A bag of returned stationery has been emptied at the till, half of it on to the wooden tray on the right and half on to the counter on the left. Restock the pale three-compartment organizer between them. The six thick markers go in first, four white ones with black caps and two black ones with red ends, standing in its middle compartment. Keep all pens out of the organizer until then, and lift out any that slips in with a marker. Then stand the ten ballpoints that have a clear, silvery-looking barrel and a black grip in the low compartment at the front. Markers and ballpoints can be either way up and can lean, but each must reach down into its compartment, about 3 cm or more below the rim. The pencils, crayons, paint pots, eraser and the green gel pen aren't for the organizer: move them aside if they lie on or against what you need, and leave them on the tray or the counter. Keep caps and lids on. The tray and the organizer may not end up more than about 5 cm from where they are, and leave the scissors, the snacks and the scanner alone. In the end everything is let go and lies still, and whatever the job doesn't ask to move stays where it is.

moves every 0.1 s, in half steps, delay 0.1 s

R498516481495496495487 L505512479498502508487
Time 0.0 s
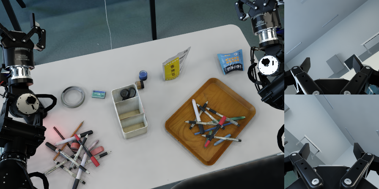C564 R585632414485463592567428481087e600640295 L416632382486465593426442467088e431644260

R495532464490494489487 L511524457497506514487
R502544451486490482477 L506536442495508519476
R503546447484488480483 L505540437494508525483
R506548444482488479475 L506540435493510527474
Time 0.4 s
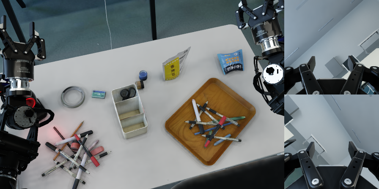C564 R583638406475472593561421493062e612640288 L419637372497466594433431473062e424646251

R501550445482488479483 L506540435494510525482
R501548445482488479479e555486454 L506538435496510526480
R501548445482488479487e548482454 L508540436495510528488
R503548445482488479493 L507540438493510527493
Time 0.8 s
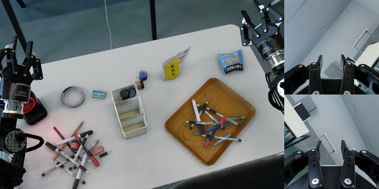C564 R582648395464488592549413508036e623637279 L422644360510470595445419480036e416647239

R501548447483488477500 L507538438494510525500
R501546447483488477500 L508536436494510525500e479500441
R499546444482488479500 L510538436494508525500e484500440
R499546444482488479500 L508540436494508525500
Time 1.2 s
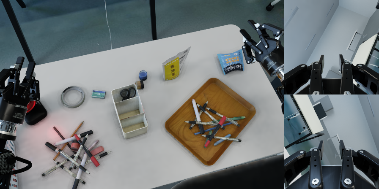C564 R580656385456503590536409521035e630632274 L424650349521475595458410486035e411646230

R499548446482488479500 L510540436494510525500
R501546447482488479500 L508538436494510525500
R499546446482488479500 L510538436493510527500
R499546444483488477500 L510538436493510527500e494492449
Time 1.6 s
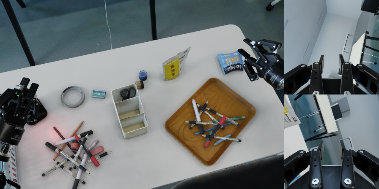C564 R579666373449523583519409537035e634624269 L427659335533485593477403492035e408642219

R499546444482488479500 L509536438494510525500e496496448
R499544446482488479500 L510542436492510523500
R499544446482488479500 L510540436494510525500
R499544446482486479500 L510536436493510527500
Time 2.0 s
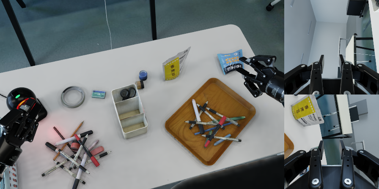C564 R578676362446540574502413549035e636619266 L430666322542495591496400497035e406639210

R499546446482486479500 L510538436493510527500e499484454
R498546450484488480500 L511538437494510525500e503488453
R495548452484488480500 L510542434492508523500
R495552455484486482500 L512540435492510525500
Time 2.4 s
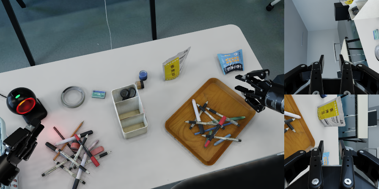C564 R577685352446555564486419558035e637616265 L432672311548506588512401500035e406636203

R496552460484486482500 L510536436494510525500
R494556466482488481500 L511536437494510525500e503478464
R493558471484488482500 L512538435494510525500e505480462
R491554479484486482500 L510538434494510525500
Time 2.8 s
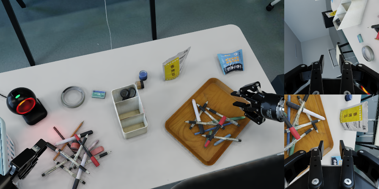C564 R577696344450570551469430565035e636617266 L434679299552518583531405502035e406629197

R492552484484488482500 L512540433492510525500
R492542492486488482500 L511536437494510525500
R494538492484486482500 L514536435494510525500
R493530496484486482500 L512538435494510525500e505468479
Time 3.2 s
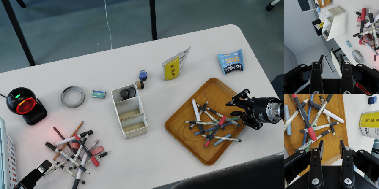C564 R576708340458584535452446570035e633622272 L437687285553533578550414502035e406622192

R492524500484486482500 L514540435491512527500e505472481
R492520500484486482500 L512546441492510525500
R491516502486486482500e468494548 L514550444492510525500
R491514502486486482500e462482552 L515558456494510525500
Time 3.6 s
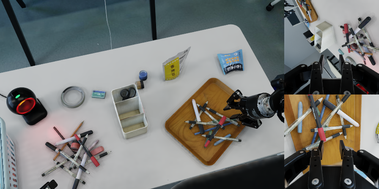C564 R576713338467592522441461571035e628624279 L439695275552544573564424501035e406618189

R493504511486486482500 L516564467494510525500
R491502512486486482500 L514560487494508523500
R493500513488486483500 L512554503496510524500
R488498516488484483500 L511544515498510524500
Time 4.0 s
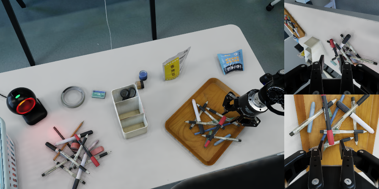C564 R577717337478597507431479569035e618618290 L442708268547558566578437499035e407621188

R491502512486484480500e409458558 L510538519498510524500
R488500514488484481500 L508528518496510524500
R488500514488482481500 L506524518496510524500
R492500508493488488500 L506518518498512524500
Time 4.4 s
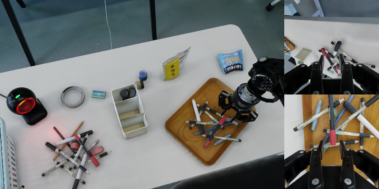C564 R577719337491599494423497564035e603612300 L442716271540569561588453495035e407626190

R489496510501494496500 L506516516496512524500
R495498503e476488506 L505512514496510524500
Re471486507 L505510514498510524500
R497498503 L505508512496512524500
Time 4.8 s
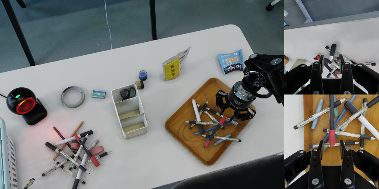C564 R576719338495600492421500561035e595610303 L443720273531577555595470489035e407630192

R495498503 L506506510496512524500
L505504512498512524500
Re470488505 L506506510496510524500
Re466486506 L505506512496510526500
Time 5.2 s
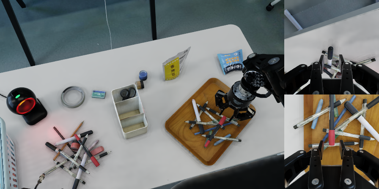C564 R576719338495600492421501561035e593609303 L443722274520584550598487482035e407633195

R495496505 L507506512498512524500
R497498503 L507502512501508513500
L504498507
hold
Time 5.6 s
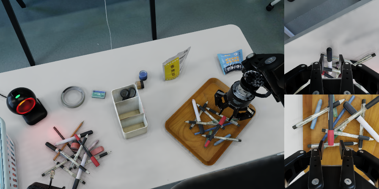C564 R576719338495600492420500560035e590608304 L443724275512587548597500477035e408637197

hold
hold
hold
hold
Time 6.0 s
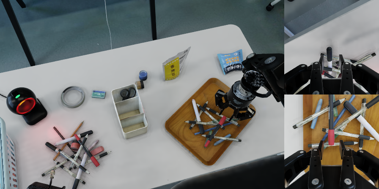C564 R576719338495600492420500561035e589607304 L443723275512587548597500476035e408638197

hold
L504514507
L509528513
L511532515
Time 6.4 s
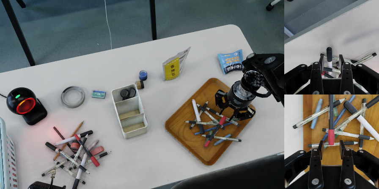C564 R576719338495600492420500561035e589607304 L444725276512587548597500476035e408639198

L508530516
L505524514
L505520512
L504514507500498500487
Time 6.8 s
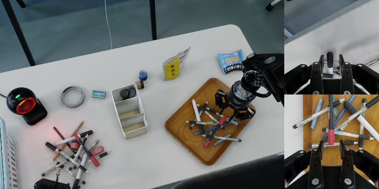C564 R576719338495600492420500561035e589607304 L445731279511587548597500476035e410644200

L503508505500498500487
L501504502500500500470
L500502500498500500477
L500502498498500500486
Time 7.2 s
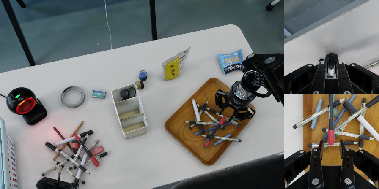C564 R576719338495600492420500561035e589607304 L445732280511587548597500477015e411646201

L500502498500500498486
L498492485492500500486
L493482471483500504490
L490468465476500506490
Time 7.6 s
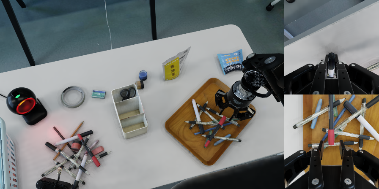C564 R576719338495600492420500561035e589607304 L445731277511589544597499477015e411645201

L489462462473500508490
L491452471478498505490
L493444478482494500490e476460521
L496446491485482492490e473454524
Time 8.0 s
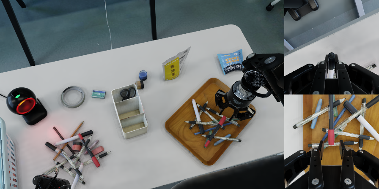C564 R576719338495600492420500561035e589607304 L444722268509597524598496481015e408641203

L490448506490474489490
L497458520493468486490
L505466522491468485490e470410565
L495464536492468490490e477416568
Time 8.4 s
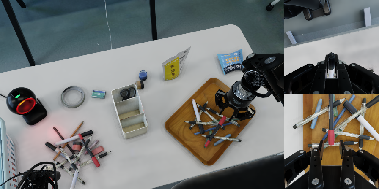C564 R576719338495600492420500561035e589607304 L447715267516597516598483504015e404630211

L499458553497468489490
L511460556497468487490
L518462554495466486490
L521462559495468486490
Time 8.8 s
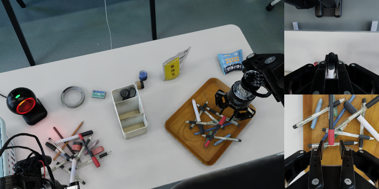C564 R576719338495600492420500561035e589607304 L449710273522596514593475526015e402620221

L525458566496468484490
L529460565494468484490
L531462565494468484490
L533460566495470486490
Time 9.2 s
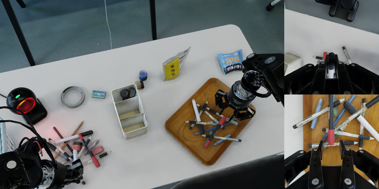C564 R576719338495600492420500561035e589607304 L455703283531594513580467550015e403613231

L534462564495472486490
L536464562495472486490
L536466562493472486490
L537468561493472486490
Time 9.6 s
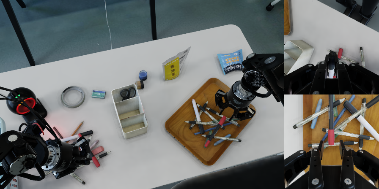C564 R576719338495600492420500561035e589607304 L463696294538591515563462568015e406609240

L536468562493472486490
L538470557493474486490
L535470558493474486490
L537470559493472486490
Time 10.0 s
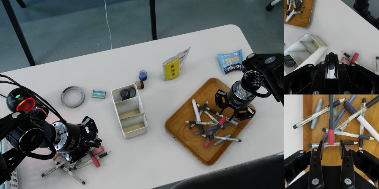C564 R576719338495600492420500561035e589607304 L471689307546587518540461583015e412606249

L537472559493472486490
L539472557491472485490e532482537
L537474559491470485490e536478538
L536472562493470486490
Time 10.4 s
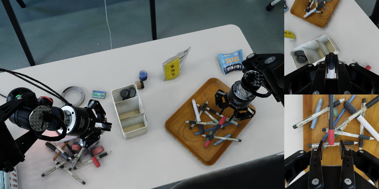C564 R576719338495600492420500561035e589607304 L479684318551583522517465592015e417605256

L538472561494470484490
L539476557492468484490
L538478555490468483490e532494529
L534482547490470483490e531492526
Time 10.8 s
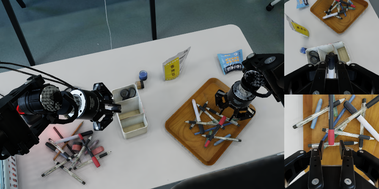C564 R576719338495600492420500561035e589607304 L486679328554579528494470595015e422605261

L528484546493472486490
L525486539495474488490
L521490532493476488490
L519494525493478488490
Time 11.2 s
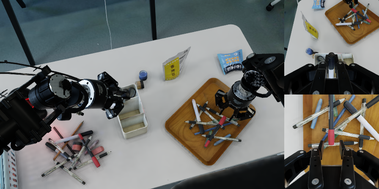C564 R576719338495600492420500561035e589607304 L491676337556575535472477593015e426605265

L515496522494480490490
L512496517494482490490
L510496517496484491490
L506500516496486493490e507500506
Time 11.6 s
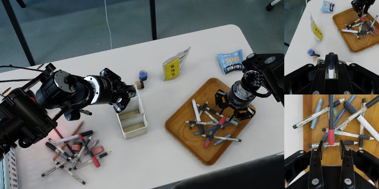C564 R576719338495600492420500561035e589607304 L494675341556573539458484589015e428607266

L507500512496486493490e507498506
L505496514498486493490
L506496510496486493490
L508498508494482490490
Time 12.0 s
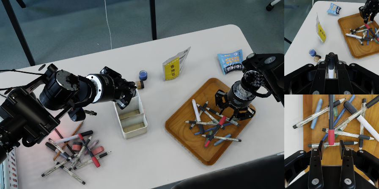C564 R576719338495600492420500561035e589607304 L495674344556571544447490584015e428608267

L508500508492480490490
L507500506491476487490
L505500505491472485490
L502502500494484490490
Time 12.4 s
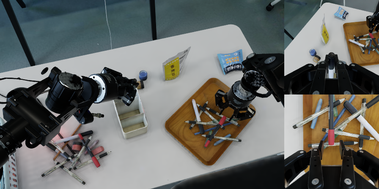C564 R576719338495600492420500561035e589607304 L497674346554568549435498576015e428609267

L496502499
hold
hold
hold
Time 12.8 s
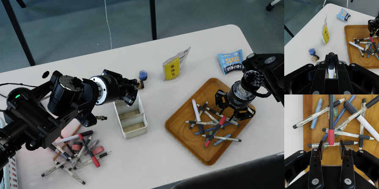C564 R576719338495600492420500561035e589608304 L497674346554568550432501573015e428611266

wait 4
R500514498 L504522501
R500530498 L507544504502500499490
R501536494 L508562502
R501534494e476526504 L506568501
R499528496e474520504 L505566503
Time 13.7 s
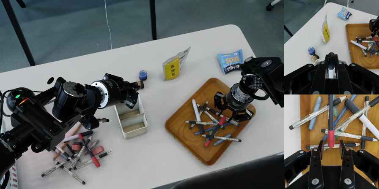C564 R576723338494600493421500561035e588611304 L498682347555567551432500573015e429616267

R499524496 L508566502
R497516495498498500487 L506560501
R501512494498498500487 L506556499
R501506496500500500470 L506546501
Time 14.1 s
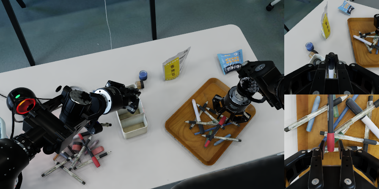C564 R575727338495600492420500560024e584614305 L498695348554567551431501573015e432623269

R501504496500500500476 L506540499
R502502499499500498486e483498502 L504522499500500500514
R504500499499500498486e481498502 L502510499500500500512
R502482500504494501486 L502502500500500500510
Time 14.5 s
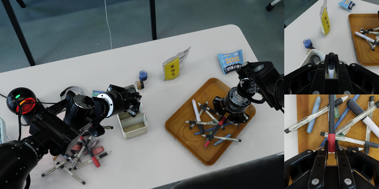C564 R575728337495600492420501561015e583614305 L499700348555567551431501573020e434626269

R500462500507490504490
R497450503515484506490 L493482488500502500500
R494446507521476507490 L481466477501504502500
R485450502522474510490 L466470463505512512500
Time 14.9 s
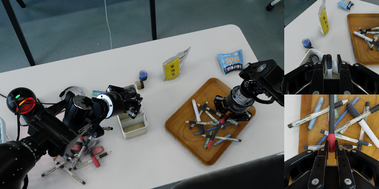C564 R574720338491600501413492548015e584604304 L498697345555567550433501574025e432624268

R476454504522474510490 L460482453506520518500
R469458501520474509490 L458492446505522522506
R462458503522474512490 L460494447507522522506
R456458502522474512490 L460496445507524520506e466472471
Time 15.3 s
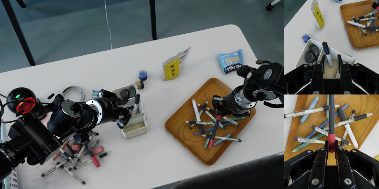C564 R568712338483598513406480529015e586594301 L491695336553572545444490582029e425617264

R454458501520476509490 L460496445507524520500e466474469
R450458502521476507490 L458500444505522520500
R448460502519478507490 L461500443505522522500
R446462501517478508490 L462504445507524522500
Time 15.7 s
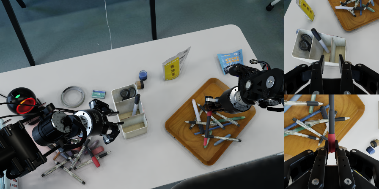C564 R557704339473593524405470507015e586588299 L483696324549578540461478590033e419612259

R446464503517478508490 L464506446507524520500
R448464504517480506490 L464514446505522520500
R446466501517480506490 L464520446505522522500
R446466501517480506490 L467528449505524522500
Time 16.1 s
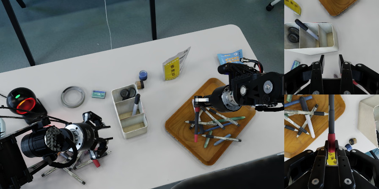C564 R544696340462587531407465486015e584583297 L475699313542583535482470593033e415607254

R446468501515480506490 L471532452505524520500
R446470501515480506490 L474538456505524520500
R446472501515480506490 L476544457505524520500
R446472501515482506490 L480542462505524520500
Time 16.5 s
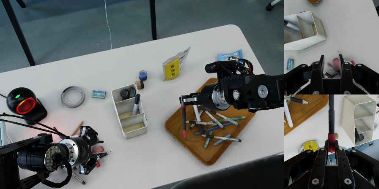C564 R532689340452581535413463467015e581581296 L469706304534588533504464593033e414606253

R446472503515482506490 L484540463505524522500
R444474503516480504490 L488532472505524522500
R446474503516480504490 L492530475503524519500
R443474505517480506490e487502501 L492524482505524520500
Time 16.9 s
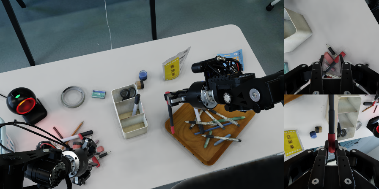C564 R519682340443574536421463450015e578580295 L465713298526592531525463589033e416607255

R445474505517480506490e489506503 L494522484505524522500
R447478505517480506490 L499518487505524520500
R445480505517478506490 L500516492505526520500
R446484503517478506490 L499516496505526522500
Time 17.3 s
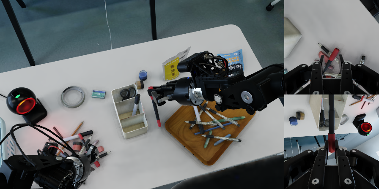C564 R506675340433565535433467433015e575581296 L463718295517593531545464582033e419607259

R446484503519478507490 L501514496507524522500
R452488503517478504490 L503512497505526522500
R460492504516480504490 L503512497505526520500
R466494506514482503490 L501510502507526522500
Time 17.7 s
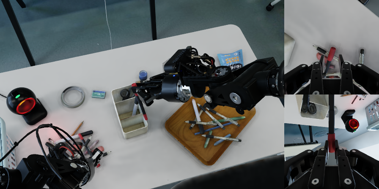C564 R494670340423556531448474419015e571583297 L462721295508594533564470571033e426608264

R472498503512484503490 L502512500505524522500
R477500502512486503490 L506510501505526522500
R481502503512488503490 L503510503505526522500
R484504504510488502490e505522512 L503506503503516513500
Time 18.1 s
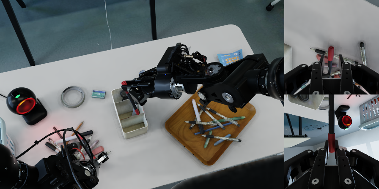C564 R487668340417550526461481410014e568587298 L462723295498593537581479555033e433608270

R487506503508490502490e509524513 L502502500501506504500
R496506509505494503490
R496506507506492501490
R495504505508492502490
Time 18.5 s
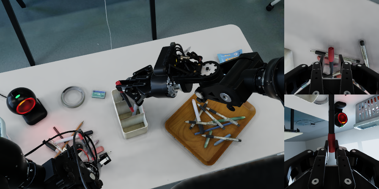C564 R484667340414546522469485406014e569590300 L462723295497593538582481553033e436609271

R495504505508492502490
R495508503508488502490e510524511
R495508505510486502490e514528512
R500506508513486505490
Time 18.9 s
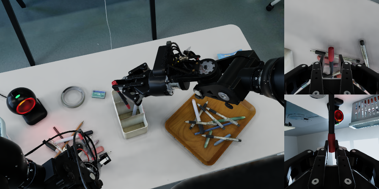C564 R481666340411542516478492403014e569594301 L462723295497593538583481553033e436609271

R501506506515482506490
R503508505508490502490
R505512503e507512504
R504510501e508506502
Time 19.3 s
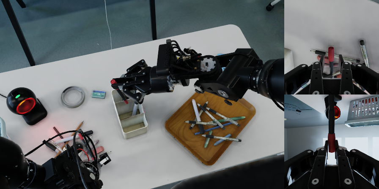C564 R480666340408537511489500401014e571598303 L462723295497593538583481553033e436609271

R507510504
R505510503
R505510503
R502506500
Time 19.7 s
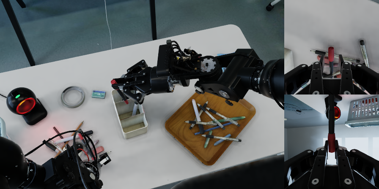C564 R481666340408537511488499401014e572599303 L462723295497593538583481553033e436609271

R502504500
hold
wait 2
R502522500 L501514506
R504542499501500502490 L499528512
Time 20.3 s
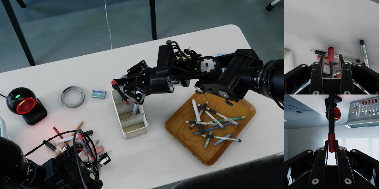C564 R481667341408538511487499401014e571600303 L462724296497592538583481553033e436609271

R503560497 L500534510
R500564498e510566509 L500532508
R496564499e513570507 L501526506
R501562506 L501522504
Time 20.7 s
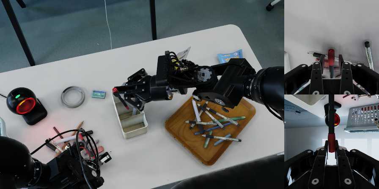C564 R481678340408537511488500401014e571609304 L462729298497592538583481553033e437613272

R499564504 L501516502499500498488
R494562499 L502512500499500498488
R495556497e498566491 L500506500500500500471
R495550497e502566490 L500502500500500500477
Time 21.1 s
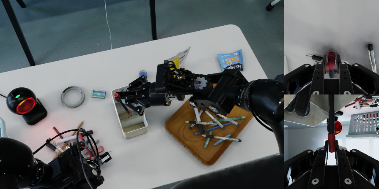C564 R480690341408537511488500401014e570621304 L462732299498593538583480553019e438616272

R498544501 L500500500500500500485
R498538500 L500500500498500500485
R497522497500500502514 L507490489491500494485
R498506500500500502512 L514480479486500490490
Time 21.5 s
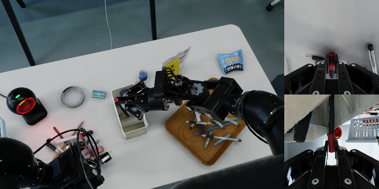C564 R480698341408537512487499401015e570630303 L462732299499593537583481553015e437615272

R498498500500500500510 L520468470479498486490
L525460467476498482490
R517482498e535488507 L520446478482496483490
R536468497e557470512 L512438484485494484490
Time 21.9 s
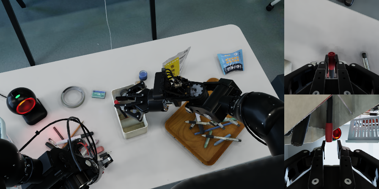C564 R480698340408537511488499401025e571630302 L467726291509597521580481556015e434608270

R559472502493512496500 L509432498491486479490
R568486498488518491500 L504430507494476476490
R572494491488518489506 L505436520495472472490
R574494493489518487506 L510444527495472472490
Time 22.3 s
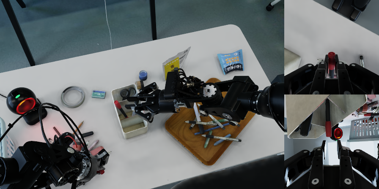C564 R490695339410541516480494402026e582622304 L469713290522596515569474567015e426599263

R572496491489518487507 L512448536497470472490
R570496493488518489500 L515446541497470472490
R570502491488518489500 L518446546495472472490
R570504493488520489500 L519446550496472474490
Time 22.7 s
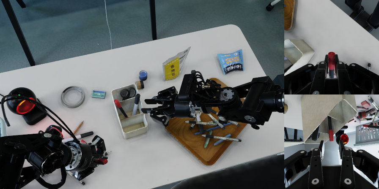C564 R506696336418552523466487407033e593613303 L473701297540590517545465582015e420596257

R568508490488520489500 L521448550496474474490
R568510490488518489500 L523450549496476474490
R568516490486518488500 L522452553496474476490
R566518492488518489500 L524454551496476476490
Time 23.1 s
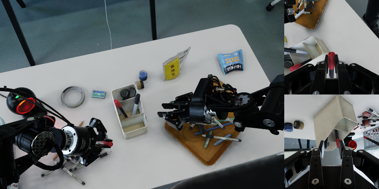C564 R518698334425560528454483413033e600609301 L478692306551583522524462589015e419596255

R564520489488518489500 L526454552496476476490
R564524489486518488500e535496484 L526458552496476476490
R563526489488520489500e533498483 L526460552496478476490
R563528489488520489500 L526460552494478476490
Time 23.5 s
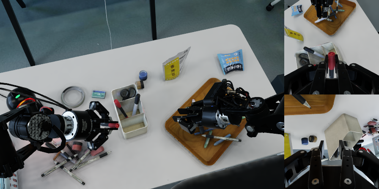C564 R531703332434569531442480421033e606607298 L483683317560574529501463593015e419597256

R564528485486518488500 L528462554494476474490
R563528489486518488500 L528462554494474474490
R556526489486518488500 L525470547494476476490
R550524488488518489500 L524472543495478478490
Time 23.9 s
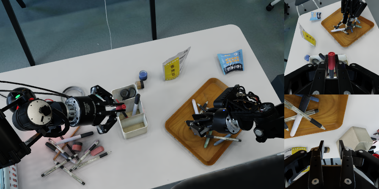C564 R543709329444577532430478432033e610606296 L488675328567564537478469593015e420600258

R542518490488518489500 L520480536497480481490
R537516491487518486500 L517482533497482481490
R530514495488518489500 L514486526496484483490
R524512496488516489500 L513488524498486485490
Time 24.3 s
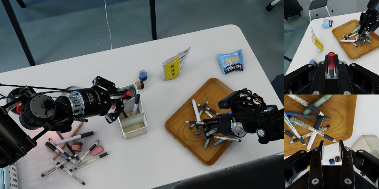C564 R552713328456584532420479444033e611605295 L492671335570556545461476589015e420603259

R517512496488516489500 L512492519497486487490
R509508498488516489500 L510494517497488487490
R506510499488516489500 L509494513497490487490
R503510503488516489500 L507494512497490487490
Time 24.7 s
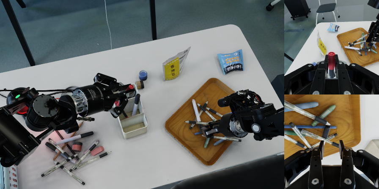C564 R556716326467590528412481457033e609605296 L494669339570550551451482585015e421606260

R501510502488516489500 L507494512499488489490
R500508502488516489500 L507494512499488489490
R498508501488516489500 L510496509498488485490
R497508503490516489500 L508496510496486483490
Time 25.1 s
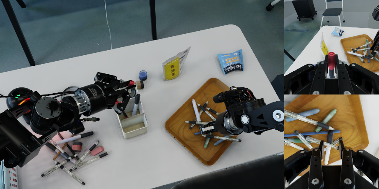C564 R557719327478595523405486471033e604606299 L495668342569545556442488581015e420608260

R495508503488516489500 L507496506495482480490
R495510503489516487500 L505496505495480478490
R495504505496508493500 L504498501497488487490
R496500501
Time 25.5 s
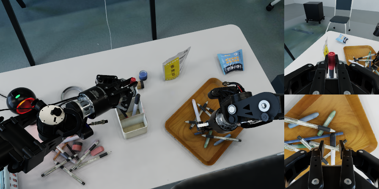C564 R557721327489598517402492483033e599607301 L496668343567538564431499573015e420611260

hold
hold
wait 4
R497518503 L501522502
R494536507 L503544503498500501490
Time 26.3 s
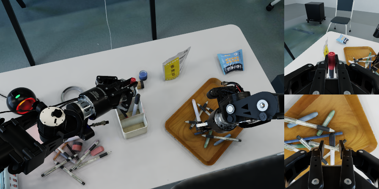C564 R557721327489598518402492483033e598608302 L496667344567537564431499573015e420613260

R495542505 L506564501
R493540502 L506566501
R495534503 L504568499
R496528501 L505568497
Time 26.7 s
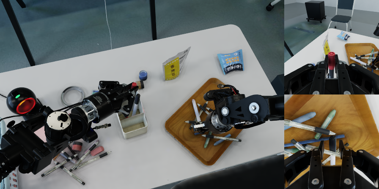C564 R556728329489598518402492483033e596613303 L497678345566538564431499572015e422619262

R496518501500500500488 L505568495
R496512501500500500488 L505568495
R498506501500500500470 L505562497
R498504500500498502476 L505558497
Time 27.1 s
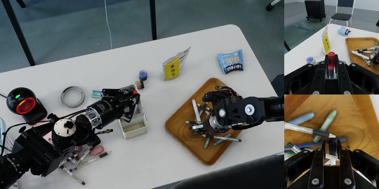C564 R556731330489598518402492483014e594616303 L497691345566538564431499572015e426627263

R497502495498498501487 L503548497
R499502494498500500487 L503542495
R503494478492502498487 L503524497498502501514
R507488463486500497490 L503512497498502501511
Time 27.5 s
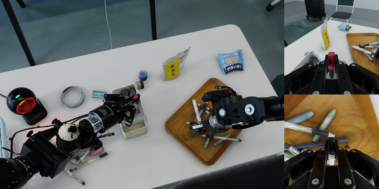C564 R556731328489598516402492483014e594615303 L498699344567539564431500573016e429632264

R508480452482500498490 L502502499500500500509
R510474451482500498490
R511472449482500498490 L488484489500502502500
R511472447481500495490e499468498 L474468481
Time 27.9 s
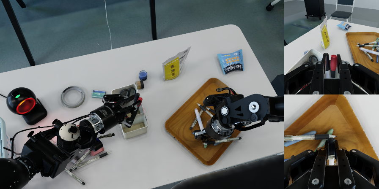C564 R557728318491599504402491484014e596611303 L498698344567539563431500573025e428632264

R509460457482502498490e499458496 L448470479495502513500
R505446470485502501490 L434486475490502524500
R503432486489508503490 L428492476491504529500
R503426495490514506490 L429494478491504527500e469454476
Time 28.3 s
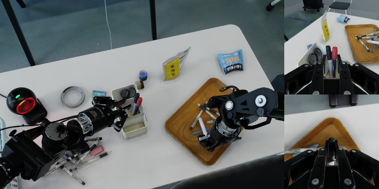C564 R559719309492599491401490487014e597604301 L488695338563550559433496575025e422623261

R501454502497510505490 L455494489494502515500e480476483
R499454504494514507490e510462486 L464498489495500513500
R499438498487520511490e514454479 L455508481493504519500
R498440510491516510490 L457506483494504517500
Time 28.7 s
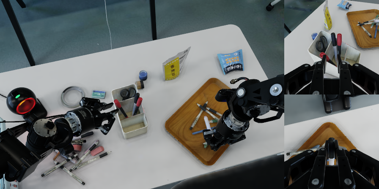C564 R559708307486598484401485498014e601597298 L478696335557561554436492576025e418617258

R500440510491520512490 L456514485494502517500
R501432506486526513490 L452526478490504522500
R502450509492520508490e509468480 L465520485494502517500
R500450508491520510490e505468481 L468524488494502517500
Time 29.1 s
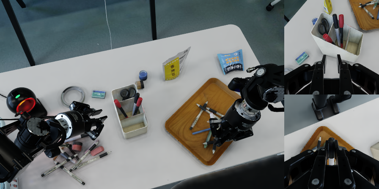C564 R559696308475594478404478514014e606590293 L469700331549572549439488578025e417613257

R497436503486524515490 L462540480490504522500
R500436510485528517490 L462550480487506526500
R500444508484530517490 L469548484489506526500
R501460506482532514490e503482488 L476542488489506526500
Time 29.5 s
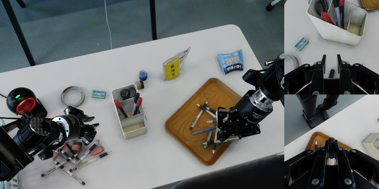C564 R558683307459587473412470537014e609585289 L461709326536583541445484582025e419612259

R502470507484530515490e498486493 L478536488489506526500
R501476506484528515490 L483528494489506526500
R497478505484530517490 L487526495489506526500
R483482510482530516490 L492520498489506526500
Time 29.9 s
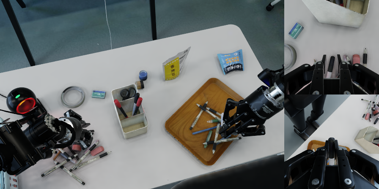C564 R558678308446579473424468557014e609583288 L457716324523591534450481584025e424612263

R468482515482530516490 L492518498487506528500
R453486521485524513490 L496514501489506526500
R445490523485522511490 L498512501489506526500
R440494524487518509490 L498512500489506526500
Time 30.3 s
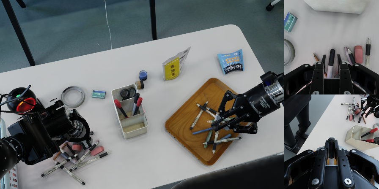C564 R550674312431569476442468575014e608584289 L454719323506597525456480588025e432612269

R438494524488516507490 L499510504489508526500
R436496525488514507490 L501510502487508526500
R437496523490514508490 L501510504489506528500
R437498523490514506490e485520517 L501512504489506528500
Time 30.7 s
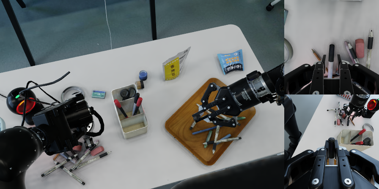C564 R535672318423561480456472585014e602587294 L453722323485598516464480591025e444615275

R437496523490514506490e488522516 L501512502489508526500
R438494526492514508490 L503508503494504515500e553510511
R438496524492512508490 L506504501e530498505
R436496525490512508490 L501498504
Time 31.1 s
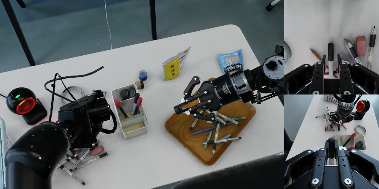C564 R522670324418556485466475591014e598590297 L453724323474596511468481593025e454617277

R434498525490512506490 L501498504
R435500523492512506490
R435498523492514508490
R437498523490514508490
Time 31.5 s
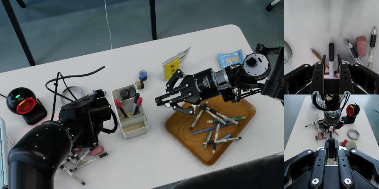C564 R511669329415551489476479595014e592594300 L453724323474596511469481593025e455617277

R437498523490514508490
R441498522490512506490e483528512
R446500518492512506490e485528511 Le512492503
R456500518492512506490 Le512492501
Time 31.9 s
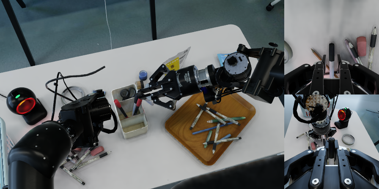C564 R497668335411545496488485598014e587598303 L453724323475596511468481593025e455617277

R464502514492510506490
R468498513494510507490
R473500510495508505490
R476500506495508503490
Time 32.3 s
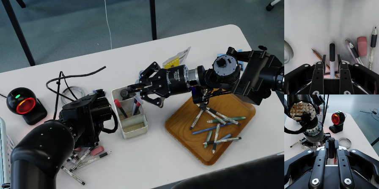C564 R491668337409541500495489599014e584602304 L453724324474596511469481593025e456616278

R480500507495508503490
R483498504495506503490e501514502
R484500504495506503490e503516503
R490500508495506505490
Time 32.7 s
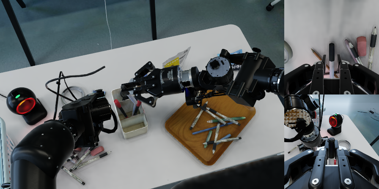C564 R487667338408539503500492600014e583603304 L453724324474596511469481593025e456616278

R492500508495506503490
R488500505497508503490
R486498505497508505490
R487498501492510506490
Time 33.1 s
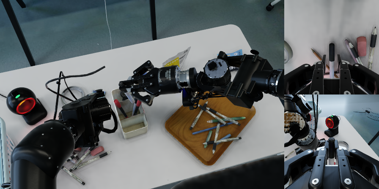C564 R486667340408538507505494600014e583605304 L453724324474596511469481593025e456616278

R489498503490514508490
R494500499492508506490
hold
hold
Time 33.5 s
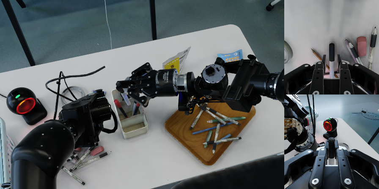C564 R484668340407534511511500599014e583606304 L453724324474596511469481593025e456616278

hold
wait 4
R498520500 L496520501
R498542500501500502490 L489540503
R499560498 L488546499
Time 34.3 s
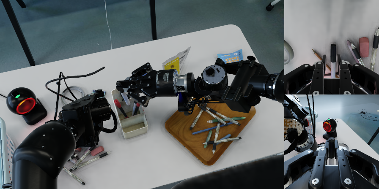C564 R484670340406532511512499599014e582609305 L452727325474596512469480593025e457619277

R499568498 L492540498
R497568495 L497524497498500500494
R498568493 L499514496498500500494
R498568493 L499506498500500500476
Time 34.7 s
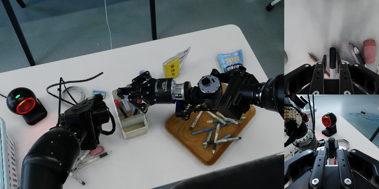C564 R484681341406532512512499599014e580618305 L451732325474596512469480593022e458625277

R498566493e490562491 L499504498500500500479
R498560493e492560490 L501502496498500500486
R499556496 L501500496498500500486
R497548495 L500482498501500496486
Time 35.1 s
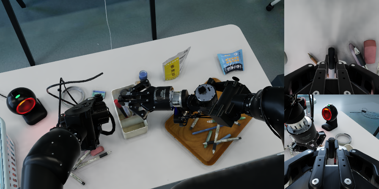C564 R483692340406532511512499599014e578628304 L451732325474596512469480593014e457624277

R495540495 L499462498504500493490
R497520497500500500514 L499440504508498483490
R497508497500500500513 L502430507512496476490
R498500500500500500511 L504432509513494474490
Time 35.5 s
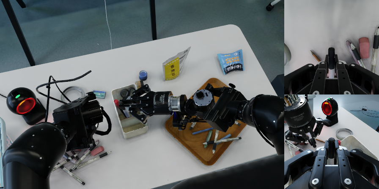C564 R483699340406533511512500599019e576634302 L452725324483597515467480592014e451616276

L510440511513494474490
R516484494 L516444512513494472490
R533470490502498499500 L519446513513494472490
R556476489508492492500e555456510 L521446514513494474490
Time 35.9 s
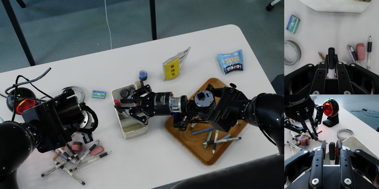C564 R486696338406533510511500599025e579631303 L456712327503597525459479589014e439604272

R565488485514490487500e556456506 L526446513513496474490
R572496485514490485500 L529446515513496474490
R569496480514488485500 L529448515512496476490
R568498482515488483500 L529452515512496478490
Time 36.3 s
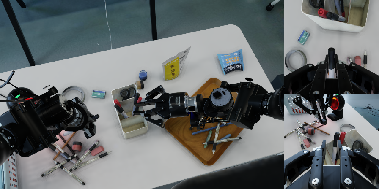C564 R497695334409540506503491600025e588623304 L462703329518593532454479586014e433600268

R567498479515488483500 L530454513510496478490
R568500482516488485500 L532456514510496478490
R566502481516488485500 L531458516510498478490
R566508481514488485500 L531460516509498480490
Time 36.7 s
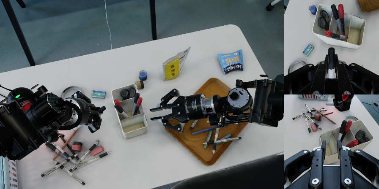C564 R512696328414551502490479597025e595613303 L469693333533585540449481584014e428598264

R564508481514488485500 L532462514509496480490
R566514481514488485500 L534462513510496478490e477510484
R564514481514488485500e534480486 L534462513510496478490e479512486
R564518481514488485500e535484484 L532466512510496478490
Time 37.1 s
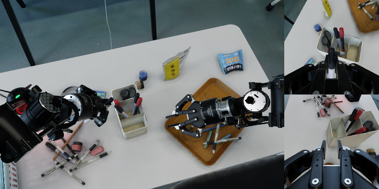C564 R524699324420559499479473594025e600609301 L476685336543578546444483581014e425598262

R564518483514490485500 L534468513510498478490
R564522481515490483500 L530472512509498480490
R563522480514488485500 L528474511509496480490
R563522480514488485500 L526476511507496481490
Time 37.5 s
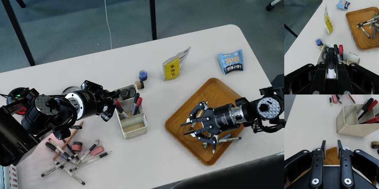C564 R536703319427568499467466588025e606606298 L483679339553566553440485579014e422600260

R564522481514488485500 L525480508507498481490
R563522480514488485500 L523482508508498483490
R563522480515488483500 L519486507506498485490
R558520481515488483500 L517486506506498485490
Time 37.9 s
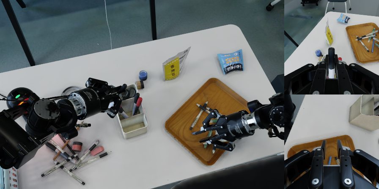C564 R551709314436577499452462579025e610603295 L488674341561555557437489577014e421603260

R553518486514490485500 L515490506505498487490
R544516488514490485500 L513492505505498489490
R538514487514488485500 L514492503505498489490
R529510491514486485500 L514494503505500489490
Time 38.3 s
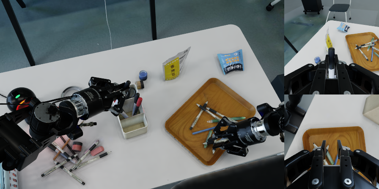C564 R559712311444583502443460572025e613601293 L490672342564548560435491576014e421606260

R527508492514488485500 L512496503503500488490
R520508495516488485500e508492492 L510496502503500488490
R517510496514486485500 L510496502504498491490
R511510497514486485500 L510498502504498491490
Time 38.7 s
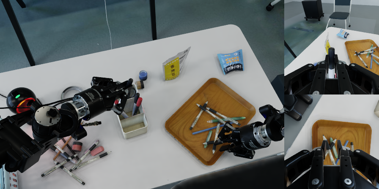C564 R565714309454588506432460561025e614600292 L492670343567541562434494575014e420609260

R509510498514486485500 L510496500505500489490
R503512497514486485500 L510498500505500489490
R502512500514486485500 L508498502505500489490
R500512498512486484500 L508498502505498487490
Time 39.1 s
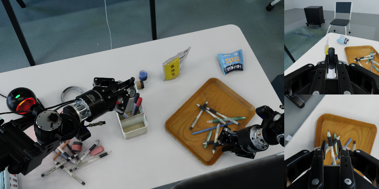C564 R566717310463592512422462551025e612599293 L494669343569533564433496574014e420612260

R500512498512486484500 L508498502506498485490
R498512500514484485500 L506498501507498481490
R496512499514484485500 L506498501509498480490
R497506497507490489500 L502504499505498489490
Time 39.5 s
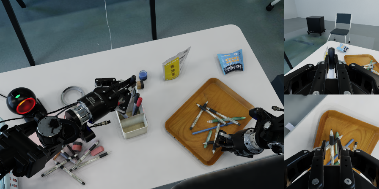C564 R566719311472594519413467537025e607600296 L496668344571519568431500572014e420617260

R497502495 L503506497
R500500500
hold
hold
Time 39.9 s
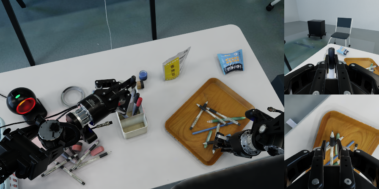C564 R566720310474595518412469536025e606600297 L496668344571518568431501572014e421620260

L502524500498502501490
L502550500495502505490
L500566500495500505490
L499570498
L498572500
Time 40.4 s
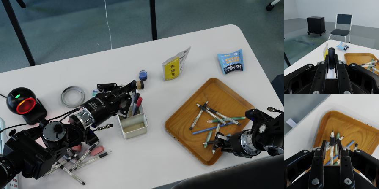C564 R566720310474595519412469536025e606600297 L496677345571521567431501572014e423624262

L496574499
L498570500
L499566498
L499554498
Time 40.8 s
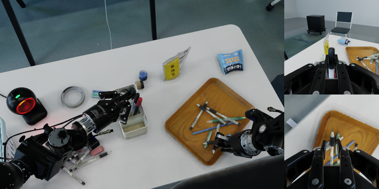C564 R566720310474595519412469536025e606600297 L495691345571522567431501573014e427634262

L498546500
L500526500500500500514
L502508499500500500513
L500500500500500500510
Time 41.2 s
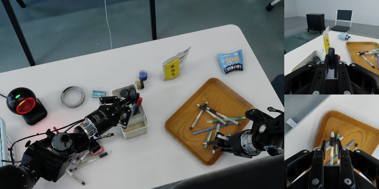C564 R566720310474595519412469536025e606600297 L495698345571522567431501573020e431639262

hold
L495474497
L490448491500502502500
L466444487501508513500
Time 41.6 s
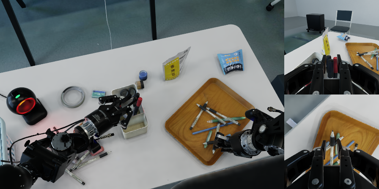C564 R566720310474595519412469536025e606600297 L495695344571522567432502573025e429637262

L446454485501512523500e449434481
L432472485500512527500e456444477
L427484486498512524500
L426498484498512526500
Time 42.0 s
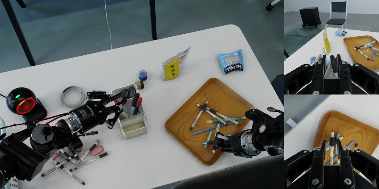C564 R566720310474595519412469536025e606600297 L485688340573533560439493579025e420625259

L425500486500512527500
L425502486500512527500
L427504486498512526500
L430508485498512526500
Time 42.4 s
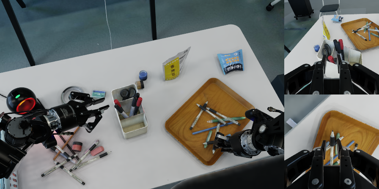C564 R566720310474595519412469536025e606600297 L470689335571550550451483585025e416618256

L430510485500512527500
L431516481500512527500
L433518481498512526500
L434522482498512526500
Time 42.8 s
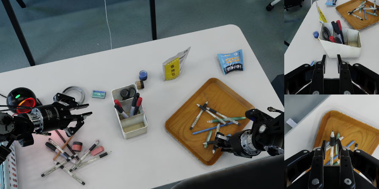C564 R566720310474595519412469536025e606600297 L457693331565563543463476590025e415614255

L436524482498514524500
L437528480498514526500
L437530480498512526500
L441530479498514524500
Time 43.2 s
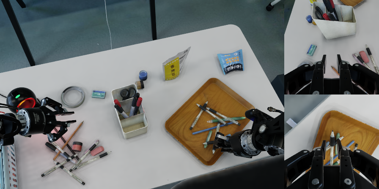C564 R566720310474595519412469536025e606600297 L444699326556575536477472593025e416613256

L441530479498514526500
L443528480498514526500
L443528482498514524500
L441530481498514526500
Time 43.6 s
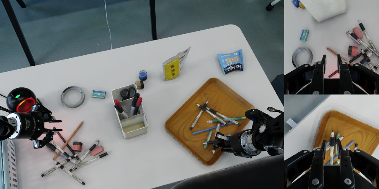C564 R566720310474595519412469536025e606600297 L433705322546584530490471595025e417612257

L441532479498514526500
L447528481498514524500
L453526482498512524500
L464526487498512526500e520492519
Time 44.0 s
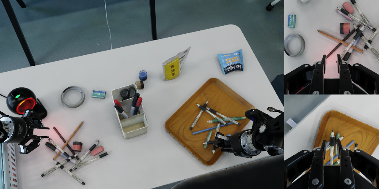C564 R566720310474595519412469536025e606600297 L421711318532591525506472596025e419612259

L473526493498514526500e527492525
L485524502498516524500
L489524503496516524500
L493522502496514526500
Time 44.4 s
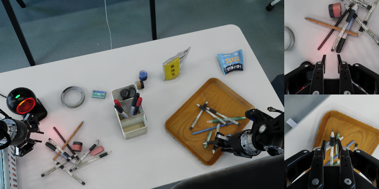C564 R566720310474595519412469536025e606600297 L415717317515597520522477595025e423611263

L497518503498514526500
L499514504498516524500
L499514504498516524500
L499512504498514524500
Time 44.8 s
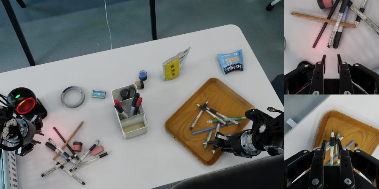C564 R566720310474595519412469536025e606600297 L413720317498598518535484592025e429611267

L501510502496514524500e539496524
L500510502496516526500e543498525
L501510504498516526500
L503510503498516524500
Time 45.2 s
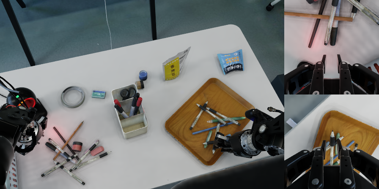C564 R566720310474595519412469536025e606600297 L412723318482597517546493589025e435611271

L500510502496514524500
L501506502496508516500
L502504500499504506500
hold
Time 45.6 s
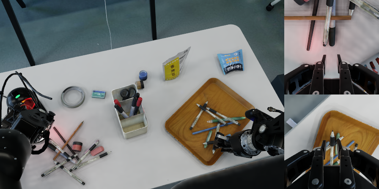C564 R566720310474595519412469536025e606600297 L413724318473595517552499586025e440612273

hold
hold
hold
L494520501
L489540503
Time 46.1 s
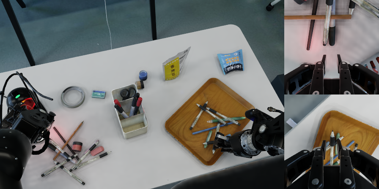C564 R566720310474595519412469536025e606600297 L412724318472595517552500585025e440613273

L491544504
L493538502
L500524500
L507512496
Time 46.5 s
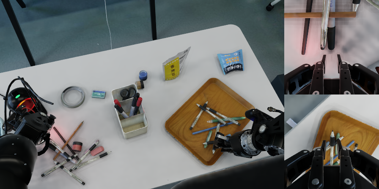C564 R566720310474595519412469536025e606600297 L410732319472595517552500585025e440620273

L516504494
L521502489
L527500490
L527498490
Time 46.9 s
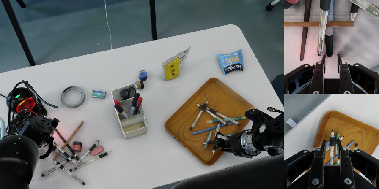C564 R566720310474595519412469536025e606600297 L412733317472594517552500585025e441620273

L527498490
L525498490e494488499
L517498496500500498474e490494498
L502498499500498498474
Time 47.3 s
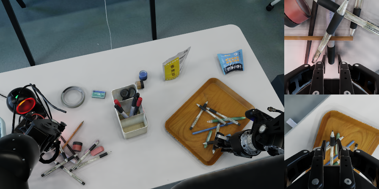C564 R566720310474595519412469536025e606600297 L418733315473595517552500585015e441618274

L498498500500498500486
L500498500500500500487
L487490509504500507487
L472480520509500513490
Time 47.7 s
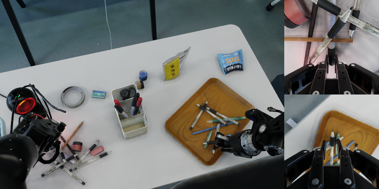C564 R566720310474595519412469536025e606600297 L417733315472594517552500586014e441617273

L463474526510500517490
L458472527512500519490
L458466529512502519490
L458462529512502519490
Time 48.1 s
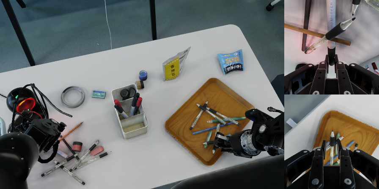C564 R566720310474595519412469536025e606600297 L409727319460589524551500586014e441616274

L472446520511504515490
L489436512510508509490e482446491
L494418509513514505490e473426483
L492408506516516504490
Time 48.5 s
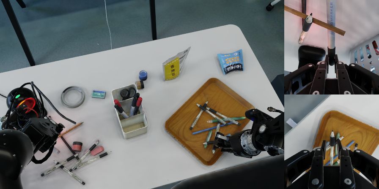C564 R566720310474595519412469536025e606600297 L405715323454582535557497582014e440606272

L495398505517522506490
L498394508521528507490
L499398504523530506490
L498402501523530506490
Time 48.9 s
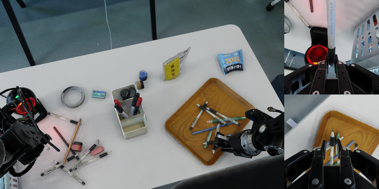C564 R566720310474595519412469536025e606600297 L404698324458575552571491570014e436593267

L498416501521530505490
L498426501521530505490
L498450500521528505490
L498466500523528506490
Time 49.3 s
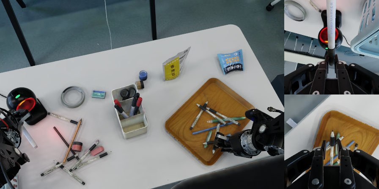C564 R566720310474595519412469536025e606600297 L404682325470563571586485550014e431583259

L500480498521530505490
L501486494519528505490
L524488502517526504490
L545488509517524504490e415536426
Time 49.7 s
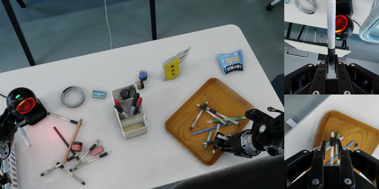C564 R566720310474595519412469536025e606600297 L407677326486550585595484526014e424586254

L550486512516516502490
L544492507512510501490
L557496510510510500490
L559498512508510500490
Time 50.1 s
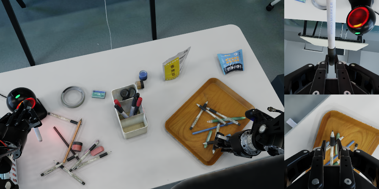C564 R566720310474595519412469536025e606600297 L421673330498540592598485509014e413593245

L561500511506510499490
L563500513506510501490
L567500512506512501490
L569500513506512501490e497534512
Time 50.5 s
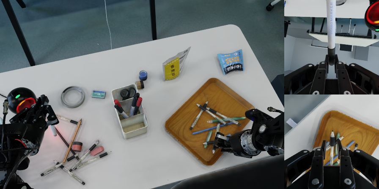C564 R566720310474595519412469536025e606600297 L434672333505534594599486500014e411599245

L568500515506510501490e501534515
L567504512506510501490
L569504513506512501490
L574500516506512501490
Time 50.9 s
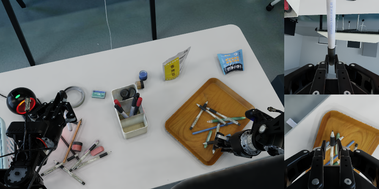C564 R566720310474595519412469536025e606600297 L447672336512530595599488492014e412604249

L572498516506510501490e511534523
L572498516506512501490e510536519
L565502514506510499490
L566502516506510501490
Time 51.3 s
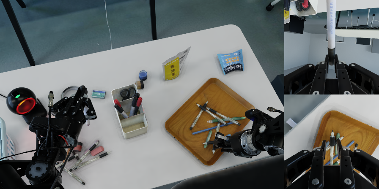C564 R566720310474595519412469536025e606600297 L460671339518526595598489484014e415609254

L572498516508512502490
L572496516508512502490e515542516
L572498518508512502490e508550508
L562504515506510501490
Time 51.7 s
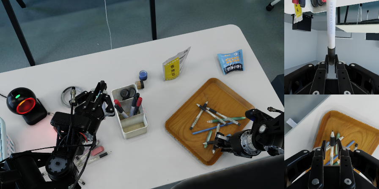C564 R566720310474595519412469536025e606600297 L474669342526520595597492475014e419614259

L557506512506512501490
L557498512508512502490
L547498512506510501490e508540502
L543496511506508501490e501544494
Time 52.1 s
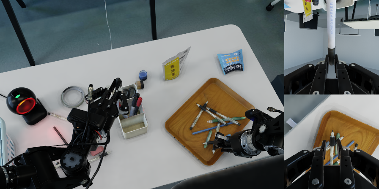C564 R566720310474595519412469536025e606600297 L487668345534515593594496466014e423621262

L527506507504506501490
L526506504504506501490
L523498506504506501490
L521498505504506501490e499532489
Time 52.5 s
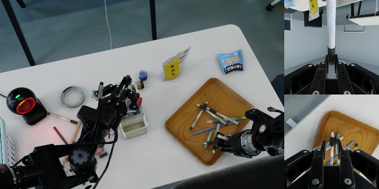C564 R566720310474595519412469536025e606600297 L492669347537513592593498463014e424626262

L517498504504506501490e496536484
L508508502500504500490
L507506504502504500490
L511498505504504501490
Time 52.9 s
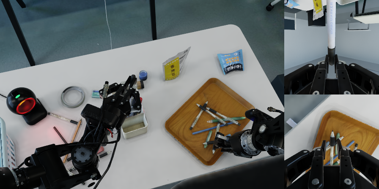C564 R566720310474595519412469536025e606600297 L495669347541511590591499459014e424630261

L514498503504504501490e500522492
L514498503504506501490e499526489
L508504502504508501490
L508504502508512502490
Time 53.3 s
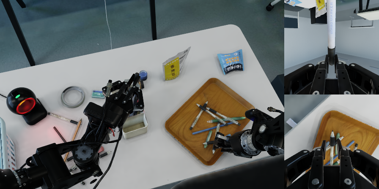C564 R566720310474595519412469536025e606600297 L498668348545509589589501455014e424633260

L505498503506506501490
hold
hold
hold
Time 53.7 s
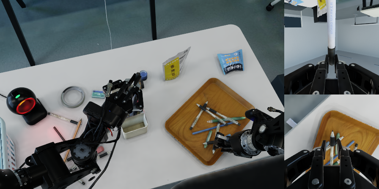C564 R566720310474595519412469536025e605600297 L498668348548507587587503452014e424634260

hold
R497514503 L502526500
R493528504 L503550503
R491534504 L498570500
R491532502 L493572496e517556482
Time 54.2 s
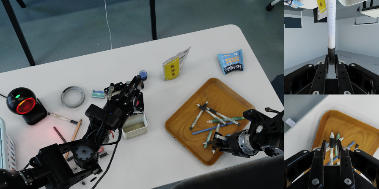C564 R565723311474595519412469536025e604602298 L499674349548506587587504451014e426638260

R493526502 L489574495e515560473
R495522503 L484576496
R498516501500500500491 L487570495
R498510500500500500491 L489564495
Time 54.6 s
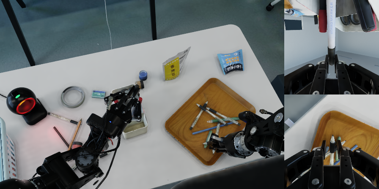C564 R564728311474595519412469535023e602607300 L496689348548506587587504451014e431649256

R498504500500502500477 L491554494e520544476
R498502501500502502482 L493546496e519542474
R500500500500500502491 L492530498498498500514
R500500500500500500491 L497514497498500500513
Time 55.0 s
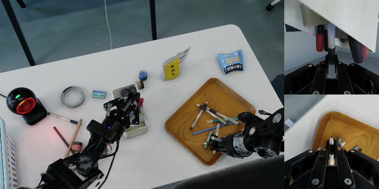C564 R564728311474595519412469536010e602608300 L495697348549506587587504451014e434655253

R497490489493500502491 L500502500500500500511
R493480478484500506491 L496502501e500514484
R494460484484502506491 L483486485e474506471
R499446494488506505491 L471476468496498499500
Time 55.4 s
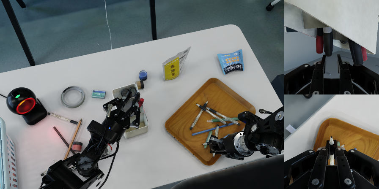C564 R563726308471595512413469538010e603605299 L495697347549506587587504451026e433656251

R491432504486512513491 L457480458493502504500
R486426507481518518491 L447490456490502508500
R491452512491514510491 L459498473494500507500
R479460518491514510491 L461498474494500507500e464486464
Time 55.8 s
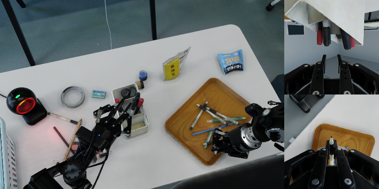C564 R561714307464593503419467549010e608597295 L488694339549512586586503450026e423651245

R462454511484516515491 L454498462490502508500e455478456
R451448523485516517491 L442500453487502509500
R450452521486516515491 L440504452487502511500
R448454520486514513491 L442506453489504512500
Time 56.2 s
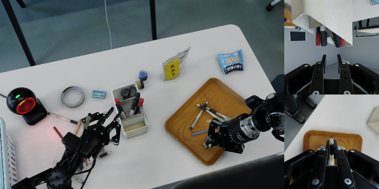C564 R553705309455589498429466562010e609593293 L480695331550521584586503448026e415646238

R446456518488512514491 L444510453489504512500
R444458519489512512491e493498502 L444516453487502511500
R444460517489512512491 L446518454487502509500
R444464519489512512491 L447522454489502510500
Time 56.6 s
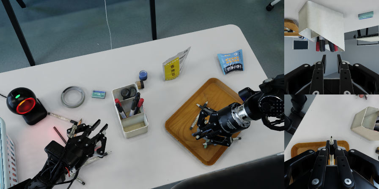C564 R542696313447585494439467572010e607592294 L469697321550532580584503446026e408638230

R446466518487512509491 L447524454489504512500
R442464517489510512491 L451528455487504511500
R440464518489510512491 L449528456487502511500
R440468518489510510491 L451530455487504511500
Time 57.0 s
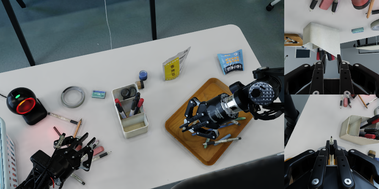C564 R530688316440579492449469580010e604592295 L460703312549543576583503444026e404632225

R440470516489510510491 L451530455489504512500
R440470516489510510491 L449530456489504512500
R440470518489512512491 L451532457487504509500
R440472518489512512491 L452528461487502511500
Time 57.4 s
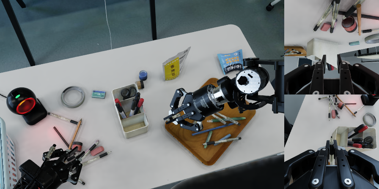C564 R518681320433573491458473587010e599593298 L451709302548553570581503442026e403628221

R440474516487512511491 L456526462487502511500
R440476516487512511491 L464522469489504510500
R440478516487512511491e466508512 L467520473489504512500
R447482514487512511491e469508511 L473516477487504511500
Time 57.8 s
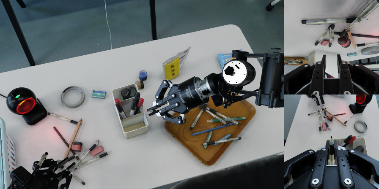C564 R506676324426566491469478593010e594595300 L443715295546562564580502441026e402625219

R452484511489510510491 L478512482487506509500
R458486510490510508491 L484510488489506510500
R463490509490508508491 L483510492489504512500
R469494507492508508491 L489510495489504512500
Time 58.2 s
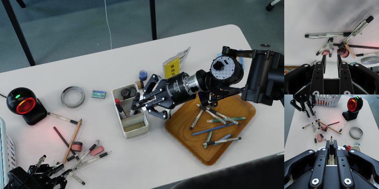C564 R495672326420560492479485597010e589597302 L439719290542572556579502439026e402623219

R474496506492508508491 L494508499487506509500
R480496507492508506491 L500508502487506509500
R482498508493506504491 L501508506489504510500
R484498506495506505491 L502508507489504510500
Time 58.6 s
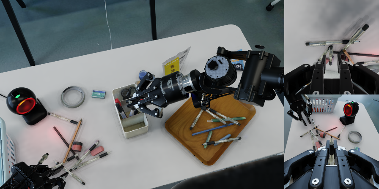C564 R491671327417556493484489598010e587599303 L437721289539579548578500437026e402622221

R484498504495506505491 L504508507490506508500
R487498503495506505491 L506506510490506508500
R489498503494506507491 L503506511489504510500
R488498505492508506491 L503502511494504507500
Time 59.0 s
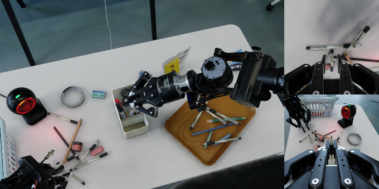C564 R488670328415552494488493599010e586601303 L438724290535585540576499435026e402623224

R488498505492508506491 L504498509
R489498503489510510491 L499498504
R491498504487514511491
R497500503492508508491
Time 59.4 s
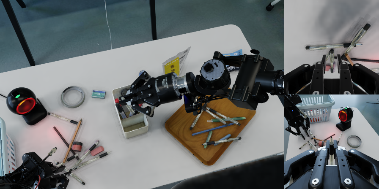C564 R486670329412547496495499600010e586603304 L439724290534586538575499434026e402623226

hold
hold
hold
hold
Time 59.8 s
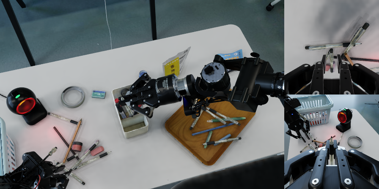C564 R486670329411545497497501600010e587605304 L438724291534586538575500434026e403623226

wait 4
R498522500501500496491 L505514505
R496544501500500492491 L511528513
R492562498499500494491 L517532515
R490566500 L515530514
R490568498 L512526509
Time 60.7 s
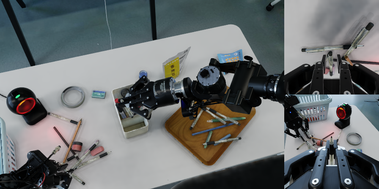C564 R485679330412547498498500600010e583610305 L440729294534586538575500434026e404627229

R489568495 L511522507
R489568495 L509514504500500498491
R487568495 L505510503500500498491
R489562495 L502506500500500500477
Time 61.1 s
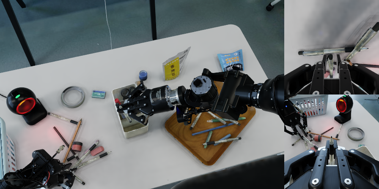C564 R483690331412547498498500600010e579619305 L441732295534586538575500434021e405630231

R489558493 L502502500500500500481
R491548494 L502500499500500500491
R491542494 L502500499500500500492
R495524495499498498514e498528493 L502480499498498500492
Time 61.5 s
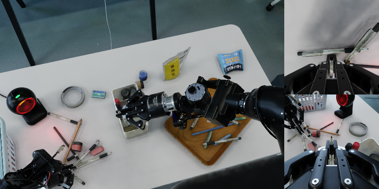C564 R481700331412547498498501600010e575627304 L441732295534586539575500434009e405630231

R498510493499498498512e505514497 L502460499495494497491
R500500500498502500509 L499438504491486494492
L497428505488480491491
R511478499 L499424506486476488492
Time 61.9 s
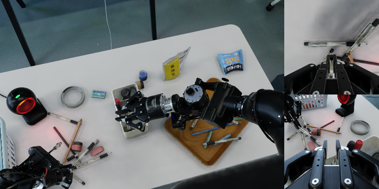C564 R481702330412548497498501600020e575629303 L442724294534587535580493440009e404625229

R521456499 L497424505484472488492
R544458507501504494500 L497428505483472487491
R562474509501508488500 L497432505483472487491
R572488508499508485507 L497434505483472487491
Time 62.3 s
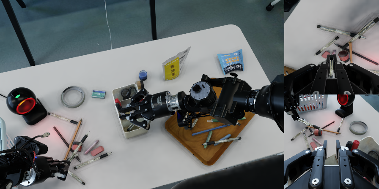C564 R486696330414550498499502600020e581622304 L442710294536588530589477460009e402618226

R572494508499510485507 L497436505483472487491
R572500508499510485507 L497438505483472487492
R573498506499508485500e554474489 L497440505483470487492
R572500508499508485500e553476486 L497446505483470487492
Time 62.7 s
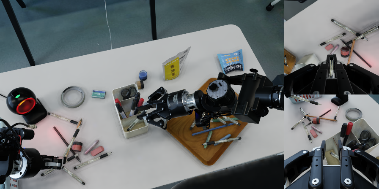C564 R502695330421561503506502600029e592614303 L442696294540588525592462488009e402613224

R572502508499510487500 L497450503483472487492
R573508504499510487500 L497458505483472487492e503468505
R571508505499510487500 L494462507483472487492e504468507
R571510505499510485500 L492466508484472490492
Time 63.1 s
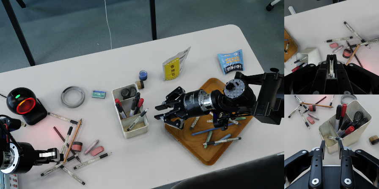C564 R515697331426566507512503599029e600610301 L443689293545587521588453510009e402609225

R571510505499508485500 L496470507484470490492
R569514503499508485500 L495476503482470489492
R569516503499510485500 L495476505483472487492
R570518501499510487500 L500476508481472487492
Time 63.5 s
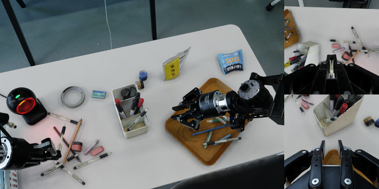C564 R529699332433574511518502598029e606606298 L443684293549585519578448535009e403605226

R569518503499508487500 L506476510481470487492
R569520503499508485500 L518476519483472487492e512466526
R567518502499510485500 L527478523482472489492e515464532
R567518502499510485500 L540470539484474490492
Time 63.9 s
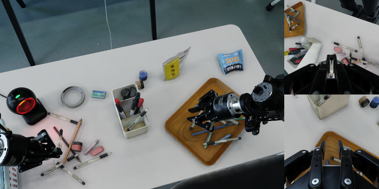C564 R543703332441580514524501597029e611604295 L445680295554583517561448559009e404601229

R570518501499508487500 L550472539483474487492
R570520501499508487500e527502482 L553482536482476489492
R570520501498510485500 L554480538484478490492
R568520500497510487500 L556480541486478490492
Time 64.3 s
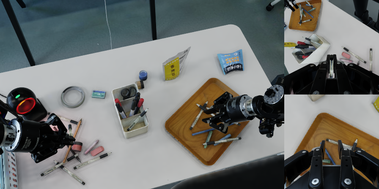C564 R558708332451586517530499595029e615603292 L457675303559579518540452578009e409596239

R568520500499508487500 L556484541485480492492
R570522501499510485500 L559486537486482490492
R570522501498510485500 L557488537485480492492
R564518501498508485500 L557490537485480492492
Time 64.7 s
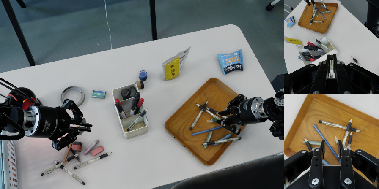C564 R569711333459589518535497594029e618603290 L467672311562576519525458587009e414592247

R558518500498508485500 L557490537486482490492
R549514500499510485500 L557490537484482490492e543486544
R543512502499510485500 L557492537483480492492e543488542
R533510498499508487500 L557492537485480492492
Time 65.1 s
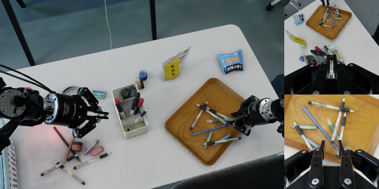C564 R581715333470593520540494591029e619603289 L478669318565574520507467594009e422590255

R527510500499508487500 L558492533486480490492
R521510499497508487500 L551496529485482492492
R516512500497508487500 L545496526488484491492
R510512500499506485500 L538496522490484491492
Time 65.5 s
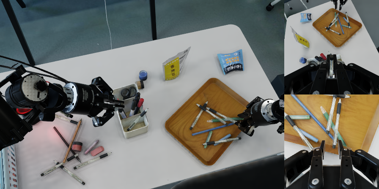C564 R587717333480596520546491589029e618603290 L489667325566571523492477597009e428591261

R508512500499506485500 L530498520489486493492
R502510499497506487500 L527498517489488493492
R500510500497508487500 L523500514491488494492
R500510502499508487500e485510513 L520500509491490496492
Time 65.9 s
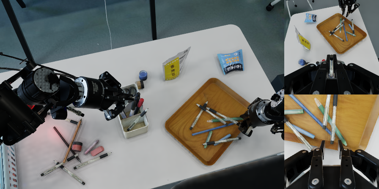C564 R589719333493598520550487585029e615604292 L495667330568569525479486597009e431592264

R500512502499506487500 L517498508493490496492
R500514498497506487500 L515498508493492496492
R500512500498506485500 L513500505493492496492
R498508501500504492500 L513500505495492495492
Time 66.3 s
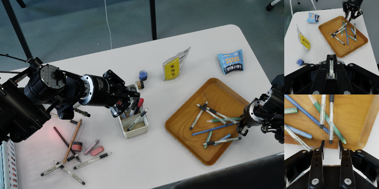C564 R590721334502598519553483583029e612606295 L498666332568569526473491596009e432593265

R496504499 L511500505495492495492
Re484490508 L511500505491490496492
Re481486510 L511500505491488494492
R495496503 L511498507490484491492
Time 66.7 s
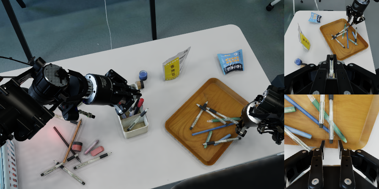C564 R590722333504598519554482582029e609606296 L500666333568568527466496594009e433594266

R496498501 L508502502486482490492
L504500501491488496492
hold
hold
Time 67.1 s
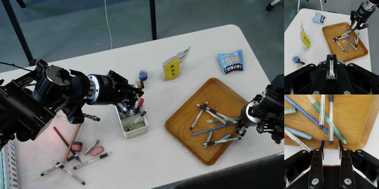C564 R589722334504598519554482582029e608605297 L501666334568567530457504590009e433595266

hold
hold
hold
hold
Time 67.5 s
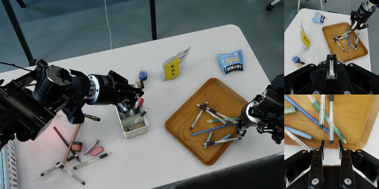C564 R589722334504598519554482582029e607606297 L501666334568567529457504590009e433595266

hold
R501510504491500502500 L504522501
R501520506484502504500 L508544502500500502492
R506528510487502503500 L510560500
R507532504487502501500 L507564504
R506532501494502501500 L507568506
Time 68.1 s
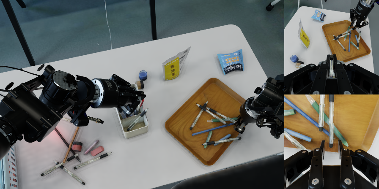C564 R589726335501600509555492583029e605609299 L503675335568567530457504590009e435600269

R503530503 L507568506
R500522498498500500488e484514508 L509566504
R498512500498500500488e484506506 L509566504
R500504500500500498475 L509560504e512554509
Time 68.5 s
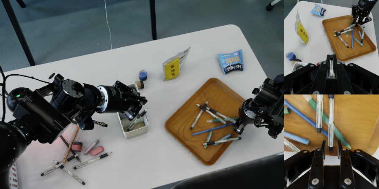C564 R590731335502600508556492583019e602612300 L504687337568567530457504590009e437608272

R500500502502500500481 L508556502e511552507
R500500500500500500491 L505546503
R502500500500500500491 L506542501
R502480500502496499491 L504524499498502501514
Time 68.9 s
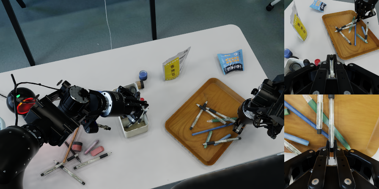C564 R589731335502600509556492583009e602611300 L505695338568567530457504590009e439616273

R502458500505490497491 L503512497498502501513
R501440504514482495491 L500502500500500500510
R501434504520476493491
R500436502520472493491 L482488489
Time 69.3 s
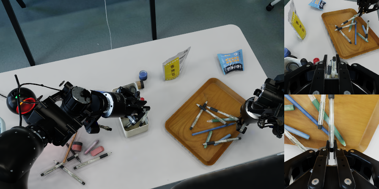C564 R590721335505598517544482588009e605603298 L506697338568567529457504590020e439616273

R497440503523470491491e513446481 L466474481500500502500
R497444505523468491491e511454480 L446478478500498510500
R495448503522468493491 L437490472498498516500
R497450505522470493491 L436496468496498517506e457468473
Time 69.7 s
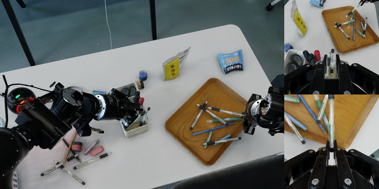C564 R590711336506595532524468592009e607595294 L499694333565570528457504590020e435612271

R498452501523470491491 L436496468496496517506e460472471
R498450501523470491491 L438498468496496516507
R498452500521470491491 L436502466496498517500
R498452501523470491491 L436504468496496517500
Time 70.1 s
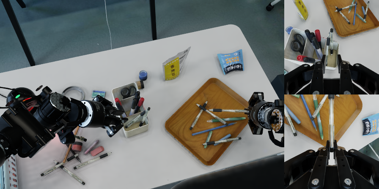C564 R590701336503588548500452588009e611589290 L486695326555579527455501589028e428606266

R498454501522470493491 L438508468496496516500
R500460500520470493491 L440514469496498516500
R499460504523470491491e509482482 L440518467496498517500
R498466501523470491491e508488485 L442524467496496517500
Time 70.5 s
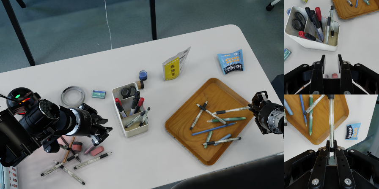C564 R590692337495578562474439575009e615585284 L472698318543587525453498588029e424601261

R496472501521470491491 L444528468496496517500
R498478500520470493491 L446534468496498517500
R500480500523470491491 L450536469496498516500
R502484500521472491491e535516476 L450540469496496516500
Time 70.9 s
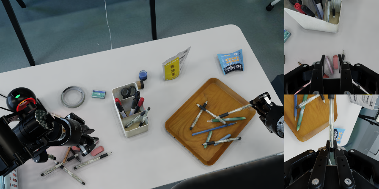C564 R589687337485569571456431558009e617584282 L463703313533591523452495588029e422600260

R502486499521470491491e540518471 L450542467494496517500
R506482501522474493491 L456538471494498517500
R504482499521472491491 L461536474494498517500
R490482500521470489491 L469532476494498517500
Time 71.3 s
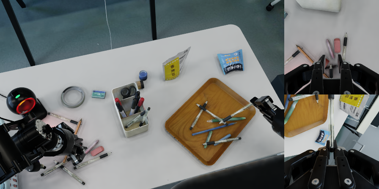C564 R587683337472558576441427535009e622587279 L453711308521595521450492586029e421601259

R478482499521470489491e523516481 L472528479494498517500e501514504
R460484494521470491491e525520483 L480522483496498516500e504512507
R457480500522474493491 L483520485496498516500
R444484494521472491491 L487520486494498517500
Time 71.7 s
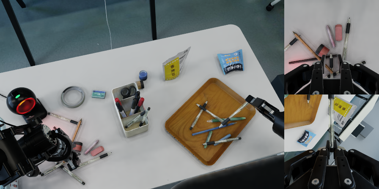C564 R580678336457547577430428505009e624589278 L446716304507598518450488586029e423603261

R434486492519472490491e497512514 L490518491494498517500
R428488491516472492491e497514512 L493516494494500515500
R435488494516478494491 L495514497496500516500
R432490491514478493491 L494514499496498517500e544498531
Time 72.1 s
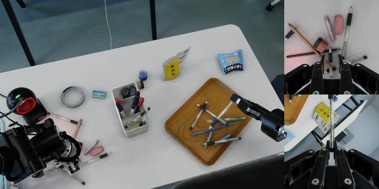C564 R566674336446539574427434481009e623592280 L444719303495599514450485585029e427604265

R428492491512476493491 L497514497494498517500e553496534
R436490492514480495491 L499508506496500517500
R434492492514482493491e510530502 L499508504498500518500
R438496493512482495491 L498512501496500517500
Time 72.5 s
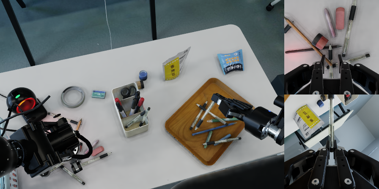C564 R551671334436535568428442462009e623596283 L442721302482598511450482585029e436605270

R434494492512482495491 L500514500494498517500e561506527
R430494493514480493491e484518525 L501508502498500510500e556496522
R430494491512480495491 L504500507501504504500
R430496491512480495491 L501498504
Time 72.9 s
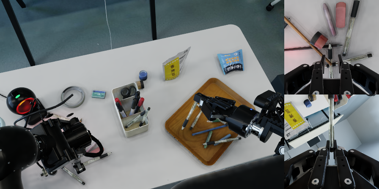C564 R539670333429532563432448449009e621600286 L443723302476597508450481585029e443606274

R426492492514478493491
R426492492514478493491 Le523490506
R424490491514478493491e478520521 Le525490506
R422490491516476494491e484526517 L503498505
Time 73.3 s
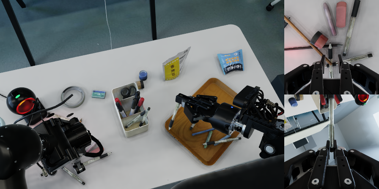C564 R524668332422529555438457435009e614601292 L442723302475597508450481585029e445605274

R434498494514480493491
R432498493514478493491
R426492492516476494491
R432490493516476494491e478520515
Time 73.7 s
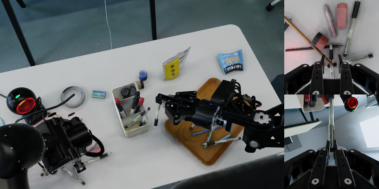C564 R510667330415528545447467422009e608604297 L443723302475597508451480585029e446605275

R438492493514476493491e485524511 Le516494504
R459500498512484495491 Le516494504
R460500494512484495491
R464498495509484496491
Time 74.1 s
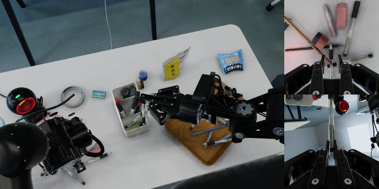C564 R498666329410528534459479411009e603606300 L443723302475597508451480585029e448604275

R467494498511486497491
R474496498509488496491
R476498496509488496491e493510504
R480498499509488498491e495512503
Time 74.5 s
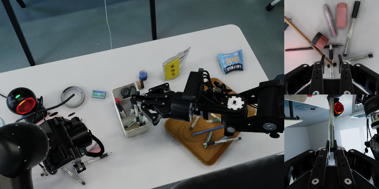C564 R493665328408529528467485407009e599606301 L443723302475597508451480585029e448604275

R486502499505490497491
R488502499505490497491
R486498499507490498491
R486498499509490496491
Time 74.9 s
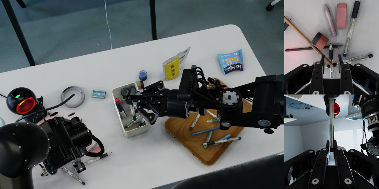C564 R490666328407529522474491404009e597607302 L443723302475597508451480585029e449604275

R486498497509488496491
R488500499512482495491
R492502500514478493491
R495500503509488496491
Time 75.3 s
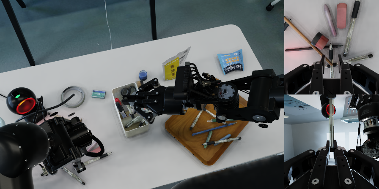C564 R488665327406531514484498401009e595607302 L443723302475597508451480585029e449604275

hold
hold
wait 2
R501522502 L496508499507500506500
R501542506501500502491 L494516499511498513500
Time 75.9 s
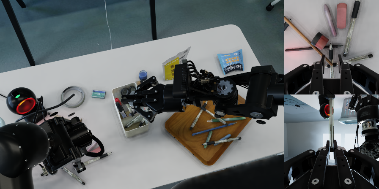C564 R488666328406531512487501401009e593608303 L442723304473596511451477584029e449605276

R500560502 L497524489511498515500
R495564497 L498526491511498515500
R491564494 L496530493504500507500
R491564494e488560499 L497532495
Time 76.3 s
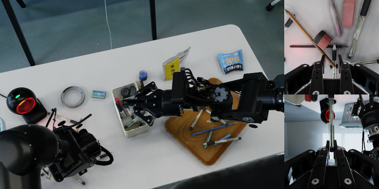C564 R487676329406530513487502401009e591615304 L441727303465592517452467581029e451609276

R491564494e490564498 L494520501500500500488
R491564494 L497512497500500500488
R492558492 L499506498500500500475
R490552491 L499504498498500500481
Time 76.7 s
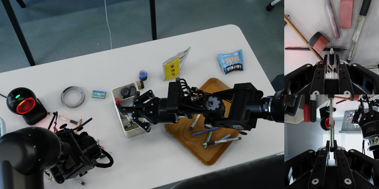C564 R486688328406531513487502401009e588625303 L440731303465592517452467581014e451612277

R494544492 L498500500500500500492
R494538492e497544489 L500500500500500502492
R495520495500500502514e505532489 L500480498500500498492
R500510498498502501512 L500462500501502494492
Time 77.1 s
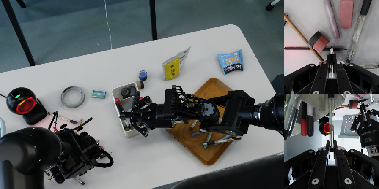C564 R484697327405530513487502401011e586632302 L440730302465592517452467581008e450610276

R500502498500500500510 L503440505506502485492
L508428508510502476492
R519484498498502501500 L516428512511502472492
R538470497e552484496 L522436518511502472492
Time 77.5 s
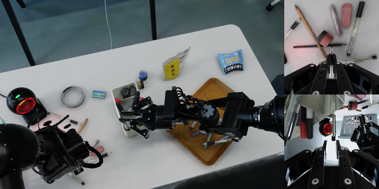C564 R485697327405530512487501401020e587633301 L442719303477595521450470581008e444600273

R559476502487516501500e571484487 L528444519510502476492
R572492501477528501500 L530446520510502478492
R578502494475530502506 L533450518510502478492e464470469
R577500498475530502506 L533454518509502480492e466476469
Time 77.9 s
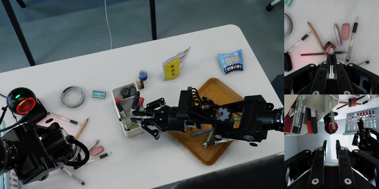C564 R495693326407531521476491403021e599630299 L448708306495596528447474581008e437590267

R577504498475530502507 L534458519507500481492
R575504496475530502500 L536458519507500481492
R575506496474530504500e561498462 L538460522509502482492
R575506496474530504500e560498459 L538460520506502483492
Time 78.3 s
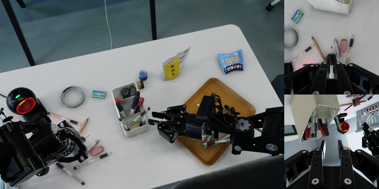C564 R511693325413534535455472415029e612628293 L456699311510594533444478580008e432586262

R578516494473530502500 L538462520506502483492
R576516494473530502500 L538462522508502483492
R573516495475530502500 L538464522506502483492
R573516495475530502500 L542464521506502483492
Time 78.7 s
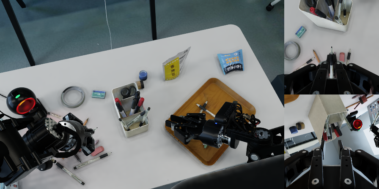C564 R524696325420540544441458431029e620627287 L464693314520591536443481580008e431584259

R572518493475530502500 L539464524506502483492
R571518495477530502500 L540466522506502483492
R571520495475530502500e532492461 L539466524508502483492
R571520495475530502500e532490461 L542466523507502481492e485508494
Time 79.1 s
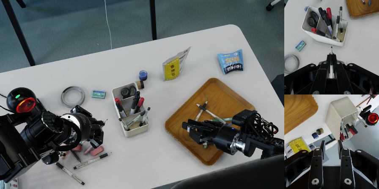C564 R539699324430548554429445457029e627624280 L473685319533585540443484581008e429584258

R573524489475530502500 L540468522507502481492e484512496
R573524489475528502500 L538472522506500483492
R570520493475528502500 L540474520506500483492
R570520493475528500500 L542472521507502481492
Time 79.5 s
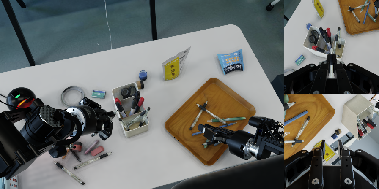C564 R552704323440556557424438480029e632622275 L481679323543579543442487580008e428585258

R570518493475528502500 L539478518505502481492
R570518493477530502500 L533482516504502483492
R569518494477530501500 L530486513506502485492
R568520492475528502500 L528486513505502487492
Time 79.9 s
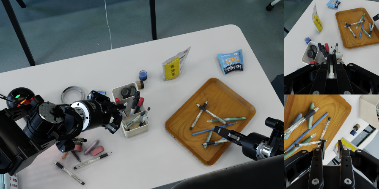C564 R567709321453567557424436512029e635617270 L489674327555570546442492581008e427588259

R563516495475528502500 L524490510503502488492
R563516497477530501500 L522490510503502488492
R550512496477530501500 L520494509503502488492
R544512496475528502500 L518494509503500488492
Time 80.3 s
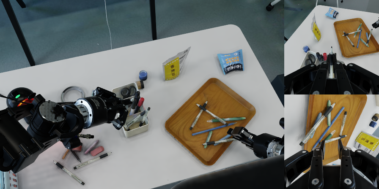C564 R578712320462575553429439536029e636613267 L493672329560564547443494582008e427590260

R533508498477528502500 L515496506502500490492
R533506502477528501500 L513498505504502491492
R522506501477528502500 L511498507504502491492
R517506504479528503500 L511500505502500492492
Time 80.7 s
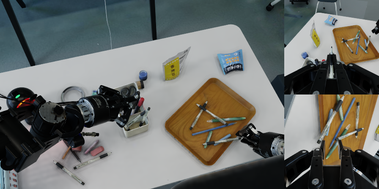C564 R586715318472585544442448563029e636612267 L496671331566558549443496582008e426593261

R512508503477528502500 L509498504502500492492
R507508504477528502500 L509498504502502492492
R502508507479526503500 L509500504502502490492
R501510506477528502500 L509500504502500490492
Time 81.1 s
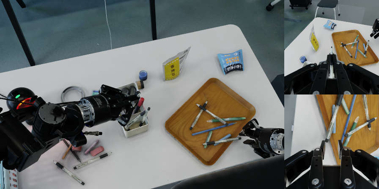C564 R588717318478591535456459580029e635612269 L498670331569553549443497582008e426595261

R499510506477528502500 L508500502502500490492
R496508507479528503500 L510498502503502488492
R497508505477528502500 L508498502506502485492e486534499
R497510505477528502500 L505500503507502481492e484540498
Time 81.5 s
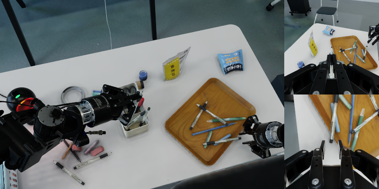C564 R588720318482596522475474593029e634615272 L500669332574546550444499583008e425599262

R496504507487514503500 L500504502501500488493
R497500505 L496506501
hold
hold
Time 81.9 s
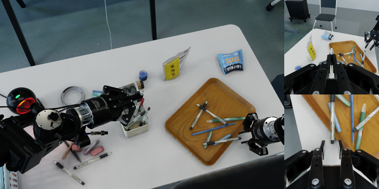C564 R588721319483597515484482597029e632617275 L501670332577540550445502584008e423603262

hold
R495520505 L498514500506500493493
R492540508 L495530497509500488493
R491544504 L494554492505498487493
R492538500 L497560495505498487493
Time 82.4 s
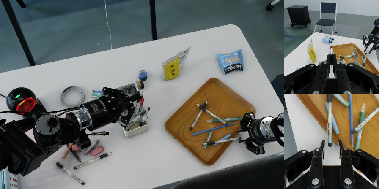C564 R587725321483597516484481597029e631620276 L500672333579533552445500584008e423608262

R496524499500500500488 L505566497502500492493
R499514498500500500488 L509570498
R501506496500500498475e494494509 L513566499
R501504496500500498481e495490511 L513564499
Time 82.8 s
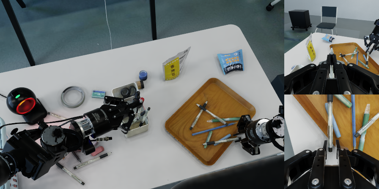C564 R587730320483597516485482597009e629623278 L501686333580528553445501583008e426621265

R499498504500500500492 L513560497
R500498502500500500492 L513556497
R500482500504494499492 L511548499
R500466498508488500492 L509540498
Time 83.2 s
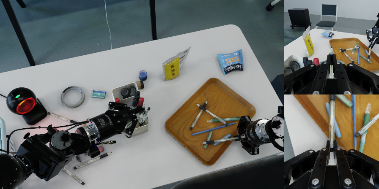C564 R586729320483597516483481597009e629621278 L502695333580529553445501583008e430628266

R501456502517482498492 L507522498500500500514
R499456504523474498492 L505506497500500500514
R491460502523470498492 L500500500500500500511
R485464502523472498492 Le495506495
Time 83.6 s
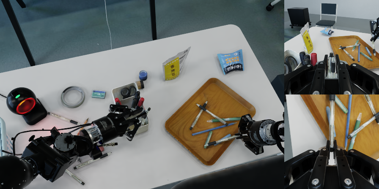C564 R585721321481595526468469590009e632616275 L503699333580529553445502583019e431632266

R475466502523472498492 L488484489
R471468501523470498492 L472468479500500502500
R464468503523470498492 L457472467501508513500
R460466503523470498492 L448482460501516521500
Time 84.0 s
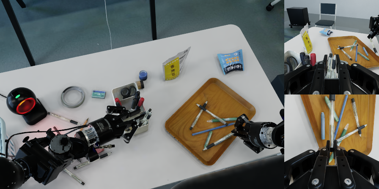C564 R579714322476589537449455573009e633613273 L500695330581530551446501584020e427628264

R452462505525470498492 L443492457500516525500
R450460504525470498492 L445494456502516523500
R444460503523470499492 L446498454502516523500
R441462504523472499492 L447498456502518523500
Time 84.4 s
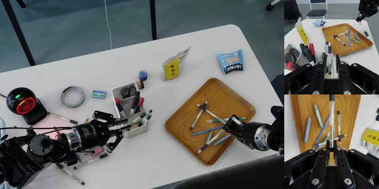C564 R569706323468582547434445551009e633612273 L490695320580543541457493590020e421617261

R441462506521472497492 L447502456501518523500
R437464503521472497492 L447508456501516523500e478470474
R437462505521474499492 L449514456502516523500e480476474
R435464503519474498492 L449516456502516523500
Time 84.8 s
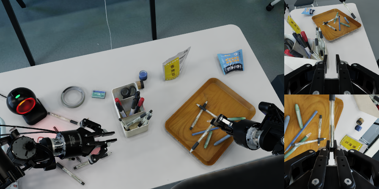C564 R555697325458574553424439524009e631613276 L478697309576558530473485595020e417609256

R437464505519474498492 L451522457501516523500
R435464505519472498492 L452526459501516523500
R435466503519472498492 L454532460501518523500
R435466503521474499492 L456536462501516523500
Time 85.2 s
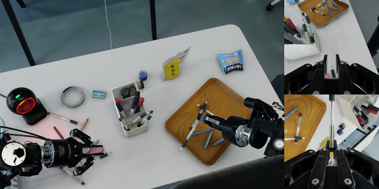C564 R544690326450567555421439503009e629613279 L469702301569568522486482597020e415606254

R435468503519474498492 L458538463502516523500
R434468502519472497492 L458538463501518523500
R433468504521472497492 L461536466501518523500
R433468504521472499492 L464534469502516523500
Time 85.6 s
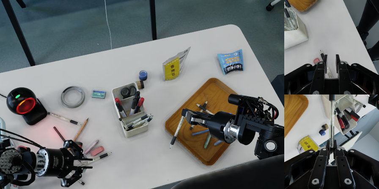C564 R531683327440560554422441478009e625614285 L460710292559579515501481598020e415605254

R435470505521472497492 L472528472501516523500
R435470506521472497492 L477524476501518523500
R433470504521472497492 L482520483502520523500
R433470504523470498492 L485518486501518523500
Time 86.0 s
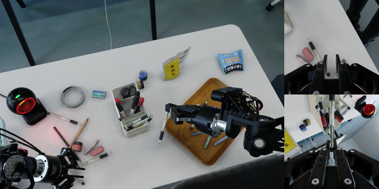C564 R518677328431552550427448455009e619615290 L453716287546588509516482597020e416604255

R433470504523468498492 L490514491501518523500
R436474507524468496492 L494514492501520523500
R443478505523472498492 L497514495501520521500
R450484504521472497492 L499512496503520521500
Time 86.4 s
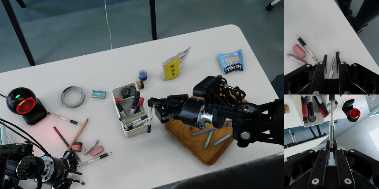C564 R504670330421544542441461430009e612614295 L450720284530595503533487594020e421602259

R458492502519474497492 L499512498502518523500
R464490503517478496492 L500510498501518523500
R471496501516480496492 L502510499501520523500
R475496502515482498492 L502510499501522523500
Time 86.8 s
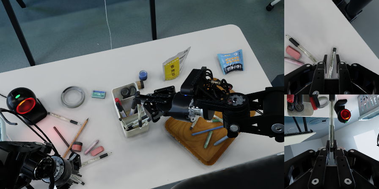C564 R497667330416541534452471417009e607614298 L449722284516599502543491590020e426601263

R481500502513484497492 L504512499501520523500
R482500500511484497492 L504512501501520523500
R485500501511486497492 L506506499499514512500
R487502501511486497492 L506502501499506504500
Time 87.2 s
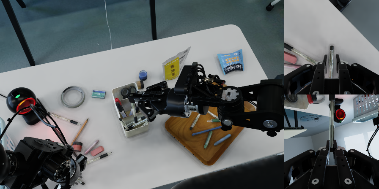C564 R492666330412539528462479410009e604613300 L449725283501600501555499584020e433601268

R489502501509486498492
R489500501511486499492
R489502501513484497492
R489500501516480496492
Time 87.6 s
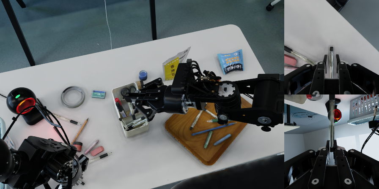C564 R490666330410538522471487405009e602613301 L449725283500600500556500583020e434601269

R491500502519478497492
R493500502521476497492
R498504501511484497492
hold
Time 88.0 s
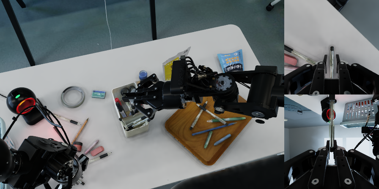C564 R488666330408537513486500401009e599613302 L449725284500600500556500583020e434601269

hold
hold
hold
hold
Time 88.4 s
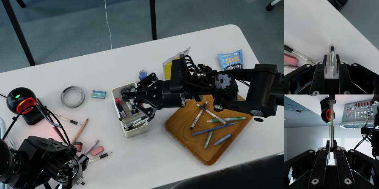C564 R488666330408537512488501401009e598613302 L449725284500600500556500583020e434602269

hold
hold
R500524500500500502492 L500520498
R498550500501500504492 L499540498
R497572497 L501542496
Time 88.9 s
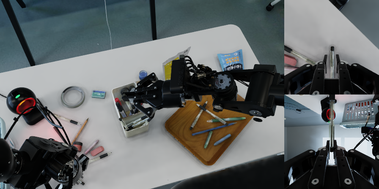C564 R488668330407536512488501401009e598614302 L449727284500600501556500583020e435603270

R493576496 L501536496
R493574496 L500524498500500500494
R493574496 L501512496500500500494
R493568496 L500504498500500500481
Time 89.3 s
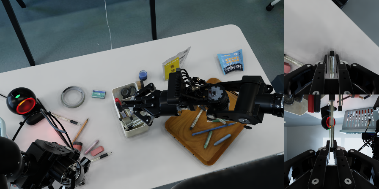C564 R487682331407535512488502401009e593623303 L449733283500600500556500583017e435609271

R491564494 L500502500500500500484
R493554494 L500500500500500498492
R495548495 L500500500500500498492
R497526495498500500514 L500480500501498496492
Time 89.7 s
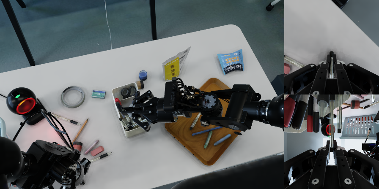C564 R485694331407535512488501401009e589631302 L449733284500600501556499583008e435608270

R499514496498500500513 L500460500499496494492
R500502498500500500510 L501442504502488484492
L504434509504480476492
R504480499498502500500 L508438516504478474492
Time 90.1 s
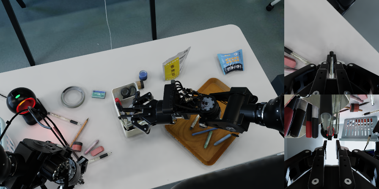C564 R485696330407535512488501401020e588632302 L450725283508600501552495585008e431603267

R511462499498504501500 L511446521504480476492
R526450504490516506500 L517452523504482476492
R538450505481526510500 L521454524504482476492
R550468506479530511505 L522454526503482478492
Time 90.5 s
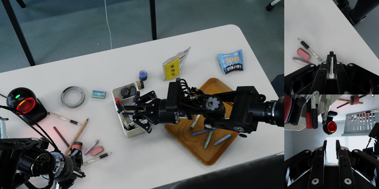C564 R488689330407534517480494402020e593628301 L454715287525597505538486592008e424597260

R558486506479530509505 L522454528503484478492
R563500505477530509506 L523456530503484480492
R563500505479530511500e557512471 L521458530502484482492
R563502505479530511500e553514468 L525458531502486482492
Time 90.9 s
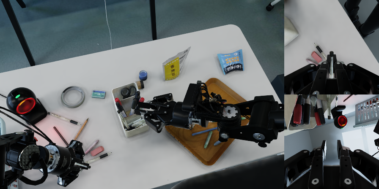C564 R498685331410530531462478410026e604627298 L459707291538592509524480595008e420595256

R563506503477532511500 L525460531502488482492
R563506505477532511500 L525462531502488482492
R561506503477530511500 L525462531502488482492
R563508503477530511500 L527462531502488484492
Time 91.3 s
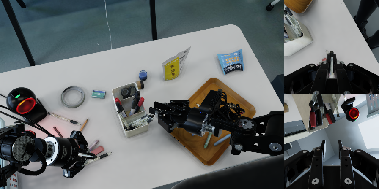C564 R510686332416529545446461426027e613629292 L465699297549586514512477597008e419594254

R561508503477530511500 L527462531504488484492
R561512503477530511500 L528464530504488484492
R559512502479530511500e537516460 L528464530502486484492
R559516502477530509500e535518457 L529464532502488482492
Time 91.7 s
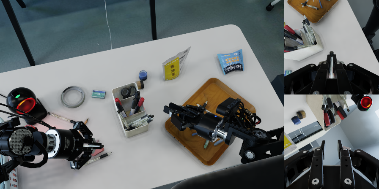C564 R522687333424531558436445446027e620629287 L471692303557580520501475597008e418593253

R563524497475532508500 L527466531502488482492
R561526496477530511500 L527468531502488484492
R558522498477530511500 L528468530502488484492
R558522500477530511500 L530468530502488484492
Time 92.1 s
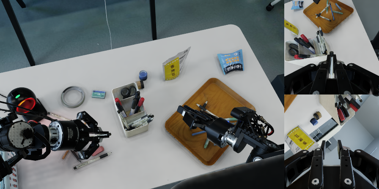C564 R534691333436536568432433471027e626632279 L477685310564572527489475596008e418594253

R554522499479530511500e523516458 L530470530502488484492
R554524499479530509500e521520456 L531470532502486482492
R558534492475530510500 L531470532500486482492
R557532494475530510500 L532472530500488482492
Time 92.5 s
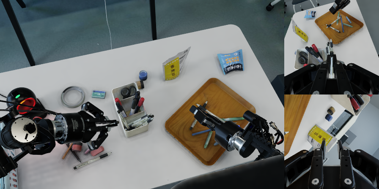C564 R544695334448542574434425496027e629634273 L483678316570563534476476594008e418595254

R556526497477530509500 L531474532502486482492
R554522499479528509500e515508465 L530476530502486482492
R554522499479528511500e516510461 L529478526502488482492
R558532492475530510500 L525482523502490484492
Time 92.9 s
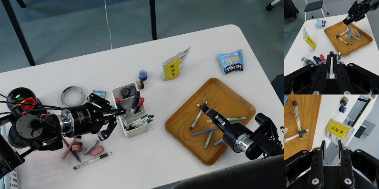C564 R557700335462552577444421525027e632635267 L490672324574552543463479590008e419598256

R555530493477530511500 L524484520500490484492
R554524497479530511500 L522486520499490485492
R556524497479530509500 L518488517501490486492
R554522499479528509500 L517488516503490488492
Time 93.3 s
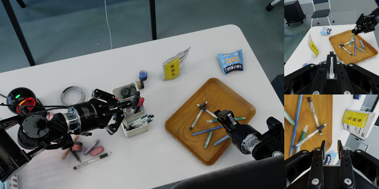C564 R568706334473562574459423549027e634635262 L494669328576544548454483587008e419600257

R549520500477528509500e506506475 L516492512501492488492
R543520500477530509500e501514478 L514492510501494488492
R534526494477530511500 L512496509500492490492
R524526496477530511500 L510496511500492490492
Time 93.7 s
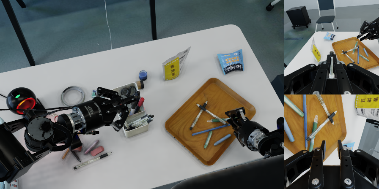C564 R576709334483571569474429566027e634636260 L496668330576538553449486585008e420603258

R518522502479530511500 L511494507500494490492
R505520505481528512500 L509496506500494492492
R501520504481528512500 L509496506500494492492
R497516505478530513500 L509496504500494490492
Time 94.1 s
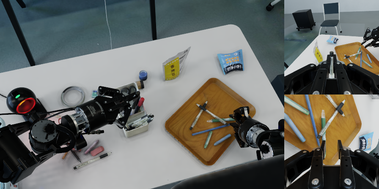C564 R580714334491580560494440580027e632641260 L498667332575534556444489582008e420605259

R495522497476532513500e450592461 L507496506500494490492
R491532487478526523500 L507498504500494490492
R497518495488514514500 L505498503501496494492
R502504500497504503500
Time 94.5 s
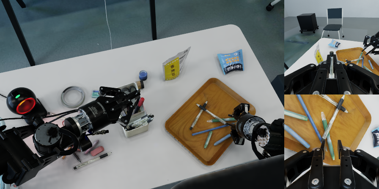C564 R580718334492586550515452586027e625654255 L499667333575528560440492579008e420607259

hold
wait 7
R502498500499498504500 L503512503499494494492
R502496500496496507500 L505526505499488485492
R511498499489498512500 L507544504498488481492
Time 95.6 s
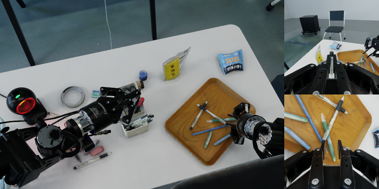C564 R579718334488587549516453587027e626653256 L500667334574525563437494577008e420610260

R514496501484500517500e526458521 L507552504498486481492
R517496508480510514500 L508564502499492489492
R518500511475518510500 L510572500
R506504508476522506500e498470551 L507572504
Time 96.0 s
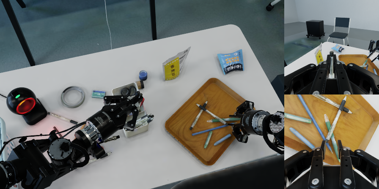C564 R580719333479591536524469592027e628647260 L501677335572517568431500573008e423621262

R509504513482524498500 L508572502
R501506511484524496500 L506566499
R502506509487524495500e494376601 L506562499e516558492
R522498518489530487500e480380596 L506552499e513552489
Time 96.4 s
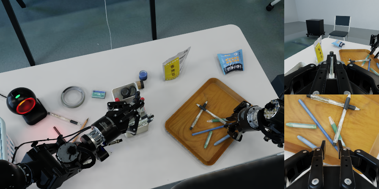C564 R576722331479595522538487591027e627637274 L503691336572517567432500573009e428632263

R530494528491536485500e467402583 L502548500
R521490530493534486500e458428570 L503528497498500501514
R505490528494528490500 L503510497500500500513
R493492521495520495500 L500502498500500500511
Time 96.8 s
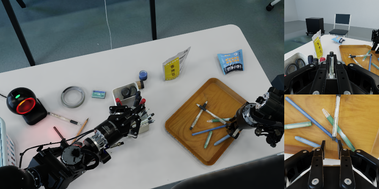C564 R580723333491598517558491581027e622623287 L503696336572517568431500573018e430638262

R494498509495514497500
R496518509499506498500 L484488488
R497540512 L471474476497500503500
R499544504e468508523 L455480466493502513500e445454474
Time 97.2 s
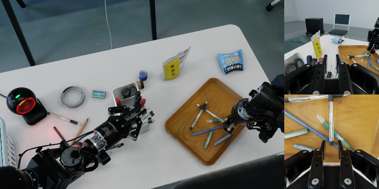C564 R579726336494598516563491577027e616621292 L501694333572519567432501573021e426635261

R500538498e468500523 L448490462489504520500e444444470
R500516510500500498490 L440496460486504523500
R498508508500500498490 L440496458486504523500
R500506500500500498476 L442496459486504523495
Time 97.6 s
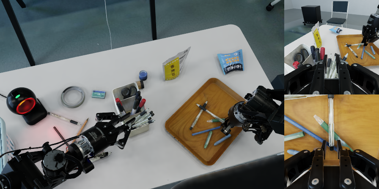C564 R579731335494599515564492577022e612622294 L492694326570534562434498575021e418625257

R502504499500500498481e487486509 L444500459486506523495
R501502496498500500492e485482513 L446504460488506524500
R500500498498498500492 L448512460488504524500
R500480498503494497492 L453526464486504523500
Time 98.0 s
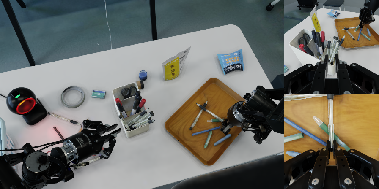C564 R579731336494599516564492577009e611620296 L482696317565552555438495578017e413615252

R502462499507490496492 L457534467486506521500
R503444503514482493492 L465546473486506521500
R507438504521474489492e510436494 L472554479486506523500
R504442501523472489492e503438495 L483552485484506523500
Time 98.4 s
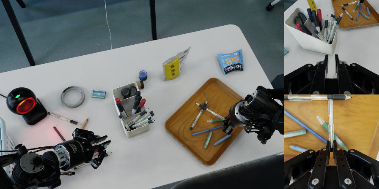C564 R579724335497597522555483582009e613615294 L474704310558567547441494581016e412611251

R499442506523470489492 L490548491484506523500
R501448506523470489492 L493542494486506523500e520508526
R504454501523472489492 L496536493486508523500e520506526
R504456499521472489492 L497530495486506521500
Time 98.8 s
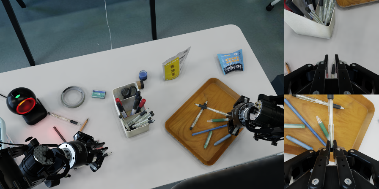C564 R578712337497591540531462587009e615605292 L471715307545582535446494584016e417611257

R505458497521472489492e500462490 L497526497486506521500
R506456499521472489492e498460491 L499522498486506523500
R500454502521470489492 L500518498484506523500
R501454504523472489492 L502514500484508523500
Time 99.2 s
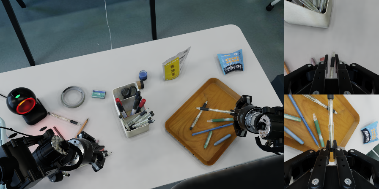C564 R578704337495585552510449585009e616600290 L470719306534591525450494586016e422611262

R506460499522472487492 L500512502486508523500
R507464498522472487492 L501512502486508521500
R507466498521474489492 L502510500486508521500
R507470498521474489492 L500510500486506523500
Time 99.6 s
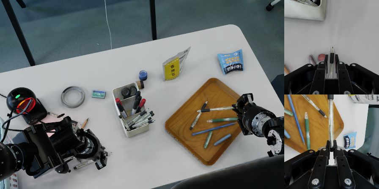C564 R577695337488574566485433573009e619596286 L469722306517598512455497589016e433611269

R507472498521472489492 L502510500486506523500
R507478498521472489492 L501512502486506523500
R509482498521474489492 L501512502486508523500
R507484496519474488492 L504506501491506512500e555498518
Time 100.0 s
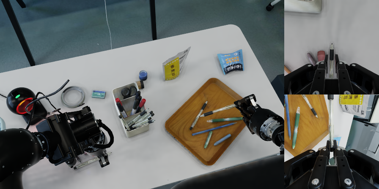C564 R577690338479565573467425557009e622595284 L469724306503600503458499591016e442611274

R509484496520474486492 L505502503e533490510
R508482500522474487492e525506475 L499498506
R508482500522474487492e530508468
R509486498519476488492
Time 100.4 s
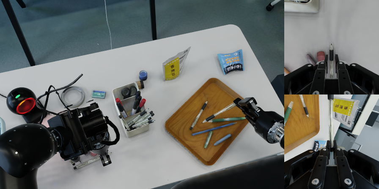C564 R575685337467554577450420534009e624595281 L469725306500600500460500592016e448611276

R497486497520474486492
R478484497520474486492
R464482497520472486492e505508497 Le512492503
R451484496520472486492e504512499 Le514492503
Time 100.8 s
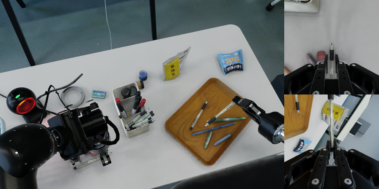C564 R571680337455544577438422509009e625596280 L469725306500600500460500592016e448611276

R455486497519476488492
R444490492517474488492
R436488492519474488492
R434490494517474490492e506524501
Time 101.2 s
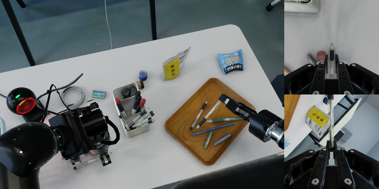C564 R558675336443536574433428483009e624598282 L469725306500600500460500592016e449610276

R446496493513480489492
R446498493513482489492
R436494492515480489492
R436498492513480489492
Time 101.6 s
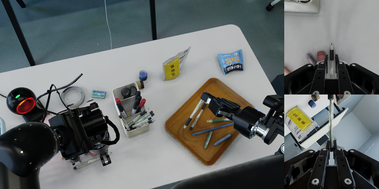C564 R543671335432530567433437460009e623602285 L469725306500600500460500592016e450610276

R436498492513478491492
R434496494513478491492
R431494495515478489492
R429492495517478490492e476514521
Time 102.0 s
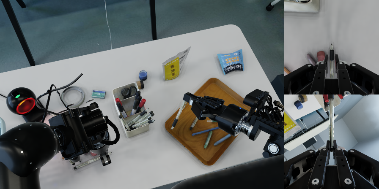C564 R531670334425528560436445446009e618604290 L469725306500600500460500592016e450610276

R431496495515478489492e481518518
R438504493514480487492
R434502494515478487492
R430496493517474488492e470512521
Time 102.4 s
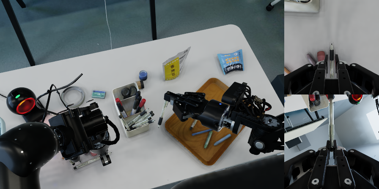C564 R516667333418526551443457430009e613606294 L469725306500600500460500592016e450610276

R433498496517476488492e473516516
R467508500508488492492 Le508494502
R470508497508488492492 Le510494502
R464506497511484490492
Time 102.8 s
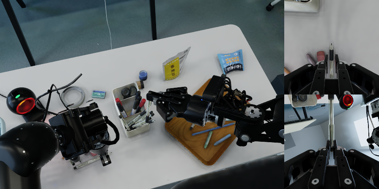C564 R505666332413525542452468419009e608608297 L469725306500600500460500592016e450610276

R470502497508488492492e488508507
R476502498508490494492e493510504
R482510500506490493492
R482510500506490491492
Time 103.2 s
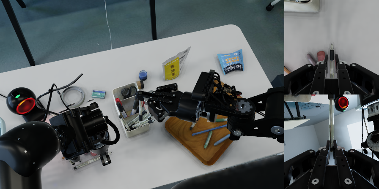C564 R498665331410525535459475413009e605609299 L469725306500600500460500592016e451609276

R484506500506492493492
R485504501506492493492
R488506499506492493492
R492504500505494495492e495504503
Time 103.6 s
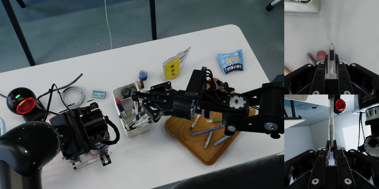C564 R494665330408527530464481409009e602609300 L469725306500600500460500592016e451609276

R492506500505494495492e495504503
R491510502504494493492
R492510500504494493492
R498506501503496497492
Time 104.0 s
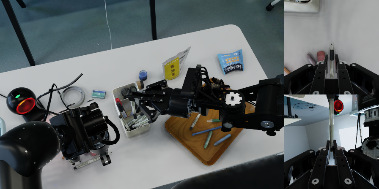C564 R492664330408527527468485406009e601609301 L469725306500600500460500592016e451609276

R502508500
R503510503
R504510501
R506508501
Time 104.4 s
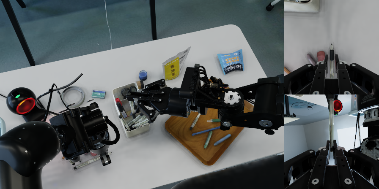C564 R491664330407527526469485406009e600609301 L469725306500600500460500592016e451609276

R504508501
R503506503
R501504502
hold
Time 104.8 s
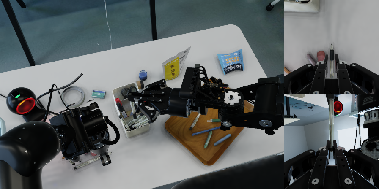C564 R492665330408528527469486406009e600609301 L469725306500600500460500592016e451609276

hold
R496502499503496497492
R490500500505492495492
R486498499507490496492
R486498499509490496492
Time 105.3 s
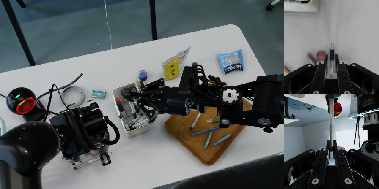C564 R491665330408529524471488405009e599608301 L469725306500600500460500592016e451609276

R486500497509488496492
R486500497511486497492
R490500500514482493492
R492500500516478492492
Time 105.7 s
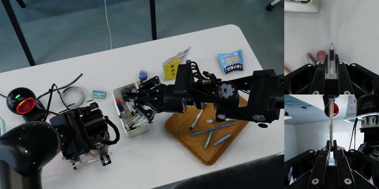C564 R488665330406531517480496402009e596608302 L469725306500600500460500592016e451609276

R494498501512488495492
R498500501
hold
hold
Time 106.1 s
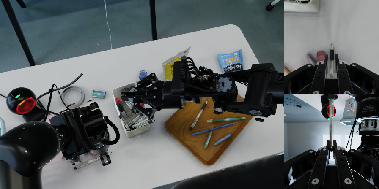C564 R488665330406533513487503401009e594607303 L469725306500600500460500592016e451610277

hold
R500522498500498502492 L500520498
R503544497 L500540498500498500500
R502562499 L501544496
R500562500 L501538496
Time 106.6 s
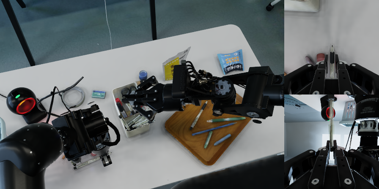C564 R488672330406532512488503401009e593611303 L469730306500600500459500591016e452613277

R498564501 L500524498
R496564501 L499514496
R494564501 L498506500501500502484
R494562501e489562495 L498504500501500502484
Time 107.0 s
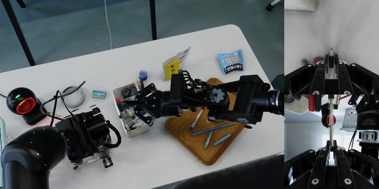C564 R487682331406532513488503401009e589619304 L469733306500600500459500591012e452617277

R496558499e492562492 L500502498500500500492e490506498
R498554501 L500500498500500500492e488506497
R498544501 L499482498501498496492
R496536501 L499462498503498495492
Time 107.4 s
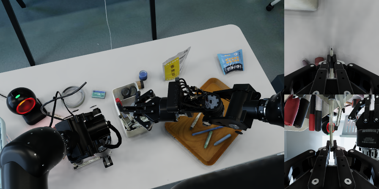C564 R487694331406532512488503401009e587629303 L469732305500600500459500591009e450615276

R498520500500500502514 L500438508513494489492
R499506498500500502513 L505426512519492482492
R498498500500500502510e510514494 L507426514521490481492
Re512514495 L510434519524490479492
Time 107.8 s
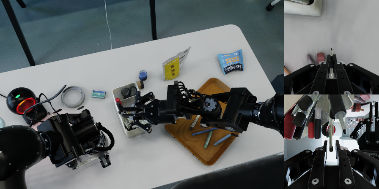C564 R486697331406532512489503401019e586632302 L470722306509599509455496589009e442607274

R522490501498504500500 L518436521522490479492
R539476501498506500500 L519436521522490479492
R554476507491516496500 L524434527522490479492
R564488510482526491500 L524434527521490481492
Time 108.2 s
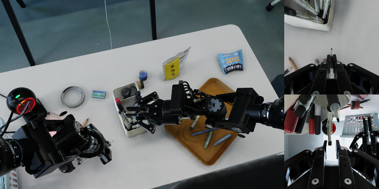C564 R490694331406532514485500401020e591630301 L474710309522594525448490585009e433600268

R568494507478528490500 L528434530521490481492
R568494507478528490500 L528434530522492479492
R566500508480530489505 L528438530521492481492
R566502508480530489505 L528440530521492482492
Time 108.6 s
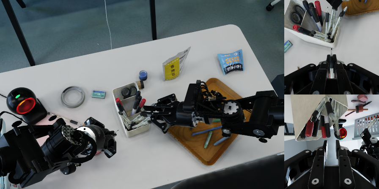C564 R504694332414542527464486408021e602624299 L480698315533586540440487579009e427596262

R563508505480528491500 L530444528519492482492
R562512507480528491500 L530446528519492482492
R561518505478528490500 L531448526518492484492
R559522504480528491500 L529452524518494484492
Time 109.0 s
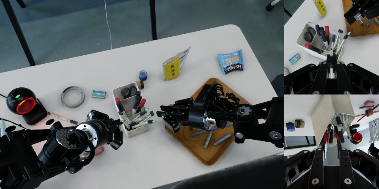C564 R518698333426556537442474423024e610620296 L486686321540574554432485572009e423596259

R555526503480528491500 L529456526518494484492e483518492
R553530503480528491500 L527458525518494484492e487520495
R549532504480528491500 L526464521516494483492
R549536502478528490500 L522468518514494485492
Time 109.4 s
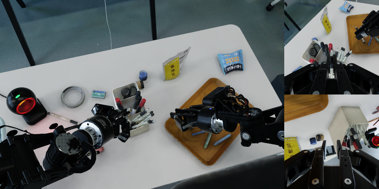C564 R530705334439567542425469442024e614619294 L491678325545562565426485566009e422599259

R543534500480528491500e511514490 L522470518514494487492
R541532502480528491500e508514492 L521474515513496489492
R535530500477526492500 L520478511513498491492
R532524504480526491500 L518480511513498491492
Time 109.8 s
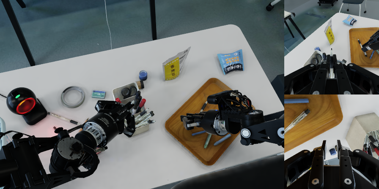C564 R540713334454578541412467465024e614621293 L495674329547552571422486561009e422601260

R523518506480528491500 L518482511511496490492
R518514502480526491500 L516484510511496490492
R511510505482526491500 L517484508511498490492
R507510506481526493500 L515486508510498492492
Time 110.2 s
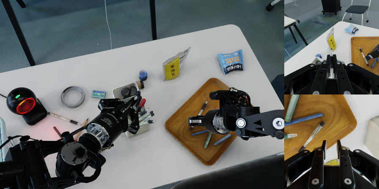C564 R546718334469588536405471491024e612621295 L497671330548544576419487558009e422604261

R501510504481526493500 L512486509510498492492
R501508506480526491500e459490525 L511488507508498492492
R495506505479526493500e452484527 L508490508508498492492
R492500515483526492500 L510488509510498492492
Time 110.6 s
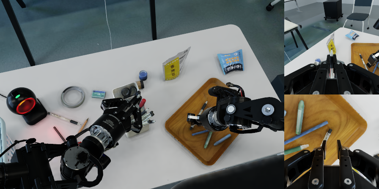C564 R549721333482595525404478516024e606621298 L499670331549537579418489556009e423608262

R491502510482526491500 L508488508510496492492
R488504505481526493500 L510490509511496490492
R489506503481526493500e432474524 L508490508513496489492
R490504508482524491500e420468524 L509490506513494489492
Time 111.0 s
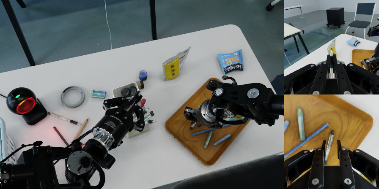C564 R550723332492599514408488537024e597620302 L500669333548530583416491553009e423612263

R484498515483522492500 L507492506515494487492
R483502510482524491500 L507492504516494483492e494568490
R486502507491512496500 L503498503509496490492e491552487
R483496510 L498504501
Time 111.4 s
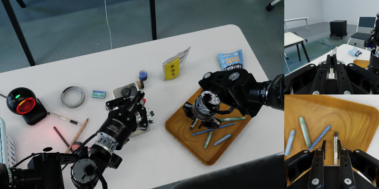C564 R550725333501600500417501555024e582615305 L502667333547517587413494549009e424620263

R488498499 L497496503
R492500498 L499490504
R492500500 L499490504
R492500500 L500494502
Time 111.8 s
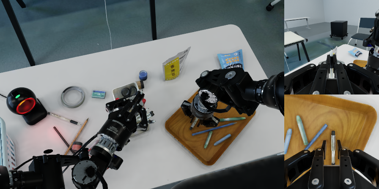C564 R549724334501600501416501555024e580614305 L501668334547516587413495548009e423622263

R492500498
R497502497
hold
hold
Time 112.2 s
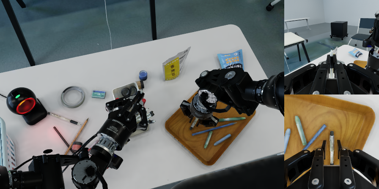C564 R548725334500600501416500554024e580615305 L501667334547516587412494548009e424624263

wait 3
R498520500 L500526502504500499492
R500540500 L501552504507500496492
R500544498 L501576502
R501536496e467518498 L503580503e509578480
R500522498498500500491e467504498 L505578503e509580473
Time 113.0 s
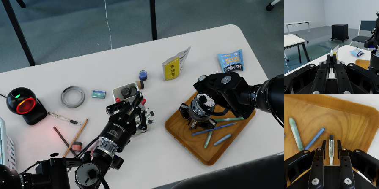C564 R548731334500600500416500554024e578619305 L501676335547511588412493548009e426631262

R499508504500498498491 L497584503
R498502508502500500479 L502574500
R500500502500500500483 L506566501
R501498502500500498492e484490500 L506558501e520550478
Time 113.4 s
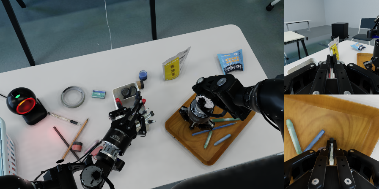C564 R548733334500600500416500554009e574620305 L501691337546512588412494547009e429643259

R502498500500500498492e480488499 L506548501e516546475
R500478502500502502492 L500530500498498500514
R498458501498506508492 L503512497498500500513
R499440506496514517492 L504498499500502500510
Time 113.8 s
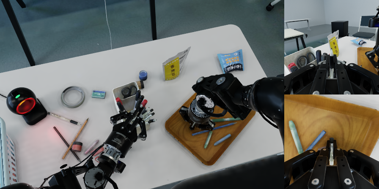C564 R548731333499600499416500555008e574617305 L501699337546513588412494547014e431650256

R495432505494518525492
R488430507493522529492e538446495 L489480493e475496484
R478432505490526531492e531452493 L477464484500502502500e457484475
R472434505491524529492 L451476488495506513500
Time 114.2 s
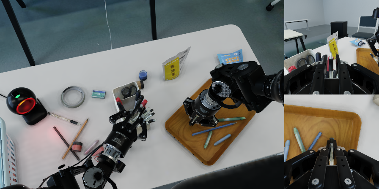C564 R545718332480598494425489565008e582607305 L501696336547513587413493548020e429649254

R466436504492524531492 L437492497492512525500
R477458502495516519492 L451492506495508519500
R477460502496514517492e508478494 L451492506497508520500
R461448501492518523492e508474494 L446498501494514525500
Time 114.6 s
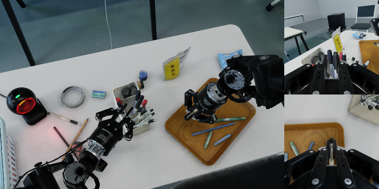C564 R539708332463593493437480575008e588602303 L491694335551523583417485554020e420640252

R474462504496514516492 L451496506496508517500
R473462502496514516492 L451498506495510519500
R461452499492518523492 L444508503493514527500
R452444503492520525492 L423508510494514532500
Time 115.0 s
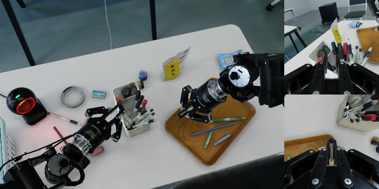C564 R531700332450586493447476582008e590599302 L482695335554535577426476563020e415632251

R452448501492520525492e508482494 L426512507492514531500
R451448500492518525492e506484493 L427520505492514531500e489472493
R453450499492518523492 L431524504492516531500e495480497
R448448502492520525492 L433530504493514529500
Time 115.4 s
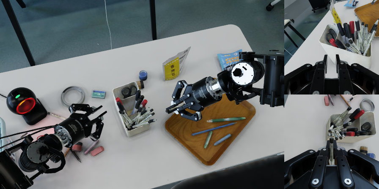C564 R521689331435576495463473589008e593596301 L468699335553551568440465572020e413624250

R449450500492520525492 L437532503493514529500
R449454500491522527492 L442538500492514531500
R449456498491522527492 L446540501492516531500
R455464497490520524492 L453538499490516531500
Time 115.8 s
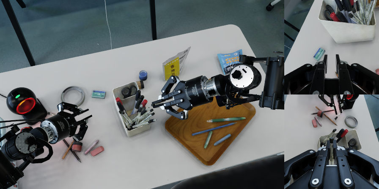C564 R508677330420559503483473595008e595596300 L454708334546567558459458581020e414622253

R457468498490518524492 L459534500490516531500
R463476499490518522492 L467526502493516529500
R469482499491516518492 L471524501493516529500
R476488498492514517492 L477520501491516529500
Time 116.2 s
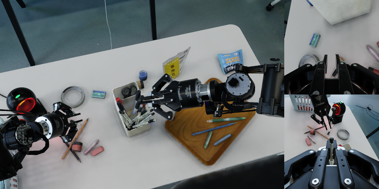C564 R500671330412548509497476597008e596598301 L447714334537578550476456587020e417621257

R476490498492514517492 L481518502490518531500
R480494497492512515492 L486514505492518531500
R484496498493512513492 L491514504493516529500
R488498499493512511492 L495512505491516529500
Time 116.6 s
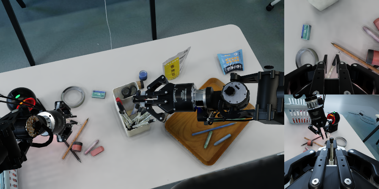C564 R495668330408537515508481598008e596602301 L442719334522589540497460591020e423619262

R488500499493510511492 L495510503490518531500
R490500500493510511492 L499508506492518531500
R492502500493510511492 L501508504493518529500
R492502500493512513492 L503508505491518529500
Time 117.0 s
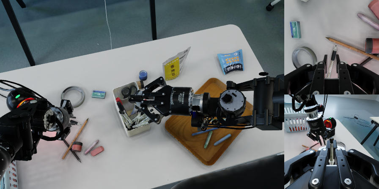C564 R493667329407530519515484598008e595605302 L440721334508594533514466593020e429619267

R492502500492512515492 L501510504490516531500
R492502498491514520492 L502510507492516531500
R494502501490518522492 L503510505491518529500
R499510498491512512492 L505504503494510517500e541500518
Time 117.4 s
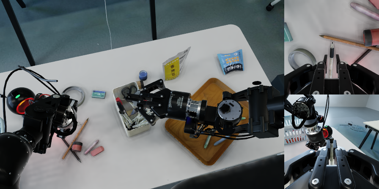C564 R491665330405516528527492596008e595610303 L439723334489596526533479592020e438619272

R500512498495504503492e504516499 L505500503499504506500e522494510
R503508503 L503496505
R507508506
R505508505
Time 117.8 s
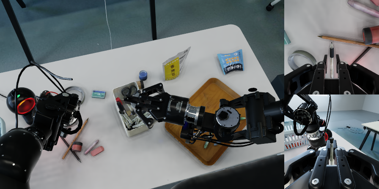C564 R490665329405515529528494596008e595614303 L439724335487596525535480592020e442619274

R505506505
R503504503
hold
hold
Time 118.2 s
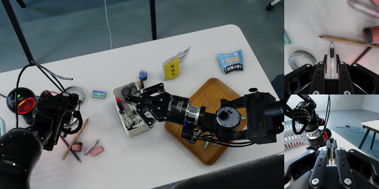C564 R491666329406515529529494596008e595614303 L440723335487596525535480592020e442620274

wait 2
R500526502 L497520505
R501552504501500502492 L493540511
R500572498 L492548506
R497578495 L496542501
R496576493e492574490 L498526500
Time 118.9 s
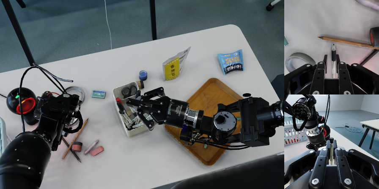C564 R491676331406514530529493595008e592622303 L439729337487596526535480591020e445627274

R496574493e496576484 L499516498
R499574496 L498506500500500500480
R498568493 L499502498500500500480
R496554493 L499500498500500500490
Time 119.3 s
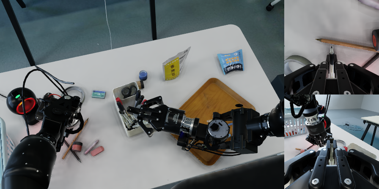C564 R491691331406514530530493595008e590635300 L439732337487596526535480591008e446630273

R496546493e495550480 L499502498500500500493
R496526493498500501514e506536483 L497500495498506501493
R501512494498500501513 L496500493496512501493
R501502496498500500511 L493500486493520502493
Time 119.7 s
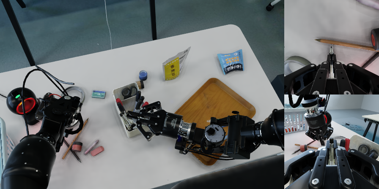C564 R490697330406514530529494595018e589641298 L438732337488596525539481590008e446629273

L490498481493526504493
R515480499 L491498479490532506493
R531460499e548478499 L491498479488534505493e501484504
R552460507502500500505e564474493 L493500480488534505493
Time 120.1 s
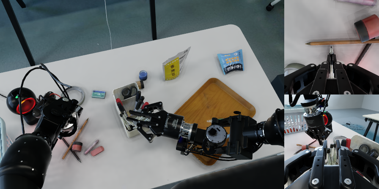C564 R492693329405514529529494596020e593639298 L436732332490597521559489580008e445627274

R565468512500502500505 L495500478490534506493
R571476513500502500514 L497502479490532506493
R570474515500500500512 L493502478491530504493
R572478518500500500518 L494502484493522502493
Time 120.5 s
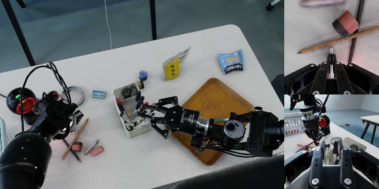C564 R503688330405514529529495596032e603635296 L435732329490598517575496566008e445625274

R570476517500502500512e556480475 L496502484493516502493
R565480514500502498510e552484474 L498502491496508501518
R565484512500502498505 L501502494498502500518
R555486511 L503502497500500500514
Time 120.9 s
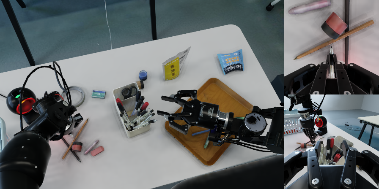C564 R516684333405514529528494596048e613630292 L434732327490598515581499559015e445624274

R545484511
R535488507
R531488508e523498481
R525490506e521502481
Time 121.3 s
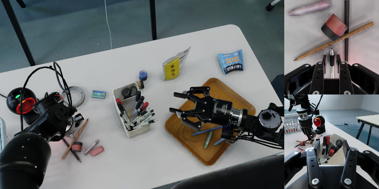C564 R524681335405514529529494596049e617627290 L435732327490598515581499559024e445624274

R528498505
R522500501
R517496504
R514494503
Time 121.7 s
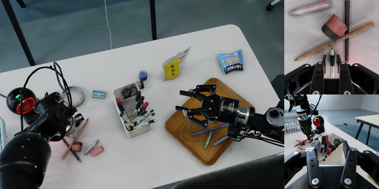C564 R529680336405514529529494596049e621627287 L435732327490598515581499559024e445624274

R514494503
R512494503
R512496503e512506486
R512496503e512508486
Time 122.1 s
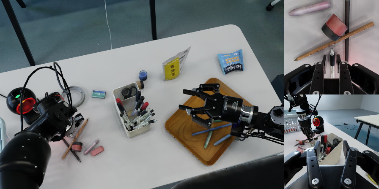C564 R530679336405514529529494596049e622626286 L435732327490598515581499559024e445624274

R516502500
R510502500
R504498501
hold
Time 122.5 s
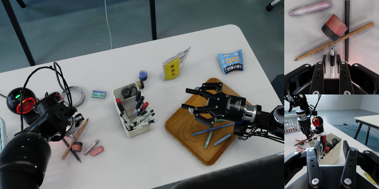C564 R533679336406514530529494596049e623627285 L435732327490598515581499559024e445624274

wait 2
L499500494
L501502488
L500504492500500500491
L498504500500500500491
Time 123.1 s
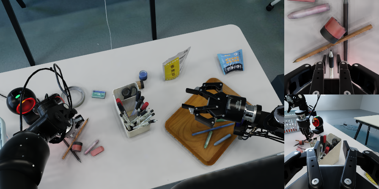C564 R533678336406514530529494596049e623626284 L435733325490598515581499559021e444623274

L498504501500500500479
L500502498498500500484
L502502499498502500492
L502502499500502500492
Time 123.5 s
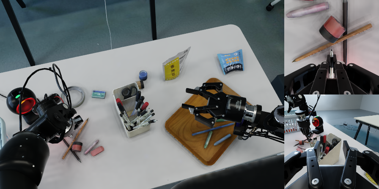C564 R533678336406514530529494596049e623626284 L435733326490598515581499559009e444623274

L502482499499496496492
L502462499498492491492
L501442504499486485492
L503436505499480477492
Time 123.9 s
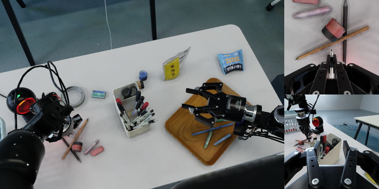C564 R533678336406514530529494596049e623626284 L436727325496599513577495563009e441619274

L511438507498476473492
L515444506498474473492
L527446507498474473492
L532446506499474471492
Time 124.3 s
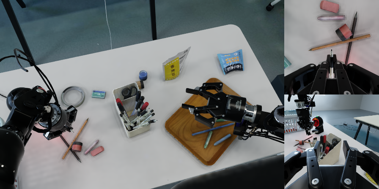C564 R533678336406514530529494596049e623626284 L440716325513598512562482577009e436612271

L537444507499476471492
L540444506498476473492
L546446507498476475492e496464493
L546448507498478475492e501462494
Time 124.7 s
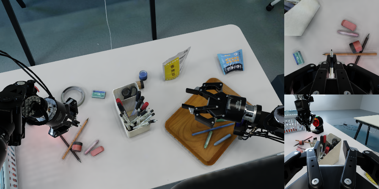C564 R533678336406514530529494596049e623626284 L450705327532594515541472587009e432607269

L544448507499480479492
L548448506499480477492
L550448506499480477492
L550450506499480477492
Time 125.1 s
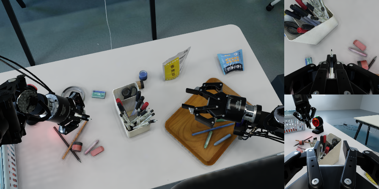C564 R533678336406514530529494596049e623626284 L459697327542589519525469592009e431601267

L552452507499480477492
L552452507499480477492e504470493
L554452507498480475492e506472493
L554454505499482477492
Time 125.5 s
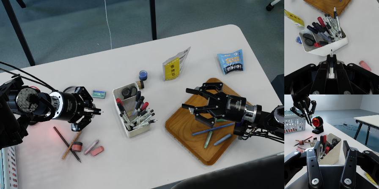C564 R533678336406514530529494596049e623626284 L469687328554581525505468594009e430596265

L556456506499480477492
L556456506498478475492
L556458508498478473492
L554462507498478473492
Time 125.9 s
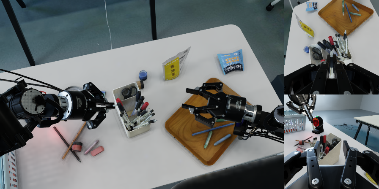C564 R533678336406514530529494596049e623626284 L483678330564569534482470594009e429593263

L549468504498480477492
L545472503499480479492
L538476503499482479492
L533480502498484481492
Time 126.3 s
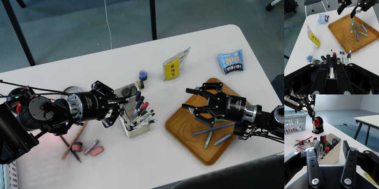C564 R533678336406514530529494596049e623626284 L491673331568560542465475591009e428593262

L526486502500486484492
L524490502500488484492
L520492501498488485492
L516494500499488487492
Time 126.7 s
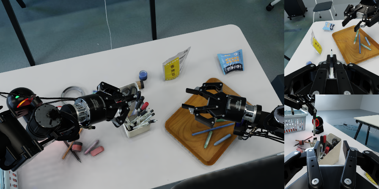C564 R533678336406514530529494596049e623626284 L496670332570552549454481587009e427594262

L514494501499490487492
L514494501499490487492
L512494503499490487492
L513496499499490487492
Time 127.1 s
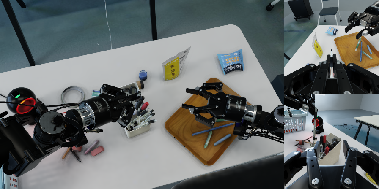C564 R533678336406514530529494596049e623626284 L499669332570546554445487582009e426596262

L512496501499488485492
L512494501498486483492
L510496500499482479492
L508496500498480477492
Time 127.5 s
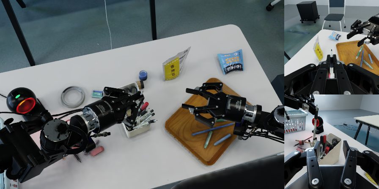C564 R533678336406514530529494596049e623626284 L501667333569537562435494576009e425599262

L505502497498490485492
Le492514498
hold
L497498503
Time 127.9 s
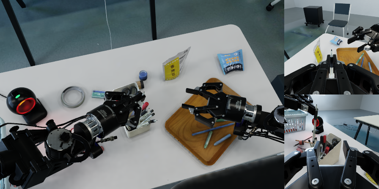C564 R533678336406514530529494596049e623626284 L502668332569534564432499573009e424602262

L497498503
L498498501
L500498502
hold
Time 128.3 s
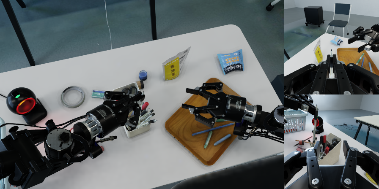C564 R533678336406514530529494596049e623626284 L502668332568534565431499573009e424604262

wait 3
L499526498
L497550497
L497572495
L500576498
L503578497
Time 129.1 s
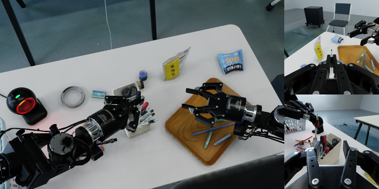C564 R533678336406514530529494596049e623626284 L502677333568533565431499573009e425609264

L505578497
L505572497
L503568495
L503556495
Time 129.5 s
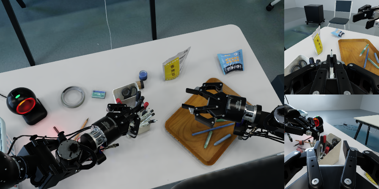C564 R533678336406514530529494596049e623626284 L502690333568533565431499572009e428620267

L505550495
L506530493498500500514e501528496
L503512495498500500513e495514495
L500500498498500500510
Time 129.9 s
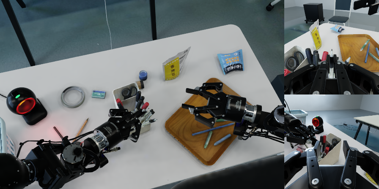C564 R533678336406514530529494596049e623626284 L502698333568533565431499573014e430626267

hold
L488482491
L475464486
L454460485501500502505
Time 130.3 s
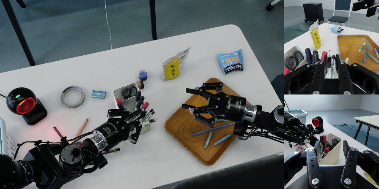C564 R533678336406514530529494596049e623626284 L501695331569533565431500573020e427624265

L442466484501498502505
L436472482500498500513
L436476482500500500511
L434478484500500500517
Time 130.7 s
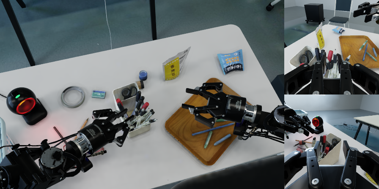C564 R533678336406514530529494596049e623626284 L491690327568534565431500573030e420618260

L434476486500498500511
L434478486500498500512
L436478484500498502507e464482452
L442480486e470486455
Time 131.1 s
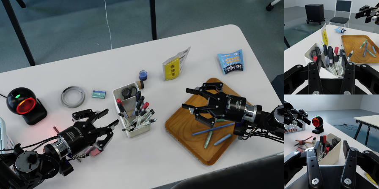C564 R533678336406514530529494596049e623626284 L478685324569534565432500573047e414613253

L446482487
L455488489
L461488490
L467488494
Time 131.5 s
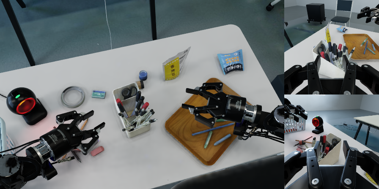C564 R533678336406514530529494596049e623626284 L469682321568534565431500573049e409611246

L470490495
L476492496
L479494495
L483494496
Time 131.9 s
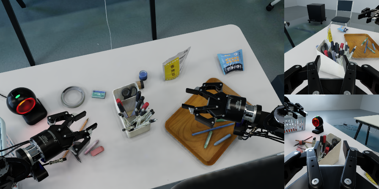C564 R533678336406514530529494596049e623626284 L464680320568534565431500572049e408609243

L484496496
L486496497
L486496497
L486496499
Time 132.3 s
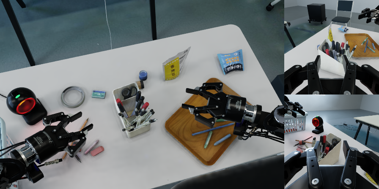C564 R533678336406514530529494596049e623626284 L462679319568534565431500572049e407608241

L488496499
L488496497
L488496497
L490498498
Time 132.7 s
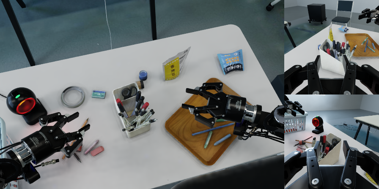C564 R533678336406514530529494596049e623626284 L460679318568534565431500572049e406608240

L496498499
hold
hold
hold
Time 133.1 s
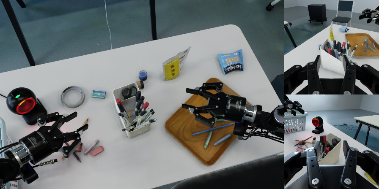C564 R533678336406514530529494596049e623626284 L459678318568534565431499572049e406608239

hold
hold
hold
hold
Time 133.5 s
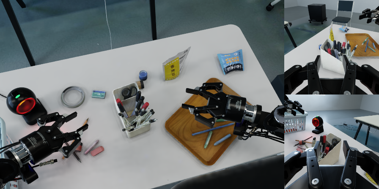C564 R533678336406514530529494596049e623626284 L459678318568534565431499572049e406608239

hold
hold
hold
hold
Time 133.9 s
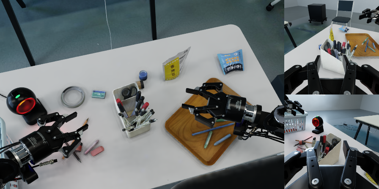C564 R533678336406514530529494596049e623626284 L459678318568534565431499572049e406608239

hold
hold
hold
hold
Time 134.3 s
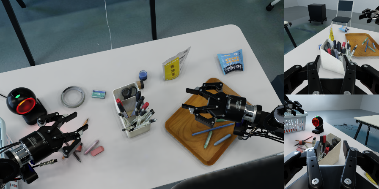C564 R533678336406514530529494596049e623626284 L459678318568534565431499572049e406608239

done
